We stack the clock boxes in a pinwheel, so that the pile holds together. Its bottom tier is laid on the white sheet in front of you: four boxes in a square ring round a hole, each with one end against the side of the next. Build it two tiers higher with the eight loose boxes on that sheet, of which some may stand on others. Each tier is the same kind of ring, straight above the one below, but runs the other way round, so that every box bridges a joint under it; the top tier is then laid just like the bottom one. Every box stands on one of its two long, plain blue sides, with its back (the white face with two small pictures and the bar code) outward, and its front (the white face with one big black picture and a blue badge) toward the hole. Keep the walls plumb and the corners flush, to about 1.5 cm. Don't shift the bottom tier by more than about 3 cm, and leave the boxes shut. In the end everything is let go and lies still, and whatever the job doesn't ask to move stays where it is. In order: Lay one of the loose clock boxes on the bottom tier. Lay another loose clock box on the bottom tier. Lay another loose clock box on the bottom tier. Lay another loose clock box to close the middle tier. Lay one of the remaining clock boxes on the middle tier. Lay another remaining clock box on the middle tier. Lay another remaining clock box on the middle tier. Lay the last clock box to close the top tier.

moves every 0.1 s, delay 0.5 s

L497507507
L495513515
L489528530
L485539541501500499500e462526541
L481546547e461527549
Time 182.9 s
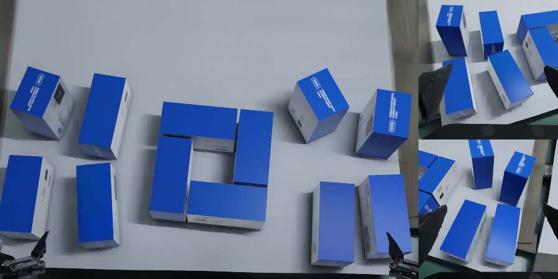C572 R582764301481560578597498525093e566730158 L419765302523560577595502470093e407709155

L480550548
L480549550500501499500
L479550550
L477551549
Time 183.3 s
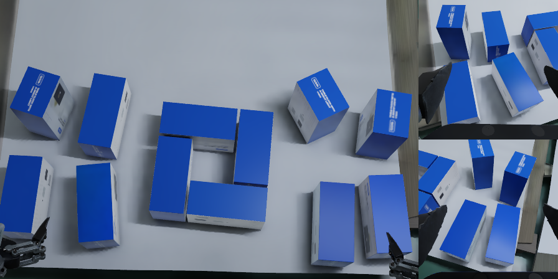C572 R582764301481560578597498525093e566730158 L416772311524559577595503469093e401715163

L479550549
L481544543500500499500
L483538536
L487528524
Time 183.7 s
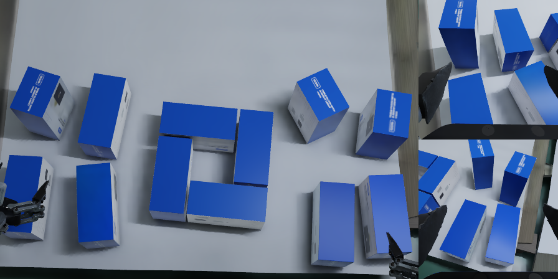C572 R582764301481560578597498525093e566730158 L410790332525557578595502468093e390727185

L492519515
L497509507
L500504502
hold
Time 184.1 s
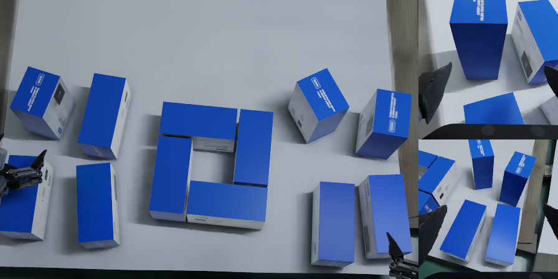C572 R582764301481560578597498525093e566730158 L404807352526557578594501467093e389737205

hold
L503505507
L505510513
Re516486493 L507515519
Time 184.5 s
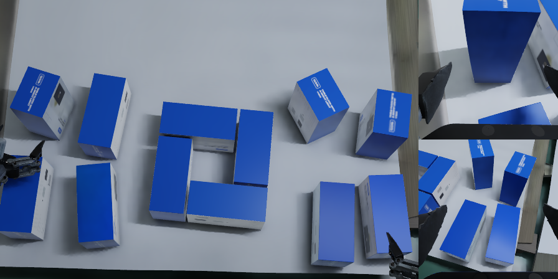C572 R582764301481560578597498525093e566730158 L401814357526557578595501468093e390741213

Re521482491 L507518523
R499502498 L507517522
L505516520
Re519483494 L503512513
Re524478492 L502508508
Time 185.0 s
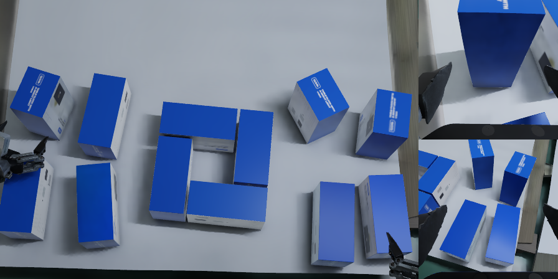C572 R582764301481560578597498525093e566729157 L402816361526557578595501468093e392743217

R498502498 L500504504
L501502502
Re518483496 L500501501501500500460
Re522479495 L501501500501500500460
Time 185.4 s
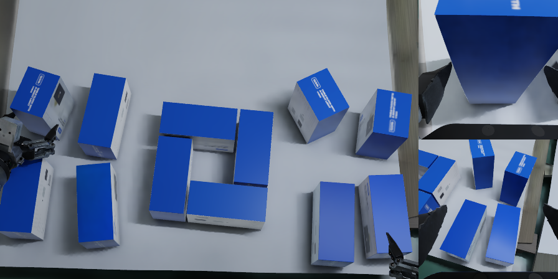C572 R582764301481560578597498525093e571726156 L406823369526557578595501468093e396746226

R499502499 L500501500500500500460
L500501500500500500460
L500495501500500501460
Re517483498 L501489502500501501460
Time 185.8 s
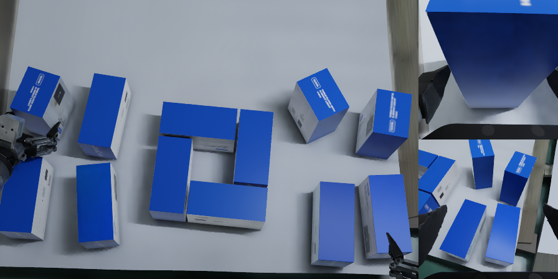C572 R582764301481560578597498525093e575722154 L406824371526557578595501468088e397747229

Re518482497 L505468511500506507490
R500502498 L508450522501510513490
L514432537503515519490
L519430542503518522490
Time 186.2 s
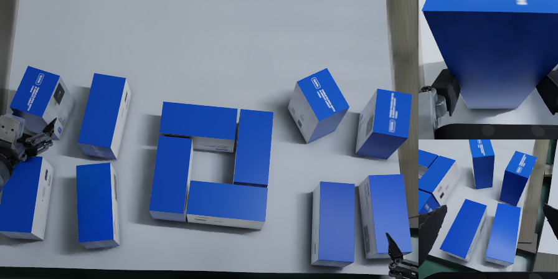C572 R582764301481560578597498526093e579718153 L406824371526557578595501468067e397747229

Re513486499 L528434536502521521490
Re515485499 L535440529501522520490
R498504502500500498500 L544446520499524518490
R497505507501500496500 L550449514498525516490
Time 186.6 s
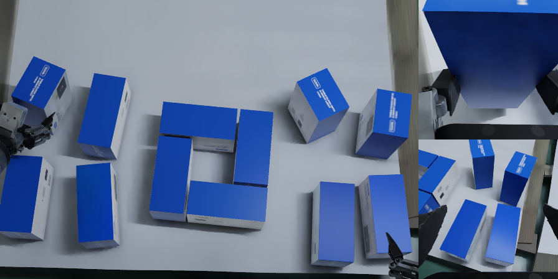C572 R582764301481560578597498526093e583714152 L407814374525563573590513458067e392742232

R494509514503500492500 L555452509497526515490
R492513519505500489500e517505512 L557455504496526514490
R486518525506500488500e519512518 L561459500497526513490
R485524528506500485500 L563463497498527513490
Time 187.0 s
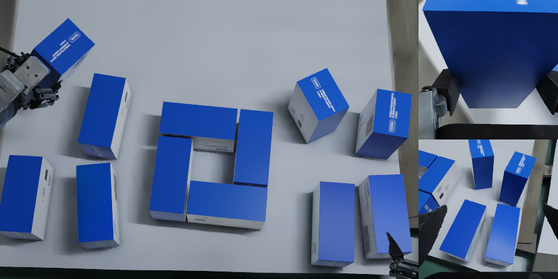C572 R582765301481560578597497525093e586712153 L419792386525572565565537434067e384732248

R484527530509500486500 L564471491499527515490
R486530529510501487500 L563475488501526515490
R492535524510502491500 L564483482502526515490
R495534522512501495500 L564488479504526516490
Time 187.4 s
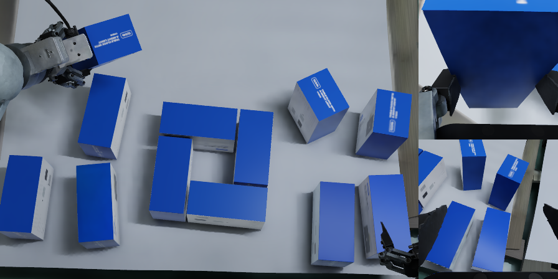C572 R581769307491558581595482524093e589715156 L441776386530582549527542413067e384721266

R502536518512503501500 L562495474506525516490
R506536516512504506500 L561499471508525516490
R510533514512505510500 L555507467509525516490e518484522
R512532512511505514500 L551511465509525515490e518482521
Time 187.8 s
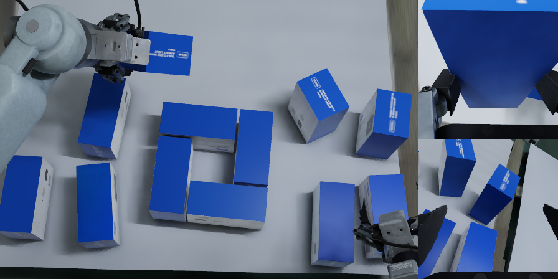C572 R577779320504547588589458518093e590727165 L466766380527589536484541410067e392714282

R516531512506507516500 L542517466509525516490
R518531514501509517500 L539521465509526516490
R518525517497510515500 L534525463509525516490
R520523517493511514500 L530527463509525516490e525487517
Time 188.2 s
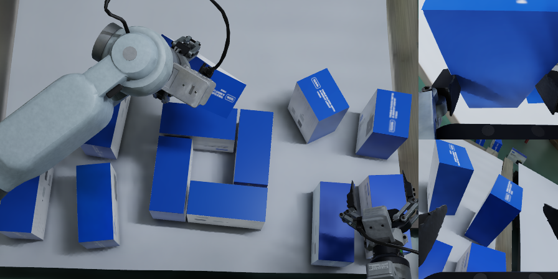C572 R576790330506529596590458507093e584738172 L489767369517592536445539427067e402710292

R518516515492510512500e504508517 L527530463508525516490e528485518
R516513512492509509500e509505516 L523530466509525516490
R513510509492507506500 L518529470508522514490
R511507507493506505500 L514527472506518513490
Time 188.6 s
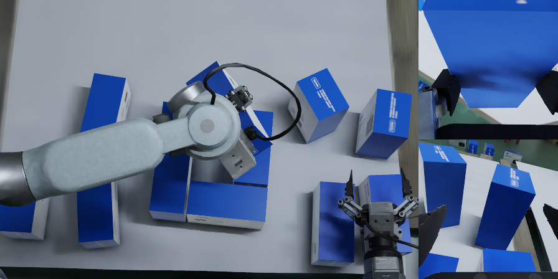C572 R580802336508523597598480496093e578746180 L506776354510589544415530457067e411707299

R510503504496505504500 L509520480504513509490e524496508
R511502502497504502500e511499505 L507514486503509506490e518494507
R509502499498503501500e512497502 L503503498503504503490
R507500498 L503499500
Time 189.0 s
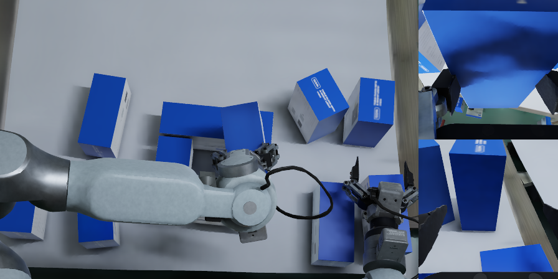C572 R584810343515537592599495486093e577750187 L515788340507585553401512493067e423704305

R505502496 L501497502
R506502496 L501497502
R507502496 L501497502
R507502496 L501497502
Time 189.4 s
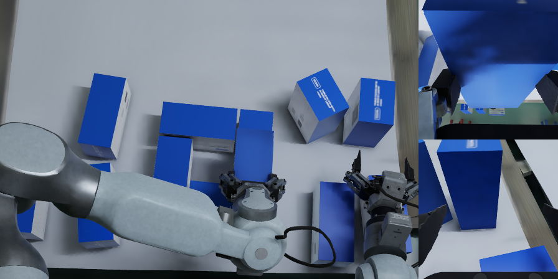C572 R586811345517543589598499482093e577752191 L518796332506582556400500510067e431704307

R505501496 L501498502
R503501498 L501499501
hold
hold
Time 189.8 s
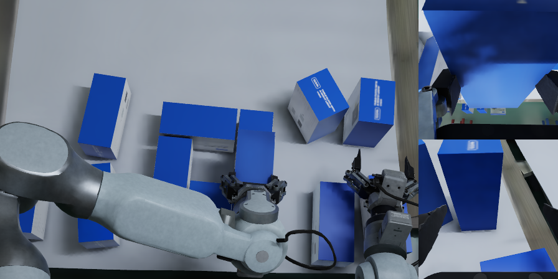C572 R586811346517543589598499482093e578752191 L519797331506582557401500510067e432704307

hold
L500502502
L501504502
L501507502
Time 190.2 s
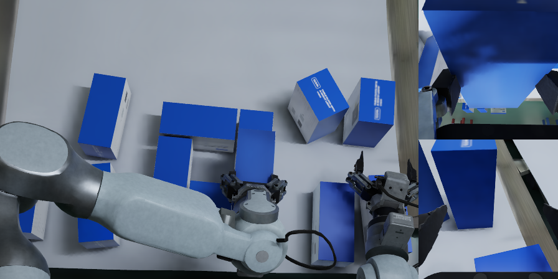C572 R587812345518543588598499481093e578751191 L519796332506582557401500510067e432703307

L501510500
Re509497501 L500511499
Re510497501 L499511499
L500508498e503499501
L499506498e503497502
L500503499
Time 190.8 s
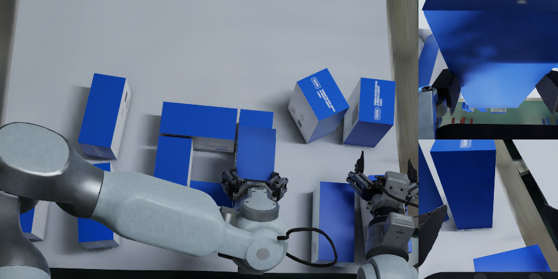C572 R587811345518543588598499480093e579751191 L519797333506582557401501510067e432704307

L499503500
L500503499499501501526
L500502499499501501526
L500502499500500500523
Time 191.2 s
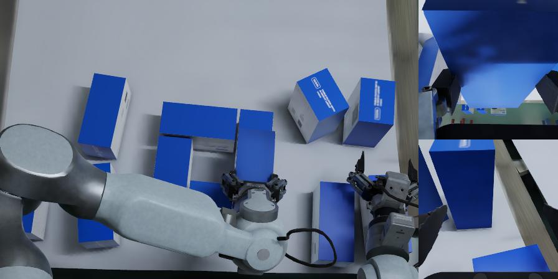C572 R587811345518543588598499480093e581751191 L519800333506582557401500510067e433705307

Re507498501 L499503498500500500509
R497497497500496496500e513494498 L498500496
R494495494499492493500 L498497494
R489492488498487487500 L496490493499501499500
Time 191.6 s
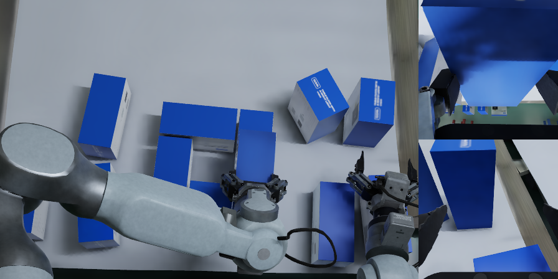C572 R587811345518543588598499480093e581750191 L519801333506582557401500511076e433704307

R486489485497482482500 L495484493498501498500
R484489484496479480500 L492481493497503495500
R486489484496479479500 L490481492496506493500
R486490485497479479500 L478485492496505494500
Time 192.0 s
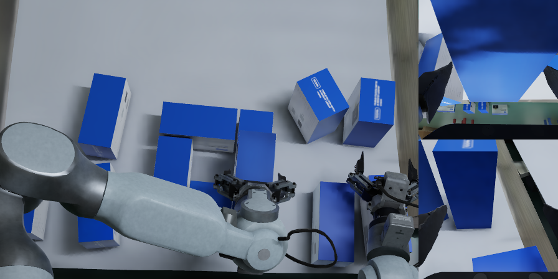C572 R587811344516543589599495484093e585749191 L520800333507582557401500511092e433704307

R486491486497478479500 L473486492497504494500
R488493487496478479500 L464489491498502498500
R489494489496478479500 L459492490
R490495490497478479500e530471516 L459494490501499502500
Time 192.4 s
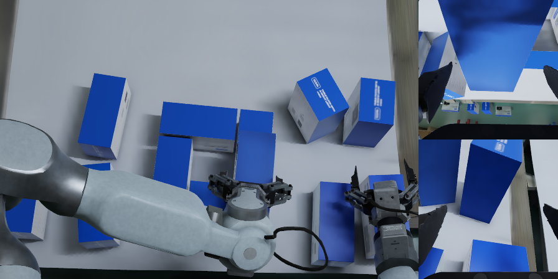C572 R582807339505545589595469510093e598740189 L517794330513583554401505515092e425700306

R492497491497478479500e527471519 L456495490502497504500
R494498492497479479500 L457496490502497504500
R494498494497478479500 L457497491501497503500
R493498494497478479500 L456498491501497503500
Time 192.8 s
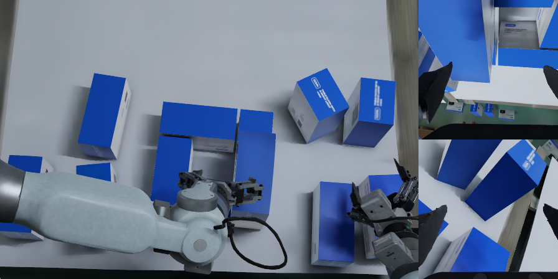C572 R577803334492550586573444540093e614727192 L504788328519584550402511519092e406693301

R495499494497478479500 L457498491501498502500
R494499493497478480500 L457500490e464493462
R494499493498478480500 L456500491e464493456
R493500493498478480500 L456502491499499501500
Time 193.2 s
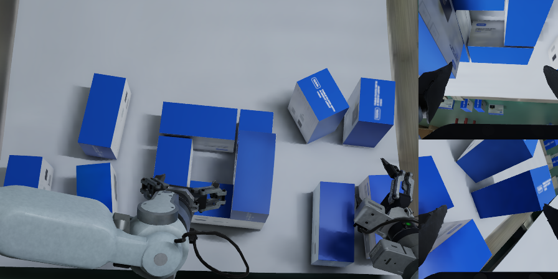C572 R575802331482559579536429561093e626715200 L487786326514583554401506515092e393688293

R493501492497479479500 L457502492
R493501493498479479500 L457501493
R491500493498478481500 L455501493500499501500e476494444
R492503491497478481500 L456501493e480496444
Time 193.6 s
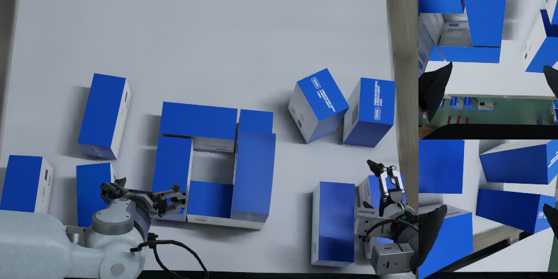C572 R573802328478569569491428569093e633705211 L469785324511583555401504514092e379684280

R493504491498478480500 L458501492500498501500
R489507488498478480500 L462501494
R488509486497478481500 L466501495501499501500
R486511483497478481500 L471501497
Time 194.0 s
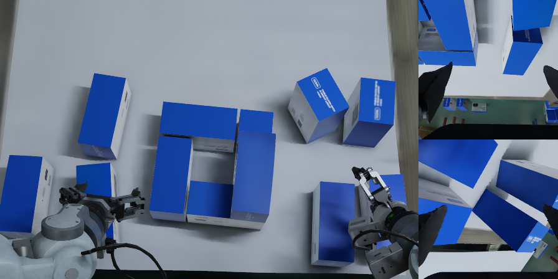C572 R571803325482579559449441563093e635703217 L451785322510583555401503513092e367679261

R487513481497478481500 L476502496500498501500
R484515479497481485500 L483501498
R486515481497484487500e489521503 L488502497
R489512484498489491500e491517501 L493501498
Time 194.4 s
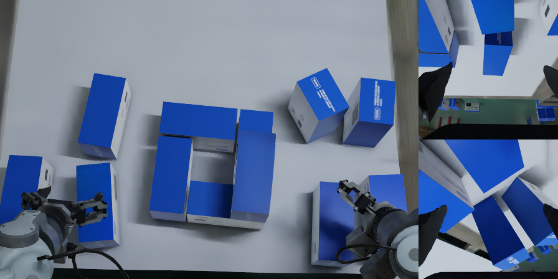C572 R569806321490586550416465542093e633707222 L435785321508582556401502513092e361677241

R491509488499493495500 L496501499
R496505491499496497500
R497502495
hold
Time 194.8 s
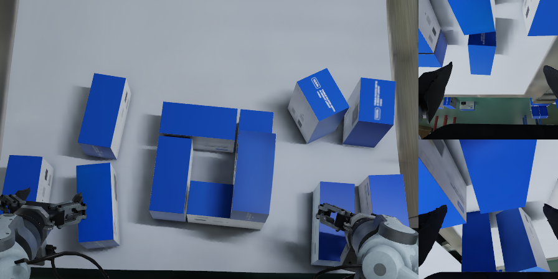C572 R565811315500589545402492516093e630714226 L427785320507582557401501511092e359676232

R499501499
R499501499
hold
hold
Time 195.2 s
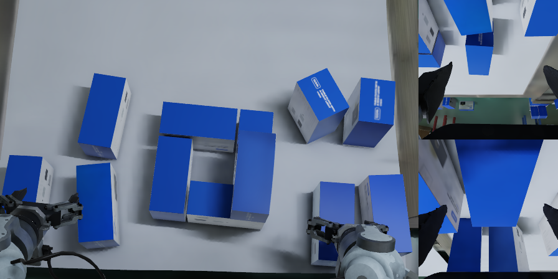C572 R562814311503590544400499507093e628718226 L426785320507582557401501511092e359676230

hold
R499506501499500500500
R498513503
R499520506499500501500
R501523508
R504522509
R502520508
R502514506
R502509504
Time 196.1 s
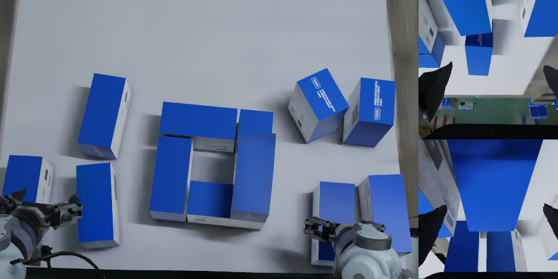C572 R561818312501590543400499506093e627721226 L425785320507582557401501511092e359676230

R502505502
R501503500
R500501500500500500460
R500501500500500500460
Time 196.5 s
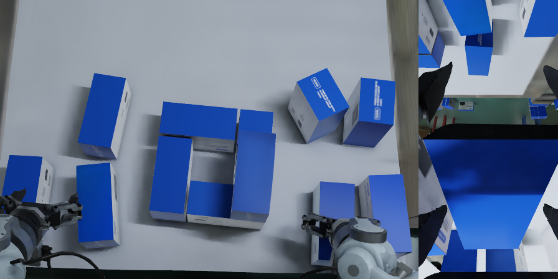C572 R561826315501590543400498506093e624725228 L425785320507582557401501511092e359676230

R500501500500500500460
R499501500500500500460
R499492501499500500460
R498484501499500501460
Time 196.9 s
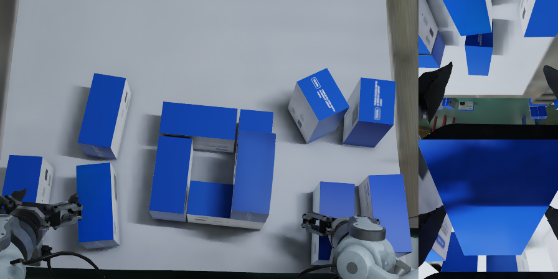C572 R562827316501591542400498507088e623726228 L425785320507582557401501511092e359676230

R495460505499499504490
R494441510498499507490
R491428516499499509490
R489425516498499509490
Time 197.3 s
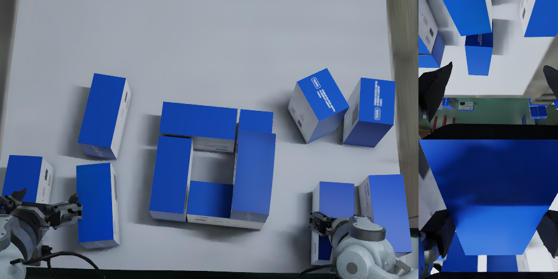C572 R562827316502591542400499506068e624725228 L425785320507582557401501511092e359676230

R484426517499497509490
R481427520501497508490
R473434521504495505490
R464440524508493503490
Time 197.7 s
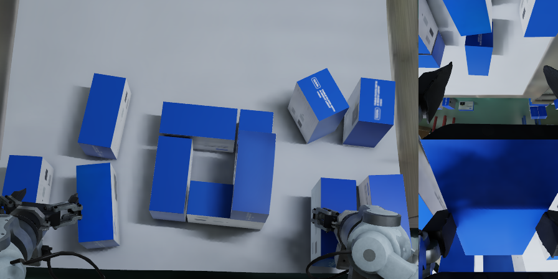C572 R560812315494593536401492506067e628718230 L425785320507582557401501511092e359676230

R450449524512492502490
R444456525515491499490e478519542
R437466523517489497490e471520548
R435472524520488495490
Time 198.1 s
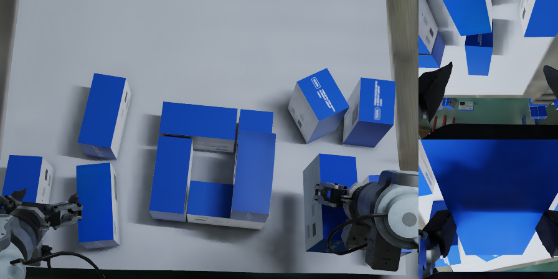C572 R553785320483593533402481503067e631711235 L425785320507582557401501511092e359676230

R432480520520486495490
R430485517519484494490e461515542
R433492516519482492490e466504540
R435495516520480491490
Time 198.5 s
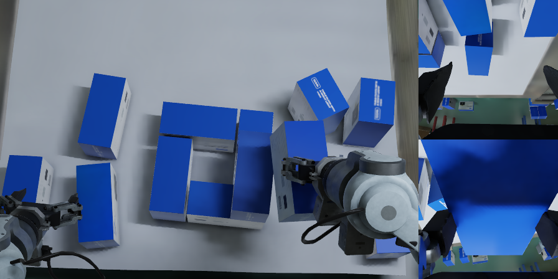C572 R535766331480586546402483488067e624718248 L425785320507582557401501511092e359676230

R440503511519479490490
R443508508518479489490e479485534
R450515504515478489490e485472537
R455517503513477489490
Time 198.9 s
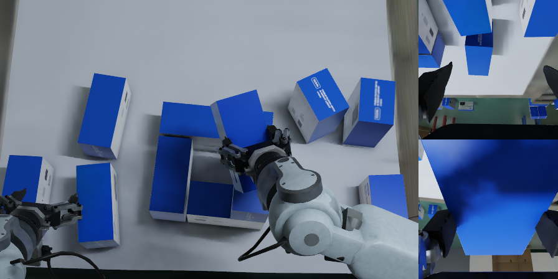C572 R508758341476572565406500465067e609726266 L425785320507582557401501511092e359676230

R470525497505477488490
R480531490497477488490e496457529
R495533487490480488490e500450527
R504534485486482488490
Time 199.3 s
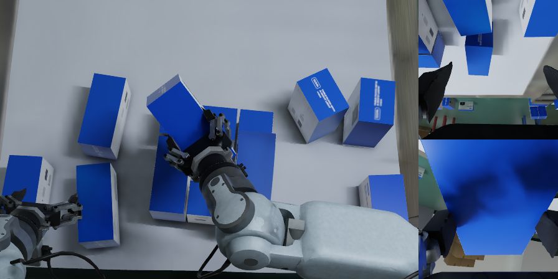C572 R482760345463558573423526441067e599724279 L425785320507582557401501511092e359676230

R512535481482484488490
R517536481480485488490e490456519
R517529485482488491490e485456520
R517524490485491492490
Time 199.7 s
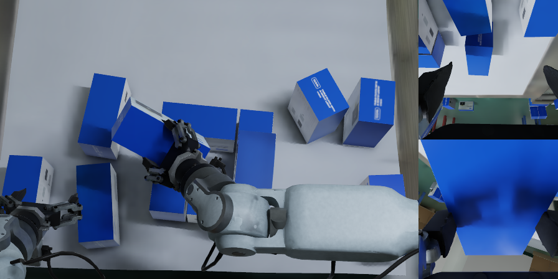C572 R470773340449565557454535419067e597710291 L425785320507582557401501511092e359676230

R513519493489494494490
R508513495493495496490e483479511
R503504500497498498490e488481508
R500499504
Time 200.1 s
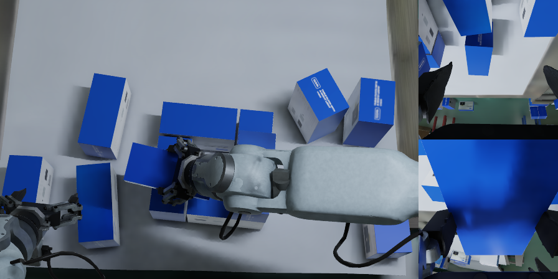C572 R474789328451585521481513403067e595694298 L425785320507582557401501511092e359676230

R499498503
R498498501
R498498501
R498497501
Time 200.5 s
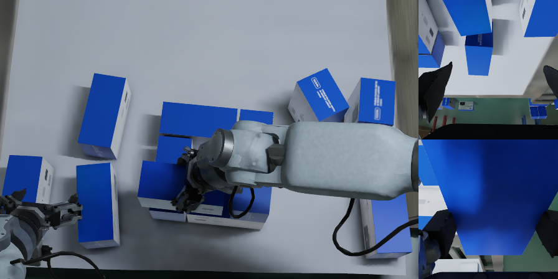C572 R479797323457590503490499400067e589685303 L425785320507582557401501511092e359676230

R498498501
R498498501
R498498501
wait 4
R502502499
R504505499
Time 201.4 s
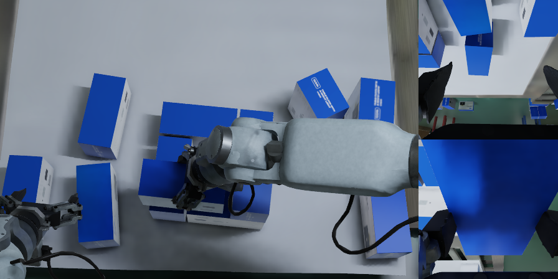C572 R479797324457590503490499400067e588683303 L425785320507582557401501511092e359676230

R507510498e496491502
R508513498e494490503
R508512500
R505511501500499500490
R502509499
R502507499e493495503
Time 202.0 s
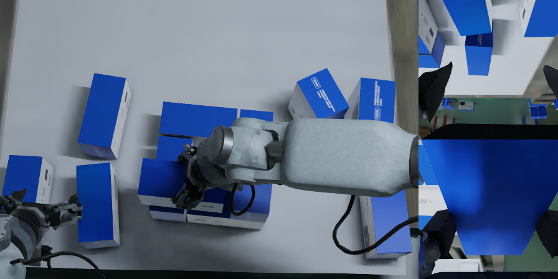C572 R479797324456590503490499401067e588683303 L425785320507582557401501511092e359676230

R502505499e492492504
R503503501
R503503501500500499526
R502502500500500499526
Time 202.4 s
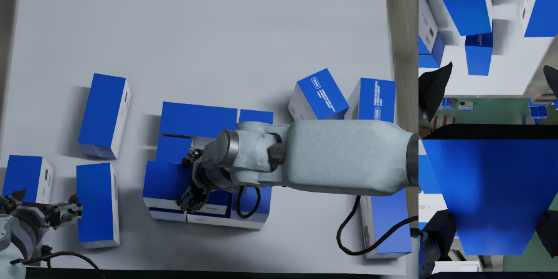C572 R481801324456590503491499400067e587681304 L425785320507582557401501511092e359676230

R502502499500500499523
R502503499500500499509
R505498498e498490501
R508492498e501485500
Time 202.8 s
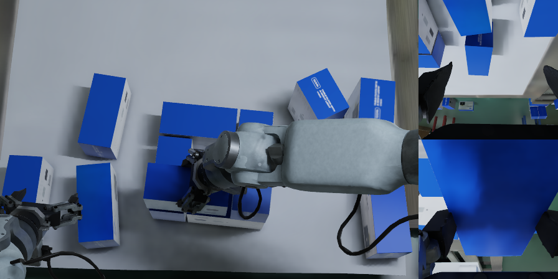C572 R481802324456590503491499400068e585680305 L425785320507582557401501511092e359676230

R520480500500504500500
R531471498500507501500
R547469497500511502500
R555471495499514502500
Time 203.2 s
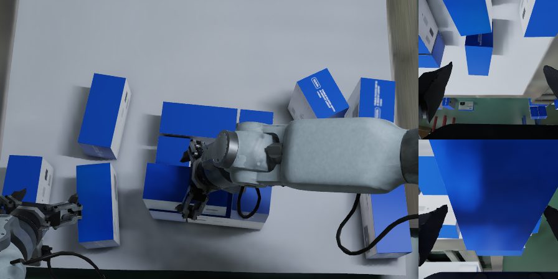C572 R481802324456590503491499400092e585679305 L425785320507582557401501511092e359676230

R564482493498518502500e558485457
R564489492497521502500
R566501490496524501500
R565506491495526502500
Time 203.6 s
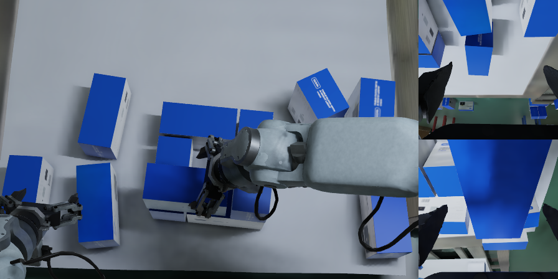C572 R490793324456589507484499401092e595672300 L425785320507582557401501511092e359676230

R564513490495527502500
R564517492496527501500
R562522491496525500500
R562526493497525499500
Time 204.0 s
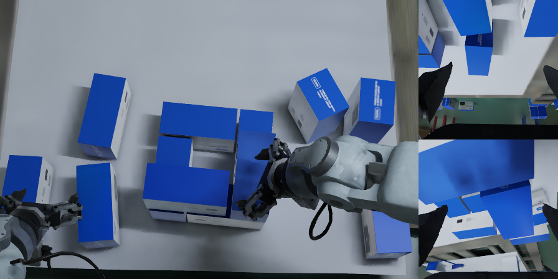C572 R515785323456588517457496410092e617667282 L425785320507582557401501511092e359676230

R560530494498524498500e515516462
R560534494499523497500e510516469
R559534496500523496500
R559533497500524495500
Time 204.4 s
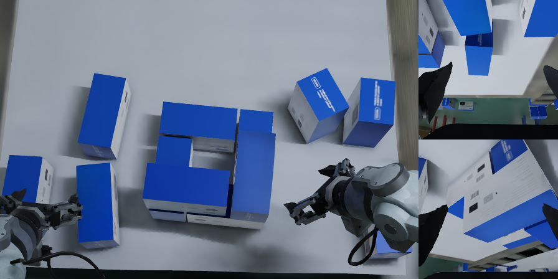C572 R542790320463588529426490433092e631670260 L425785320507582557401501511092e359676230

R551529496500521496500
R544525495499517496500
R531518496499512496500
R521512498500508497500
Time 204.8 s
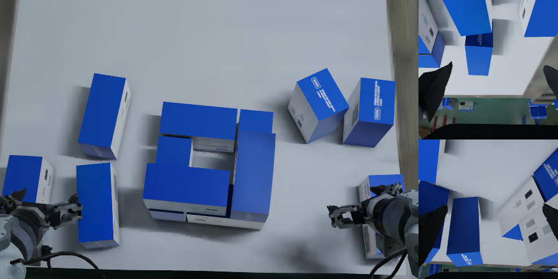C572 R566802319477589538407492463092e637675246 L425785320507582557401501511092e359676230

R509507498499504499500e500505499
R504504497
R501501499
R502502497
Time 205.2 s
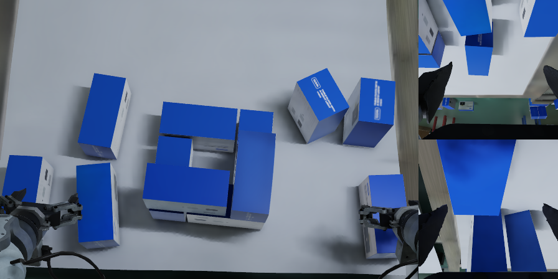C572 R585812318494590543400497491092e637678245 L425785320507582557401501511092e359676230

R502502497
R502501498
R501501499
hold
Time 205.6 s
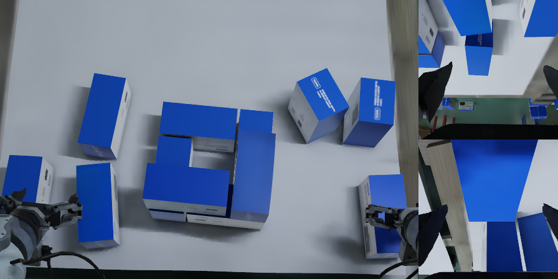C572 R589814318497590543400499496092e637679245 L425785320507582557401501511092e359676230

hold
hold
hold
R500507501
R500513503
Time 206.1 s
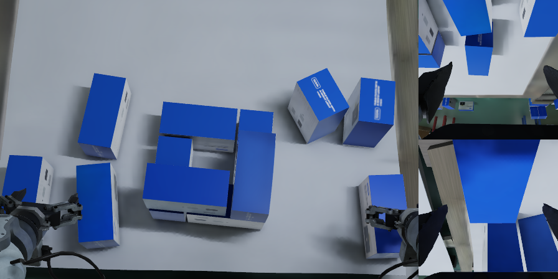C572 R589814318497590543400499496092e637679245 L425785320507582557401501511092e359676230

R500519506
R500523509
R501522509
R501519508
R501513507
R500508505
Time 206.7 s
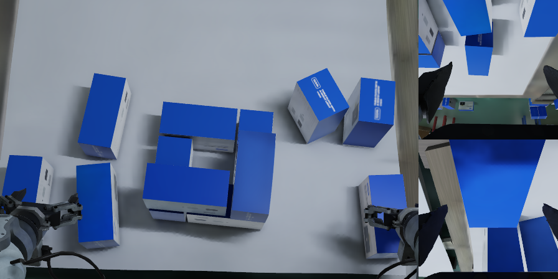C572 R589818319497590543400499496092e636681248 L425785320507582557401501511092e359676230

R500504503
R499502502
R499500502501500500460
R499500502501500500460
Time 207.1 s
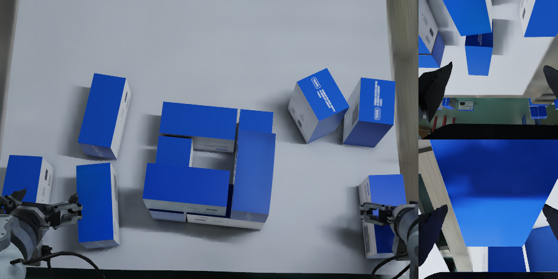C572 R589826322497591542400499496092e633685256 L425785320507582557401501511092e359676230

R499500501500500500460
R500500501500500500460
R499493501500499500460
R498487501500499500460
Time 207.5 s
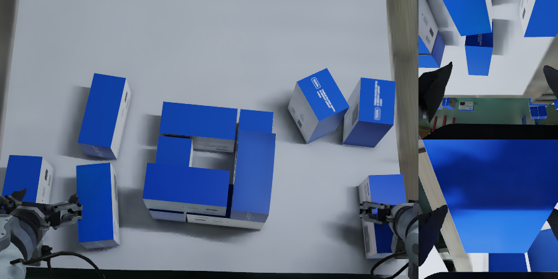C572 R589828323498590543400499496088e632686257 L425785320507582557401501511092e359676230

R490467506502496502490e510489477
R481450511503492503490e513485468
R472438518505490505490
R466435520506487506490
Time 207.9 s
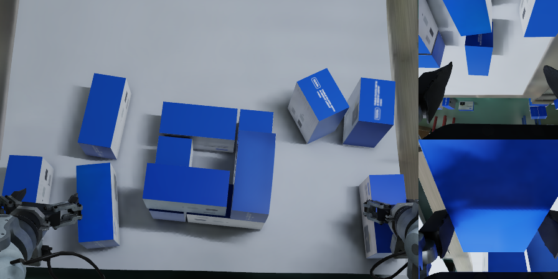C572 R589827323498591542400499496070e633685256 L425785320507582557401501511092e359676230

R463437522506484506490
R461440524505482506490
R458443529504479505490
R458446532504476504490
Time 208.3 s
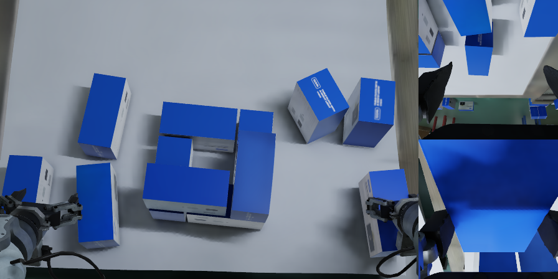C572 R586814324493590542401498488069e636681248 L425785320507582557401501511092e359676230

R456451537505474503490e494498525
R456456539504473502490e489497536
R453463541503473500490 L502504499498500500500
R452468542503473498490 L503507499497499500500
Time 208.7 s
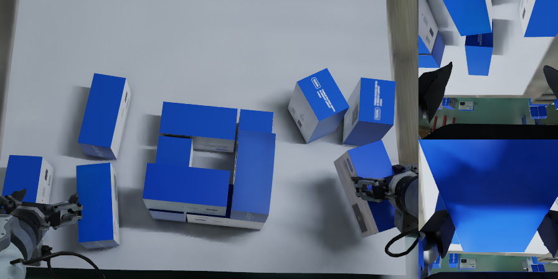C572 R571791331475587542407491464069e638676242 L425785320507582557401501511092e359676230

R449476544504474496490 L506513499495498500500
R447483544504475493490 L508518498492497500500
R446493542504477491490 L511526497489496501500
R446500541505478490490 L513531498487495501500
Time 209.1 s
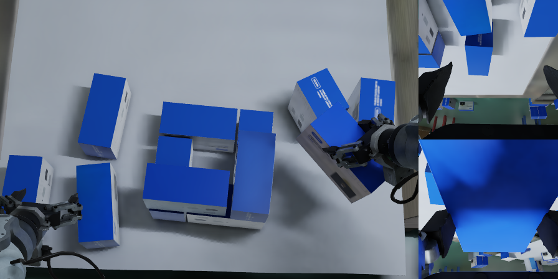C572 R552774343457585531429489430068e634674253 L425786320507582556401501511092e359676231

R452513532504482492490 L515533499486495500500
R457522525502485495490e441499539 L514533500487494500500
R467538512500489497490e453512528 L512529501488494500500e515518535
R473547504500493499490 L511525501489495500500e514519527
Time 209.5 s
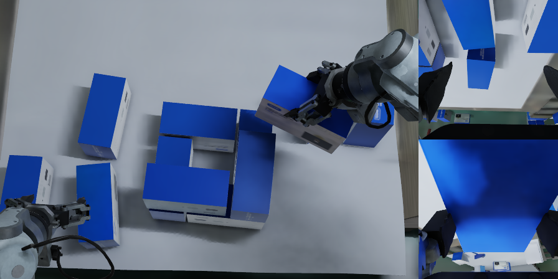C572 R531767358455588516460496408067e618669280 L428792318504588548400501506092e361677241

R481548496499496501490 L508519502492496500500
R486544491498498502490 L507515501493497501500
R493530494499500503490 L504511500495497501500
R496520496 L504507502497499500500
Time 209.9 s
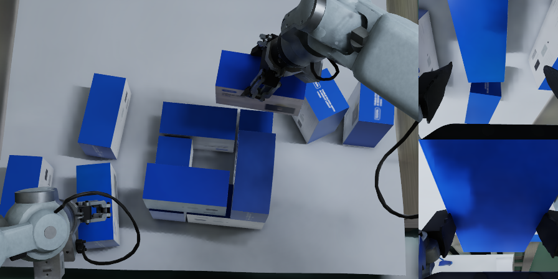C572 R511774369460591507485502401067e596668300 L435806316501596529400502498092e367681261

R498508500 L501504500
R498500501
R498497502
R498497502
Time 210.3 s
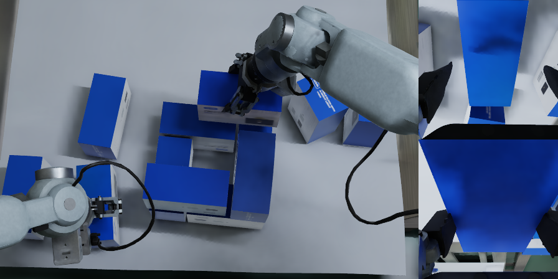C572 R503793367458591503491499400067e587678305 L438813316499599517400501492092e372686270

R498497502
R498497502
R498497502
R498498502
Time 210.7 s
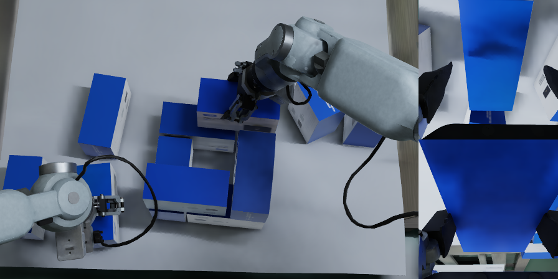C572 R503797366458590503490499400067e586681304 L438815316499599515400500491092e373687272

R499498501
hold
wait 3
R499502497 L500507501
R499504495 L501514503501499501500
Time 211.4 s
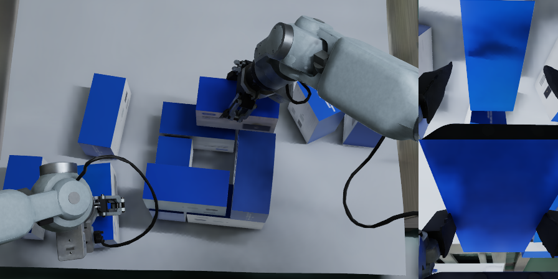C572 R502797366457590504490499400067e586681304 L439815316499599515400500492092e374688272

R499508492499500500490 L499522504
R499511490 L498526502
R500512492 L495526502
R500512494 L496523503
R501509497 L496516502
R501507499 L497511501e501508498
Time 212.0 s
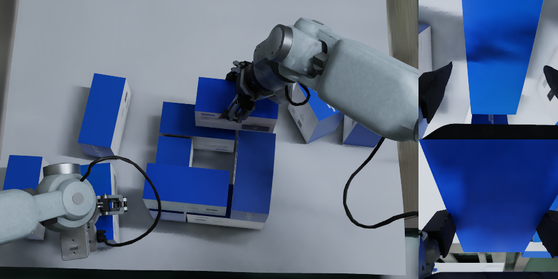C572 R502797365457590504490500400067e587682304 L440818317499599516400500491092e375689274

R501504500 L498506500e500506497
R501504499 L499502500
R501503499499499500526 L499500501500500500460
R501503499499499500526 L499500501500500500460
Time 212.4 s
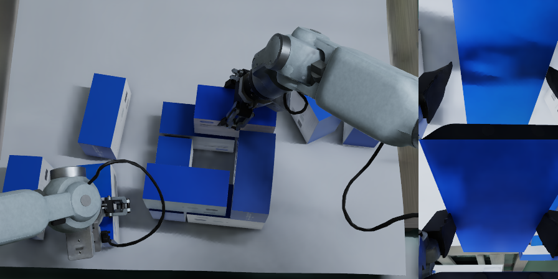C572 R501801363457590503490499400067e587683304 L439828318499599516400500491092e378694277

R501503499500500500522 L499500501500500500460
R501504498500500499509 L500501501500500500460
R504494496 L500492500500500500460
R507484497499500498500 L500484500500501500460
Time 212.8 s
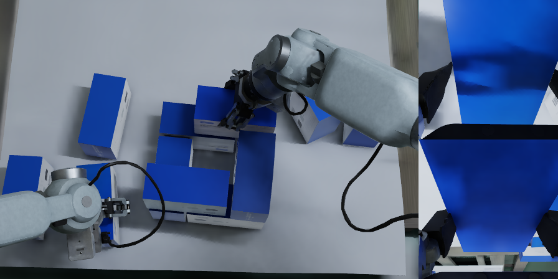C572 R501802363457590503491499400068e586684304 L439830318498599516400500491088e379696276

R515465496502500491500 L502463499500502500490
R521452492504500484500 L504448499501503499490
R527447484500502487500 L509441501502505499490
R535452478495506492500 L509441500501506499490e485483479
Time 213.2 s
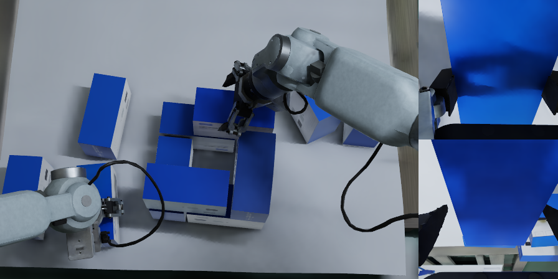C572 R501801363457590503491499400091e586683304 L439830318498599515400500491068e378695276

R548462476489512502500 L509448513501505499490e491489486
R549466475485515510500e544474469 L506456526502503499490
R548480484486521512500e541485469 L505465545502502499490
R541489492488523512500 L503472556
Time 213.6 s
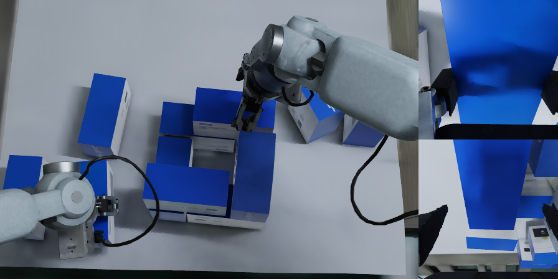C572 R509787361471595505489502401091e591671302 L438815316498599514400499494067e374689272

R533501495489525511500 L504480567503500501490
R528507500490527510500 L507486570503499501490
R521512504491527510500e519510482 L513494565e527510534
R520516508491528509500e514508485 L516498563503499500490e530512533
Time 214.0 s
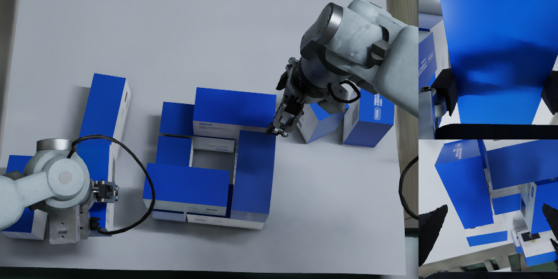C572 R526771351465593495472484406092e604660293 L442797321500599514400500500067e372684269

R525527516495526500500 L522505545
R528535523497525493500 L526507532501501500490
R523537527500517484500 L536510514500503500490
R522539532503509476500e467493534 L542512503500504500490
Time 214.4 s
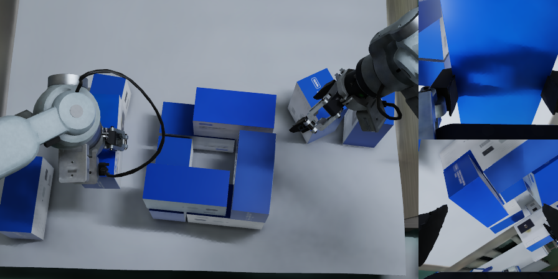C572 R538770350447585498444463426092e617664282 L446790345500599515400500502067e380683281

R512531530504502476500e458488539 L542512492499505500490
R515527525504499477500 L537511487499504500490
R512518518503499484500 L525508489500503500490
R507514510501499489500e472493519 L517505490
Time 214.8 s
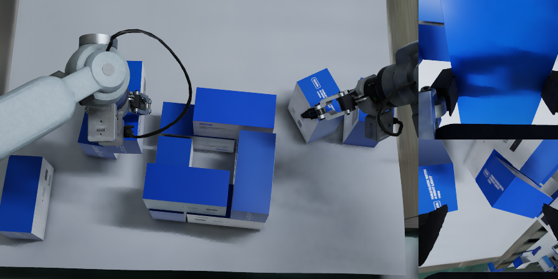C572 R549781358452587513420462454092e619667280 L457793361500599516400500503067e392687293

R505508504500500494500e481491512 L507501497
R503502503 L502499500
R504500502 L500499501
L499499502
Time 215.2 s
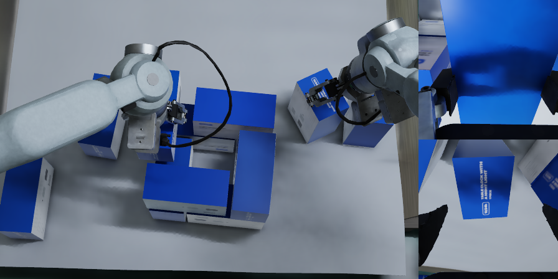C572 R555793370482597519411492456092e606665293 L473798357502599515400500509067e401691299

L499499502
L499498502
L500498501
hold
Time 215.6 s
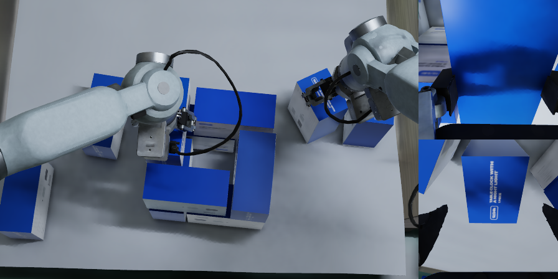C572 R556796371489598519411499455092e599664297 L476799355502599515401501510067e403692299

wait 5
R499509501 L502502498
R497518502 L504504495500501500490
R497529502 L506508492
R497534504e480516512 L507511490
R498532505e479515512 L506512492
R500529504 L504512495
R501520504 L502509497e505499503
R501514502 L501506499e504497503
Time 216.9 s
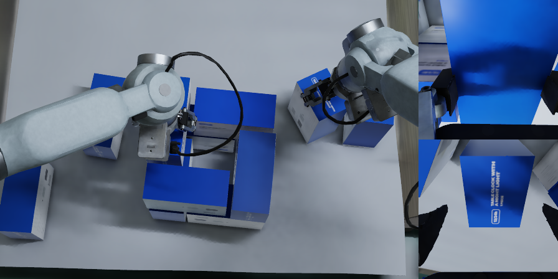C572 R555800372489598519410499456092e597667299 L477799354502599516401500510067e403693299

R501506502 L500502501
R501503500e492496503 L501502500
R500501499500500501460e491493504 L500502500499500500526
R501500500500499500460 L500502500499500500526
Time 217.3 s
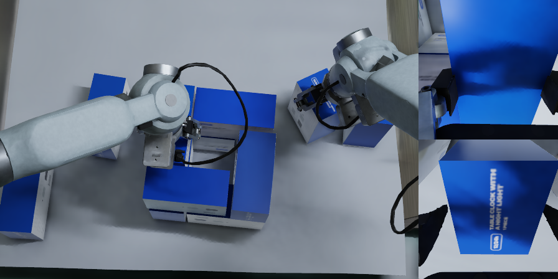C572 R554812374489598519410499456092e591673303 L479804352502599516401500511067e404694300

R502501500500499500460 L501501500500500500522
R501502499500500500460 L501502498500500500508
R500496500500501500460 L501498497
R500490501500501500460e496488501 L500494497
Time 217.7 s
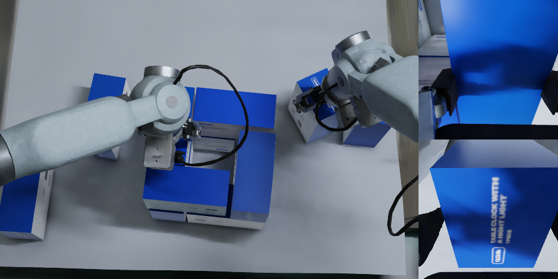C572 R554815375489598519410499456088e588675304 L479805352502599515401500511068e405694300

R495472511502509500490e497479500 L500484498501501499500e494488499
R490456523505516501490 L499476499e490485497
R481446534507521502490 L497478499503501498500
R479447538507525502490 L496482500505501496500
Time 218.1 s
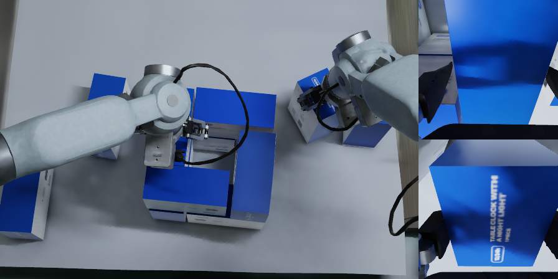C572 R554815375489597519410499456072e587673304 L479804352502599515401500511091e405693300

R476447536505526503490 L485482501505501496500
R475446536504527505490 L478481502505501497500
R477444530500526509490 L471483504505500498500
R478445524497525512490 L470486503504500498500
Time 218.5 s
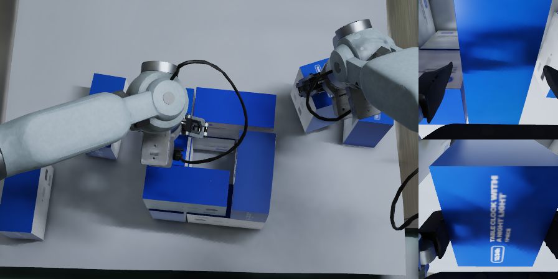C572 R553804380493597524404500473072e587667304 L479797352503598517401501512091e402689299

R479447516494522515490e504498498 L468493505503501498500
R479449509492520518490e509502497 L467499507503501499500
R479455502489518521490 L467508507503500500500
R481459499488516521490 L468514506503500500500
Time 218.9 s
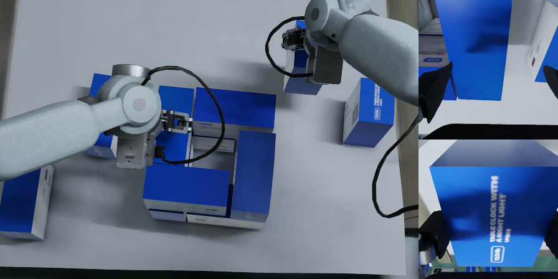C572 R545784391499596528401496512072e583662305 L471790354508597524401505513091e392686293

R480466497488516521490 L469523504502500500500
R480472495487516521490 L470529504502500501500
R477482491486515521490e511522498 L473535504503500502500
R476487490486514521490e513527497 L476538504503500502500
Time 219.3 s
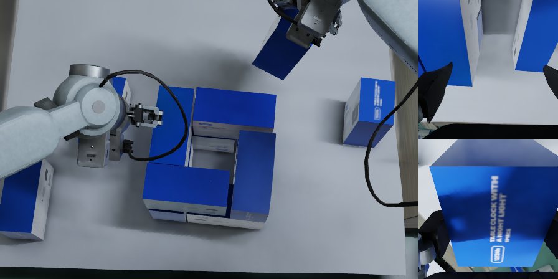C572 R536765394485597518413478544072e584661304 L459787357511595530401507515091e383684285

R472496486485514523490 L480537502502500502500
R471502485485513523490 L484533502503500503500
R473512481484512522490 L489527501502500502500
R473517481484513522490 L491524499501500502500
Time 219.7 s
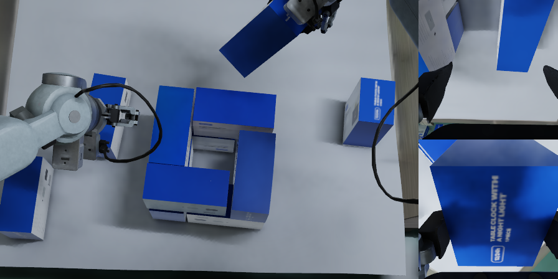C572 R528753389458591505434466567072e588664303 L448795361511593535401506516091e379686280

R474523480485514522490 L492517501
R475526477485514521490 L496514498
R478529475484514521490 L497508499
R479531475484514521490e511550477 L498505498
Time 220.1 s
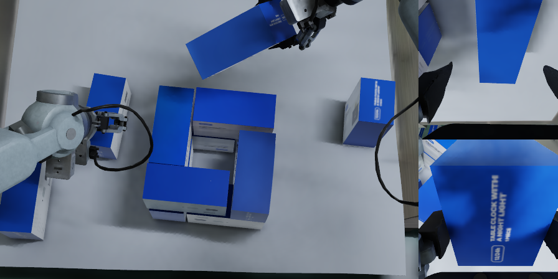C572 R517754382432573496460466585072e593677301 L441808364509591540401502517091e380690280

R483530479486513518490e508547477 L499503498
R485525482488512516490 L500503497
R489514490493509511490 L499503497
R492510493495506507490 L499502498
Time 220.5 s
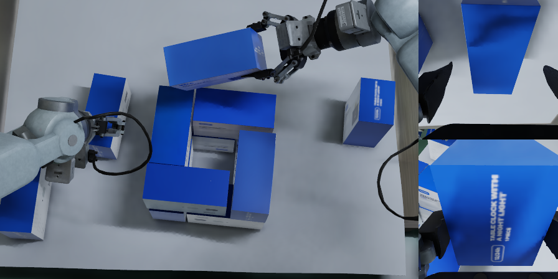C572 R507764373412548499487478597072e599693296 L439813364508591541401501517091e381693280

R494500500498503505490
R496496502
R497493505
R497493505
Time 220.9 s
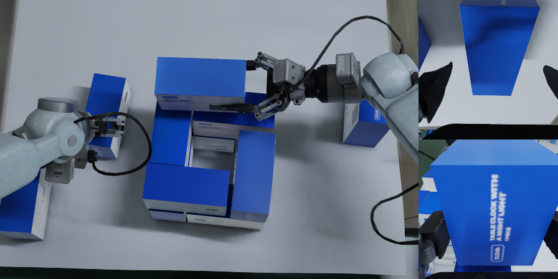C572 R501777365404527508507496600072e602709288 L439814364507591541401500517091e381693280

R497494504
R496494504
R497495503
R498496502
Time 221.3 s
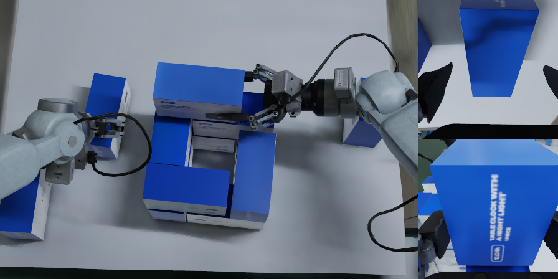C572 R500780363403523510511500599072e602713285 L439814364507591541401500517091e381693280

R500498501
hold
hold
hold
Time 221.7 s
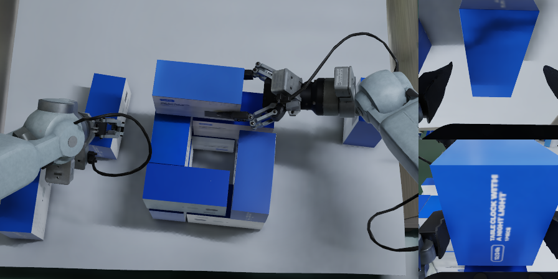C572 R500779363403522511511500599072e601713286 L439814364507591541401500517091e381693280

R500502500 L501507503501500500500
R500505499 L501513506
R499509499 L501519508
R499512498 L500521511
R499512498 L500521511
R500511499 L499520509
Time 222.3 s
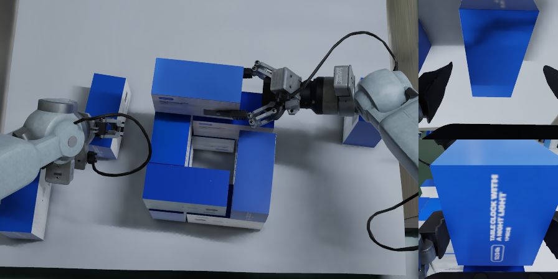C572 R500778364403522511511499599072e601713286 L439814364507591541401500517091e381694281

R500508499 L499513507
R500506499e499508495 L499508505
R500504499e500508495 L500503504
R500503499 L501502502
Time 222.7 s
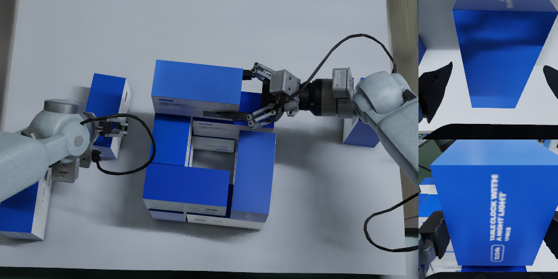C572 R499781364403521511511499599072e600714286 L440822367508591541401501517091e385697283

R500502499499500500521 L501501501501500500460
R500503498499500499521 L501500501501500500460
R500504498499500499519 L501500500500500500460
R501506496499500499508 L500501500500500500460
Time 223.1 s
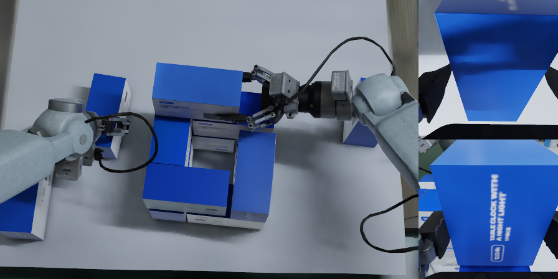C572 R499784364403522511511499599072e599717286 L439827369507591541401500517091e388700285

R505504497 L500492500500500500460
R508500498 L500484499500500500460
R514495498500500501500 L502460498502499500490
R519491498500501502500e512503488 L505440499504498499490e476481479
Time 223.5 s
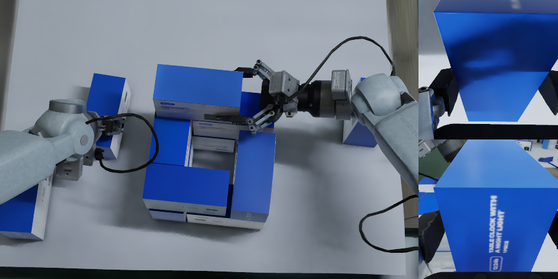C572 R499783364403521512512499599087e599717285 L440827370507590542401500517069e388700285

R529493500500504505500e514510481 L510428497505498498490e473480473
R536497499500506508500 L512425494505498497490
R542505496499511508500 L513424492506499497490
R546509493497516508500 L511423493506499498490
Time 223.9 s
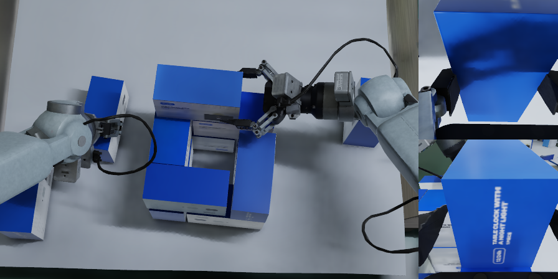C572 R501783363403521512512500599092e600717284 L438824367506591541401499516067e386698284

R542510487495518505500 L515425492505499497490
R536509484493519503500e535501448 L519425493506500497490e488489480
R530505482493519502500e532498448 L526428492505501497490e493493487
R528507481493519501500 L533431491505501496490
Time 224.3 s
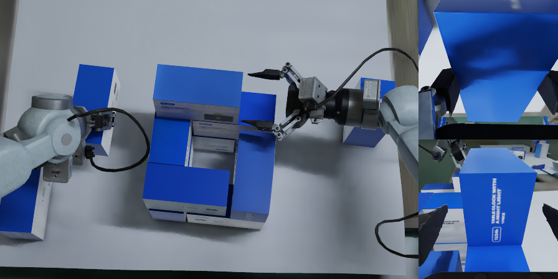C572 R513780362402513518518500598092e606720276 L438798364505589545401500512067e376690274

R525511480494518499500 L543437492504503496490
R524515480494518498500 L548442493503504496490
R522519479493517497500 L557451494502505496490
R521522480493516496500e510496469 L561457495502505496490
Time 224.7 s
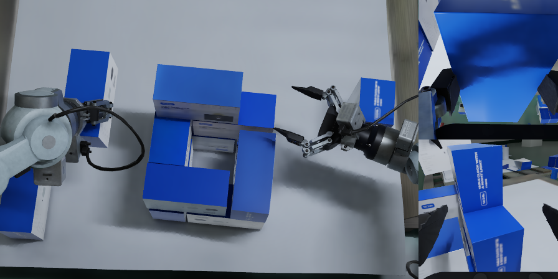C572 R531784359411509544545508589092e618720259 L442770359506587550400502509067e370683267

R520525482494516495500e506501471 L566467495502506495490e527501539
R521527484495517494500 L568472496502506495490e531503540
R522528488495517494500 L569484495500505494490
R522529491496518495500 L569491497500505494490
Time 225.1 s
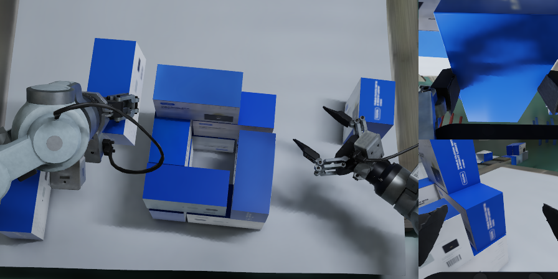C572 R544790353427516567569514571092e627716244 L459749353512585551401507512067e372679271

R523530495497519495500 L567502499501504493490
R523529497498519496500e488524485 L567512498500503493490
R525527502499519496500e483529485 L558526498499501496490
R529529505500520495500 L552533501499499498490
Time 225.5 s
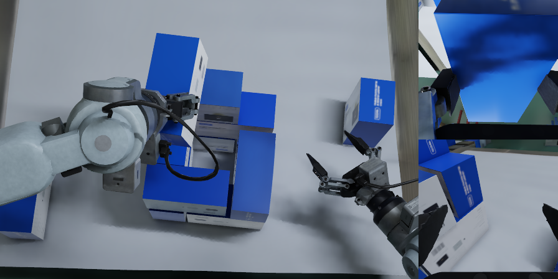C572 R554801347448527581586513550092e629716234 L486738349522584549403513520067e384679286

R527525508501519496500 L535543503497496504490
R524523508501517497500 L522548504495495509490
R521518508501514497500 L505546507495493513490
R518515507500512497500e480522494 L495542509496492515490e542495514
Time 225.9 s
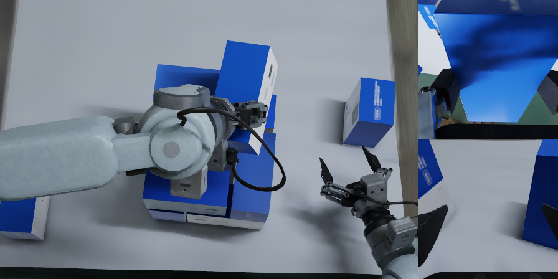C572 R565813346475533591597507524092e625722230 L513742346532582547406522525067e400684299

R513509506500508498500e484517492 L493530508497494512490e531487511
R510508503500506499500 L493517509499496508490
R507505501500503499500 L495505508500497504490
R502502500 L499499504e505494502
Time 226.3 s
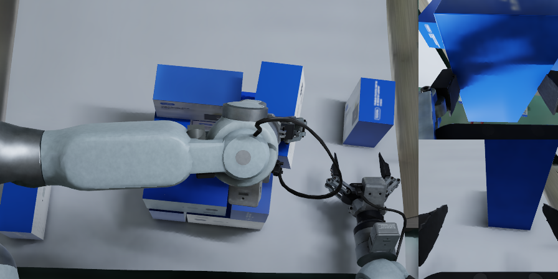C572 R576822349501533595600502498092e617733229 L526761346522587544403515519068e419690307

L502497502e502494502
L503495503
L502495503
L502495503
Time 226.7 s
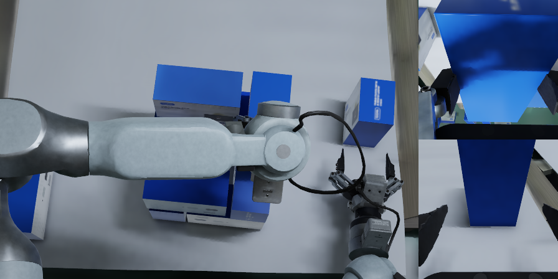C572 R580826351512532594599500487092e611739227 L523773348505591541401501511068e431689310

L502496502
L502498501
hold
hold
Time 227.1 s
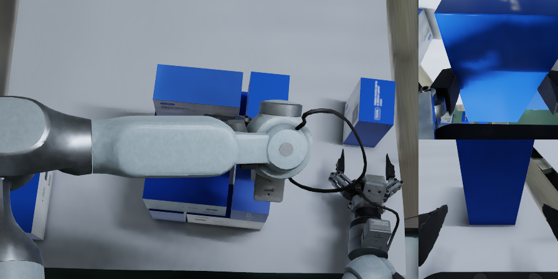C572 R581827351512532594599499487092e611739227 L523774348504591541401500511068e432688311

hold
hold
hold
R500503508 L498501501
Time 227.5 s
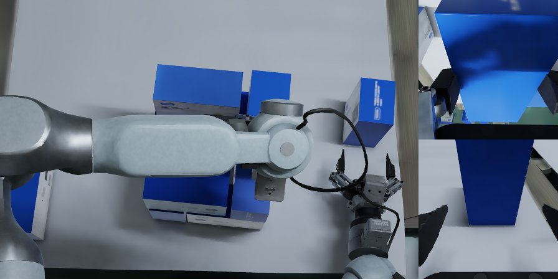C572 R581826351512532594599499487092e611740228 L524773348504591541401500511068e432688311

R501506517 L495503501
R502509527 L492507501501500499490
R503511531e479516512 L491511500e495489500
R504511530e478515511 L493514497e499488502
R506510526 L495510500
R505507518 L498508499
R503505512 L499507499
R500504505 L499506498
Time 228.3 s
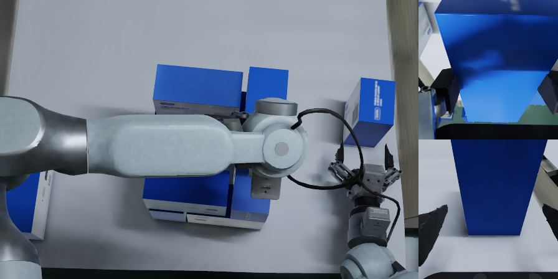C572 R581829359512532594599499488092e608742231 L522774349506590542401501510068e430688311

R500503502 L499504498e503492502
R500502501500501500460 L499504498500500500525e504491502
R499501501500501500460 L499502500500500501525
R498500501500500500460 L499502499499500501522
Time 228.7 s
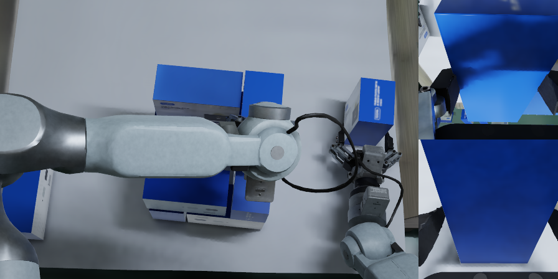C572 R583832368512532594599499487092e602746236 L521777350505590543401501511068e430685311

R499500501500500500460 L499503498499500500508
R499494501500499499460e501501495 L498498498
R498487502500498498460e505498493 L497493496
R492466506502493493490 L496484493500500498500
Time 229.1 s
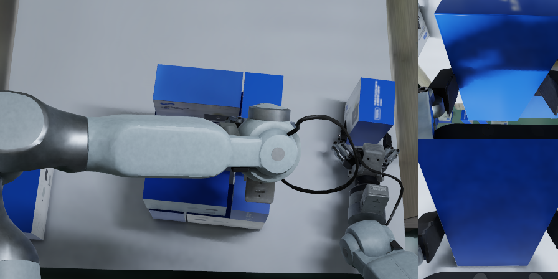C572 R583832369513532594599499487077e601747237 L521778349505590543401501511077e431683311

R486446512503488487490 L494477491500501496500e482481497
R479434516505484483490 L487475489499503494500e468479492
R474431518505481480490 L483476487499504492500
R473434517504480479490e526472504 L473484485499502493500
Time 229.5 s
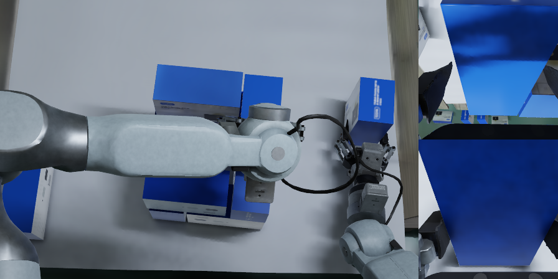C572 R583832369513533594599497488072e602746236 L521777349505590542401501511092e430682311

R475434517505480479490e523473504 L469490483499502494500
R474435514505481480490 L461498483499502497500
R474435511505481480490 L455503483
R468436505504480480490 L452508483499500502500
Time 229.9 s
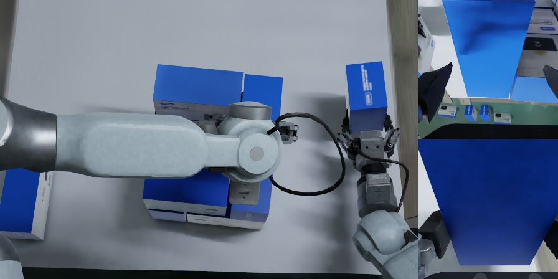C572 R578814372502530595597476506072e612737235 L516768346513590542401508513092e420677309

R466437500503479480490 L452511484499499503500e463507470
R463437494503479480490 L453514484499499503500e465511468
R462437490504479480490e512472503 L454517482499498502500
R458440483503479481490e509476502 L455519482499499502500
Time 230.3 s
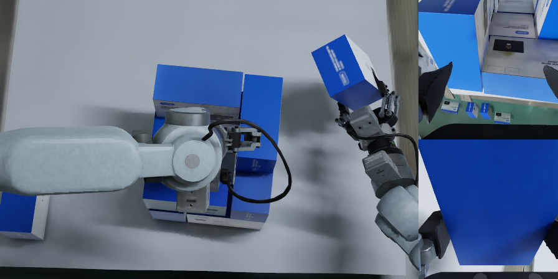C572 R569791378484530594578446531072e622725237 L502764342519589541402515514092e400675300

R457440480503480482490 L455522481498499502500
R454443475503479482490 L456523481498499502500
R452449471503478482490 L457524481499499502500
R450459467503478482490 L458526481498499502500e479510460
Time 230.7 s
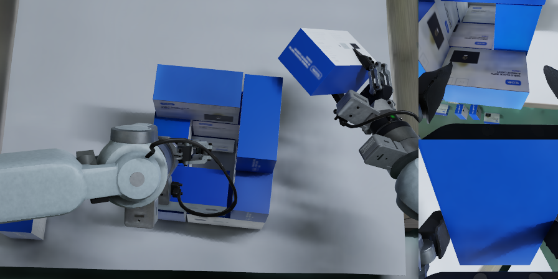C572 R556769376466538586545426550072e630710241 L481768337515589542401511513092e385677287

R449464466504478482490 L458528480498498502500e481510459
R446474462503477482490 L459527483
R445481460504476482490e481511537 L459528481498499501500
R445491459504477482490e475515542 L456529482498499502500
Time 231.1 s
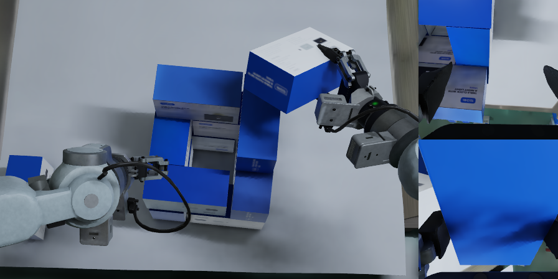C572 R539750366454550573505419559072e633701244 L462775332512590543401508511092e373678272

R444497458504478483490 L456529483
R447508466503479481490 L456530483498498501500
R450518473501480479490 L455530483498497502500
R456528487500483477490 L456530485
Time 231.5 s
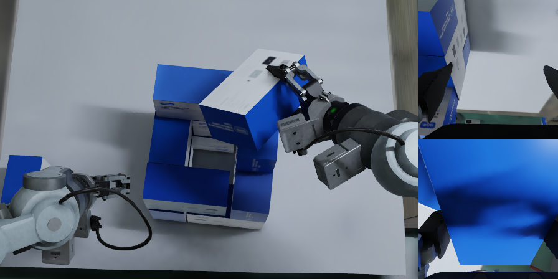C572 R520741352450564558464423553072e630700255 L445785327509590543401505510092e365680256

R460534497500485475490 L456530485
R466542507499488474490 L457529486499498502500
R468546513499489474490e424475546 L459527487499498502500
R476544518499492477490e432472535 L468522489
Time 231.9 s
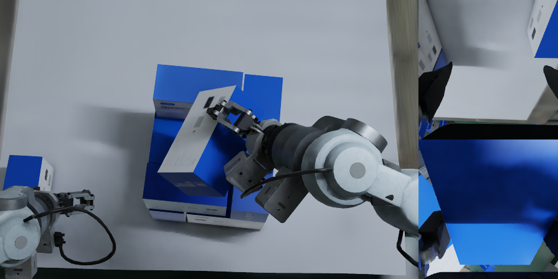C572 R500744336455578544429439535072e616704275 L427796322507590543400503509092e361679243

R484538521500493479490 L470519490
R491529518500496485490 L480514493
R492521513500498490490e466483509 L484511493
R496509508501499495490e482483506 L493506496
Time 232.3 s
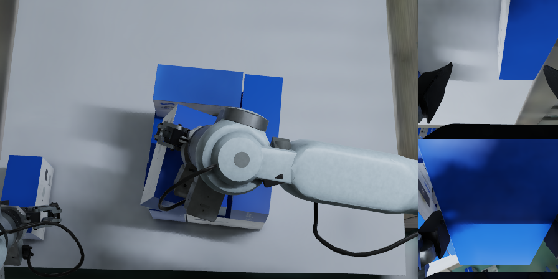C572 R484760335478591534406471519072e590702298 L410807318505590543400501508092e360678236

R498500506 L497504496
R499498503 L500503497
R499498502 L500502497
R499498502 L500502497
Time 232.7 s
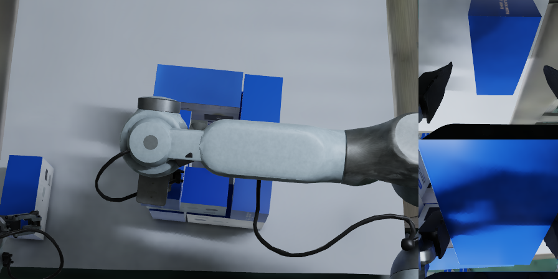C572 R478775340500595531401496510072e568695308 L400813316504590543400501507092e360678234

R499498502 L501502498
R499499501
hold
hold
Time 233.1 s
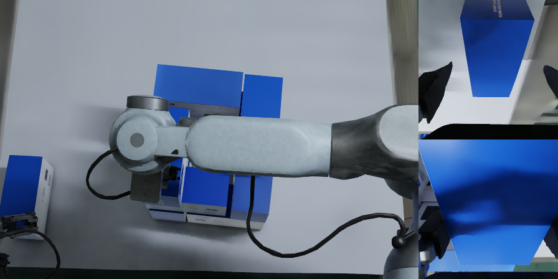C572 R478776342502595531400499509072e564692309 L399813315504590543400501507092e360678234

hold
R499502502 L500506503500500501500
R499505505 L500513505
R500509506e496485503 L500519508499500501500
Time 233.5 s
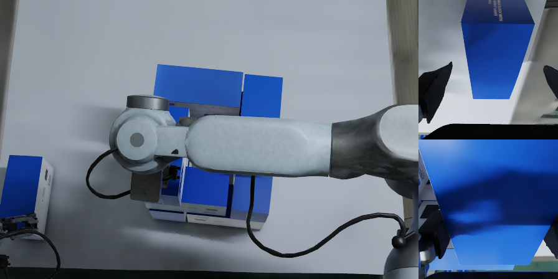C572 R478776342502595532400499510072e564692309 L399814315504591542400501507092e360678235

R501512505e495482504 L498522509
R502510506 L499521510
R502510503 L498520507
R501508500 L498514505
R500506499e496489502 L498508503
R500504499e496485502 L499504502
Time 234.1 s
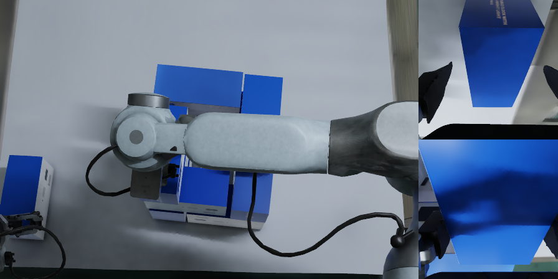C572 R477778344501595532400498509072e563690310 L400820317503591542400500507092e361681241

R501501501 L500502501
R502502500499500500521 L500501500500500500460
R501502499499500500521 L500500500500500500460
R501502500499500500519e498491501 L500500500500500500460
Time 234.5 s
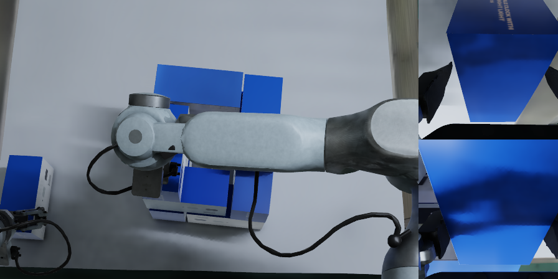C572 R477781345502595532400499510072e562688310 L399826320503591541400500507092e363684248

R501502499499500500508e497490501 L500499500500500500460
R503497499 L500492500500501500460
R501494497 L501484500500502500460
R501484498500499503500 L508464505500507497490
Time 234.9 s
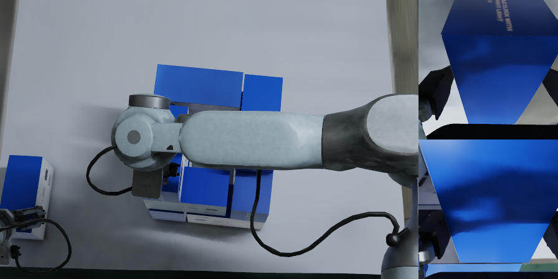C572 R477782345502595532400499509078e561684311 L399827321503591541400500507076e363685249

R502476499500498505500 L516446511499513495490
R506470501500497508500 L520434516500518493490
R506468504501495512500e542481493 L524431517500521491490
R515473505500495511500 L526433515503521490490
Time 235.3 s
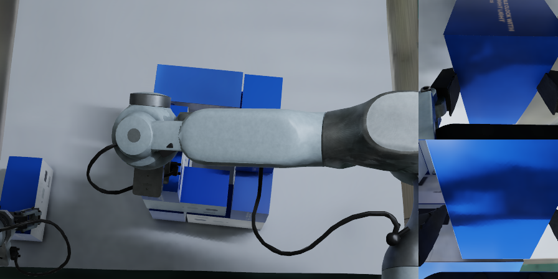C572 R477781345502595532400499509092e562682311 L399826319503592540400500508067e362683246

R522478504500496507500 L529434514506520489490
R531481503499498503500 L534437508508518486490
R537482503 L538439507511517484490
R542485504499501498500 L541442504514516482490
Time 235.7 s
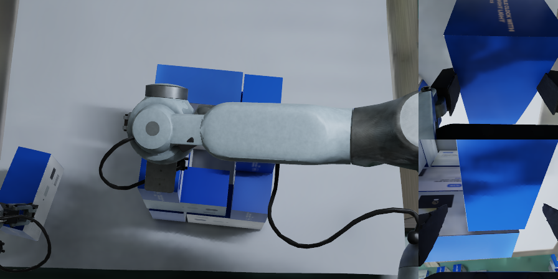C572 R479771346492594533401489506092e571678309 L406806319518593533405508529067e360677234

R544489502498502496500 L543444501516516481490e501491486
R545491501498502495500 L544447498517514480490e501490492
R547493501499502495500 L545450496516513480490
R546495501499502496500 L548454492515514481490
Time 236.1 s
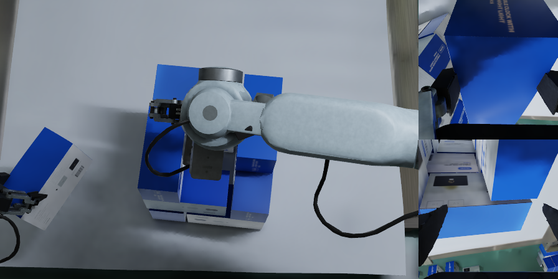C572 R490762348483593533402482501092e588672304 L419781321545584530420522556067e359675223

R547497501499502496500 L551456492516515482490
R547499501499502497500 L557463489513516485490
R546501501500502497500 L559467488512517488490
R546502501500502498500 L563473486510517493490
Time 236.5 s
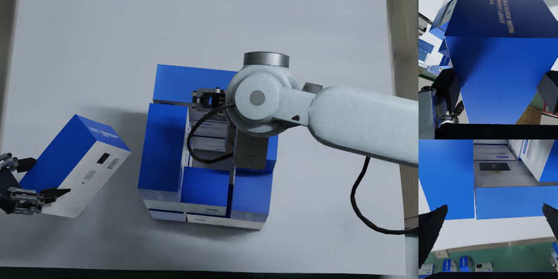C572 R509757350490594533401488504092e600668297 L437759320573560533443527577067e360673218

R545502500499502498500 L564480485508517498490
R541502501 L566488484507517504490
R536502501498501499500 L566495484506517509490
R529502500 L562504486504516514490e511523551
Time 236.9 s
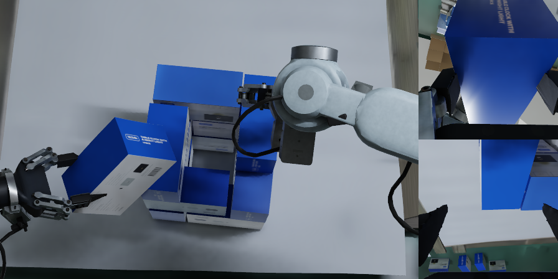C572 R528755352496594533400494507092e610666289 L458743315591535524468522592067e359674224

R524501501499501499500 L557511490504514517490e517527557
R516501500 L545519500505511519490
R510502499 L534527506505510522490
R504502498 L518533518506506525490
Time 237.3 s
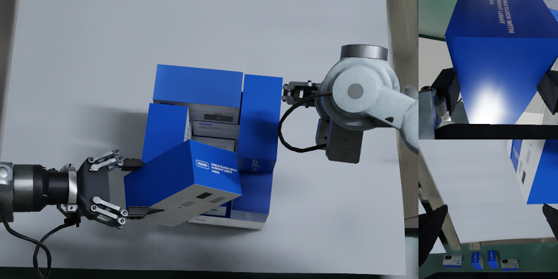C572 R547755352500594533400497509092e619666279 L484740308593535505490513599067e361679240

R500501498 L508539524506504526490
R498501498 L500536526506503523490
R498501498 L496532525505502519490
R497502498 L493523520504500514490
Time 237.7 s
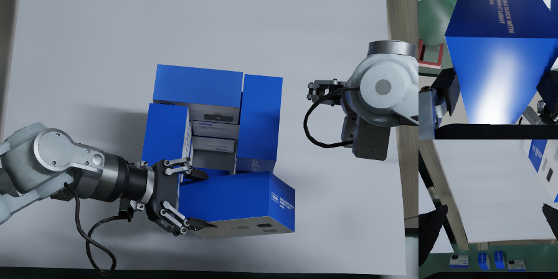C572 R556755353503594533400499510092e623666274 L504749304579561490506508599067e369687263

R497502498 L495515515503500509490e517478520
R498501498 L498505509502500504490e509479512
Re499494501 L499498506
Re499494501 L501497503
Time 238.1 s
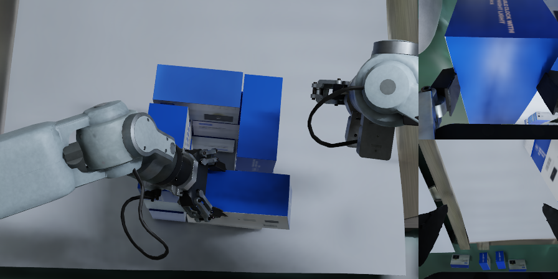C572 R557755353503594533400499510092e624666274 L506766312552585492510503599067e383687285

L501496503
L501496502
L501497502
L501498501
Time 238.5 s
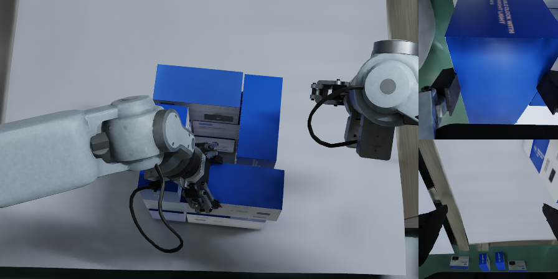C572 R557756353502595532400499510092e624666274 L504773317541591495510501599067e390682292

L501498501
hold
hold
hold
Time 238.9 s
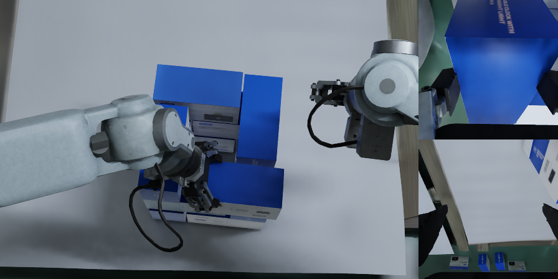C572 R557756353502595532400499510092e623665274 L504772317541591495510501599067e390681292

hold
L498502503
L496504505
L493509508e502487503
L491512508500500501490e503484504
L492513507
L495513504
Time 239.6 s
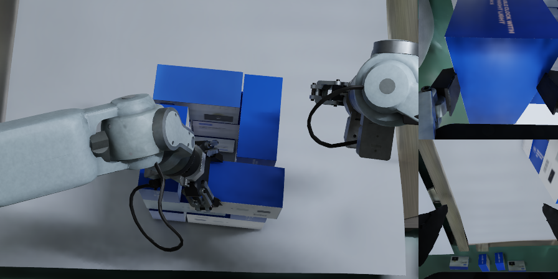C572 R557756353502595532400499510092e623664274 L504772317542591495510501599067e390681292

L499511501
L499509499e505488505
L499506499e506483505
L497503500
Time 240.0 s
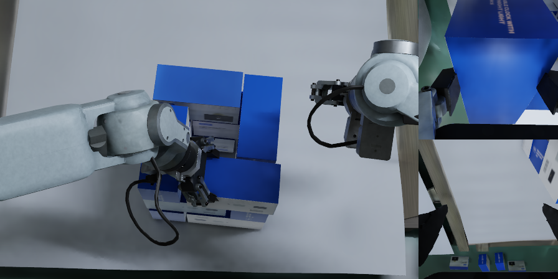C572 R557756353502595532400499510092e623664274 L503775320542591495511500599067e391677293

L498503500500500500526
L499503499500500500526
L498503500500500501523e505487504
L497504499500500501509e507483505
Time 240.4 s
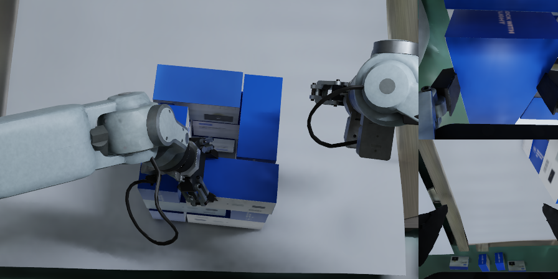C572 R557756353502595532400499510092e623664274 L502778321542591495510500599067e392676294

L494496500
L492487499
L483471501500503497500
L474461501500505494500
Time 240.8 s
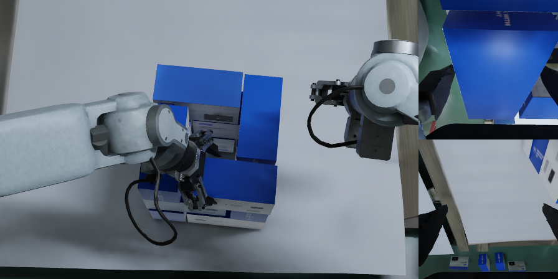C572 R557756353502595532400499510092e623664274 L503778321543590495511500599087e392673294

L459467506500503495500e472473466
L453475504499502497500e473480465
L443488508500498501500
L439497511500495504500
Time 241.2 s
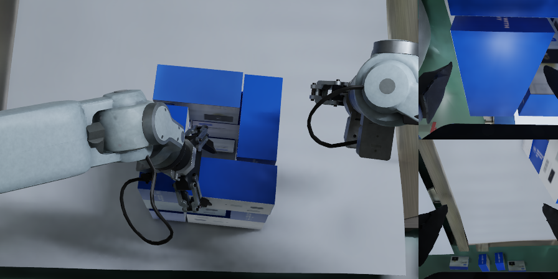C572 R557756353502595532400499510092e623664274 L500774321543590495512500599092e391668292

L440512511499496503500
L444522513500497500500
L448534513500497500500e490515486
L454542513500498501500e495517495
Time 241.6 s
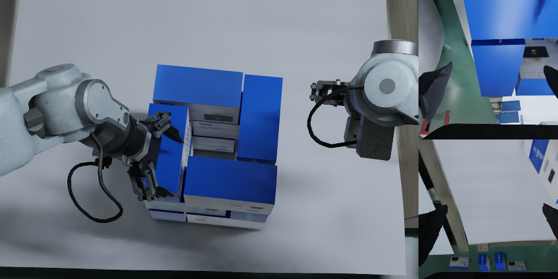C572 R557756353502595532400499510092e623664274 L482761323547588492517500599092e379661280

L466539511
L473534511500498501500
L482526508
L489518505
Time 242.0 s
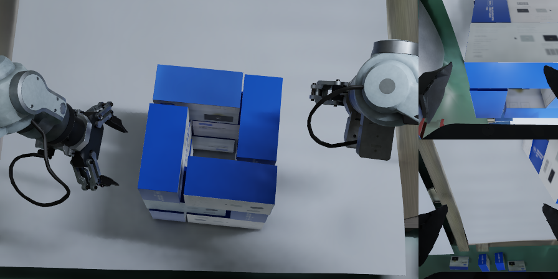C572 R557756353502595532400499510092e623664274 L458767328544590494513500599092e372662270

L496508503
L500502501
L503500501
L503500501
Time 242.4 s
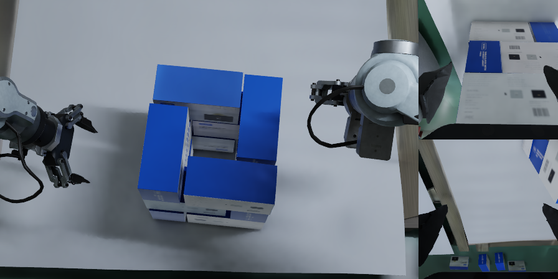C572 R557756353502595532400499510092e623664274 L444782333542591495511500599092e371668269

L503500500
L502500500
L502499501
L502499501
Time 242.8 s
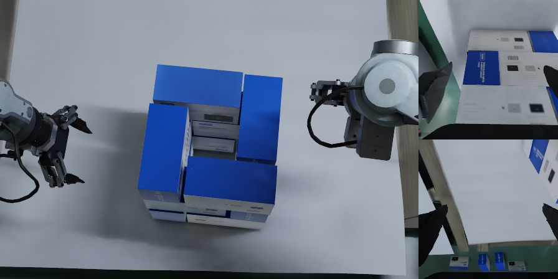C572 R557756353502595532400499510092e623664274 L442785333542591495511500599092e372669270

hold
hold
hold
hold
hold
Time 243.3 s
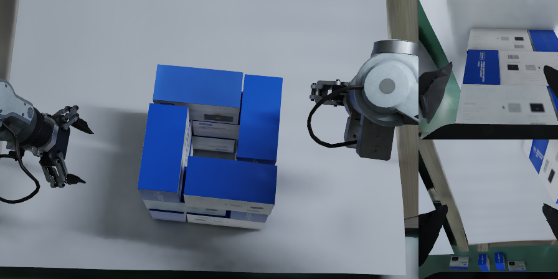C572 R557756353502595532400499510092e623664274 L443785333542591495511500599092e372669271

hold
hold
hold
hold
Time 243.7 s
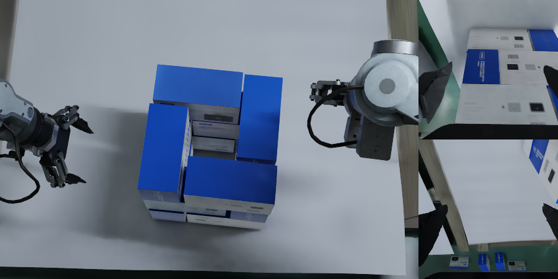C572 R557756353502595532400499510092e623664274 L443785333542591495511500599092e372669271

hold
hold
hold
hold
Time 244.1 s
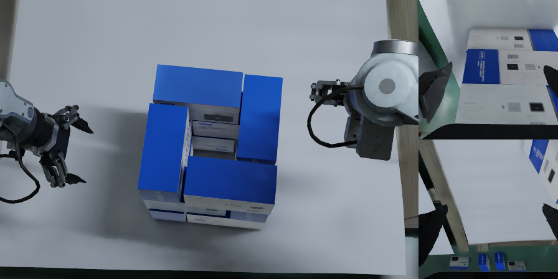C572 R557756353502595532400499510092e623664274 L443785333542591495511500599092e372669271

done
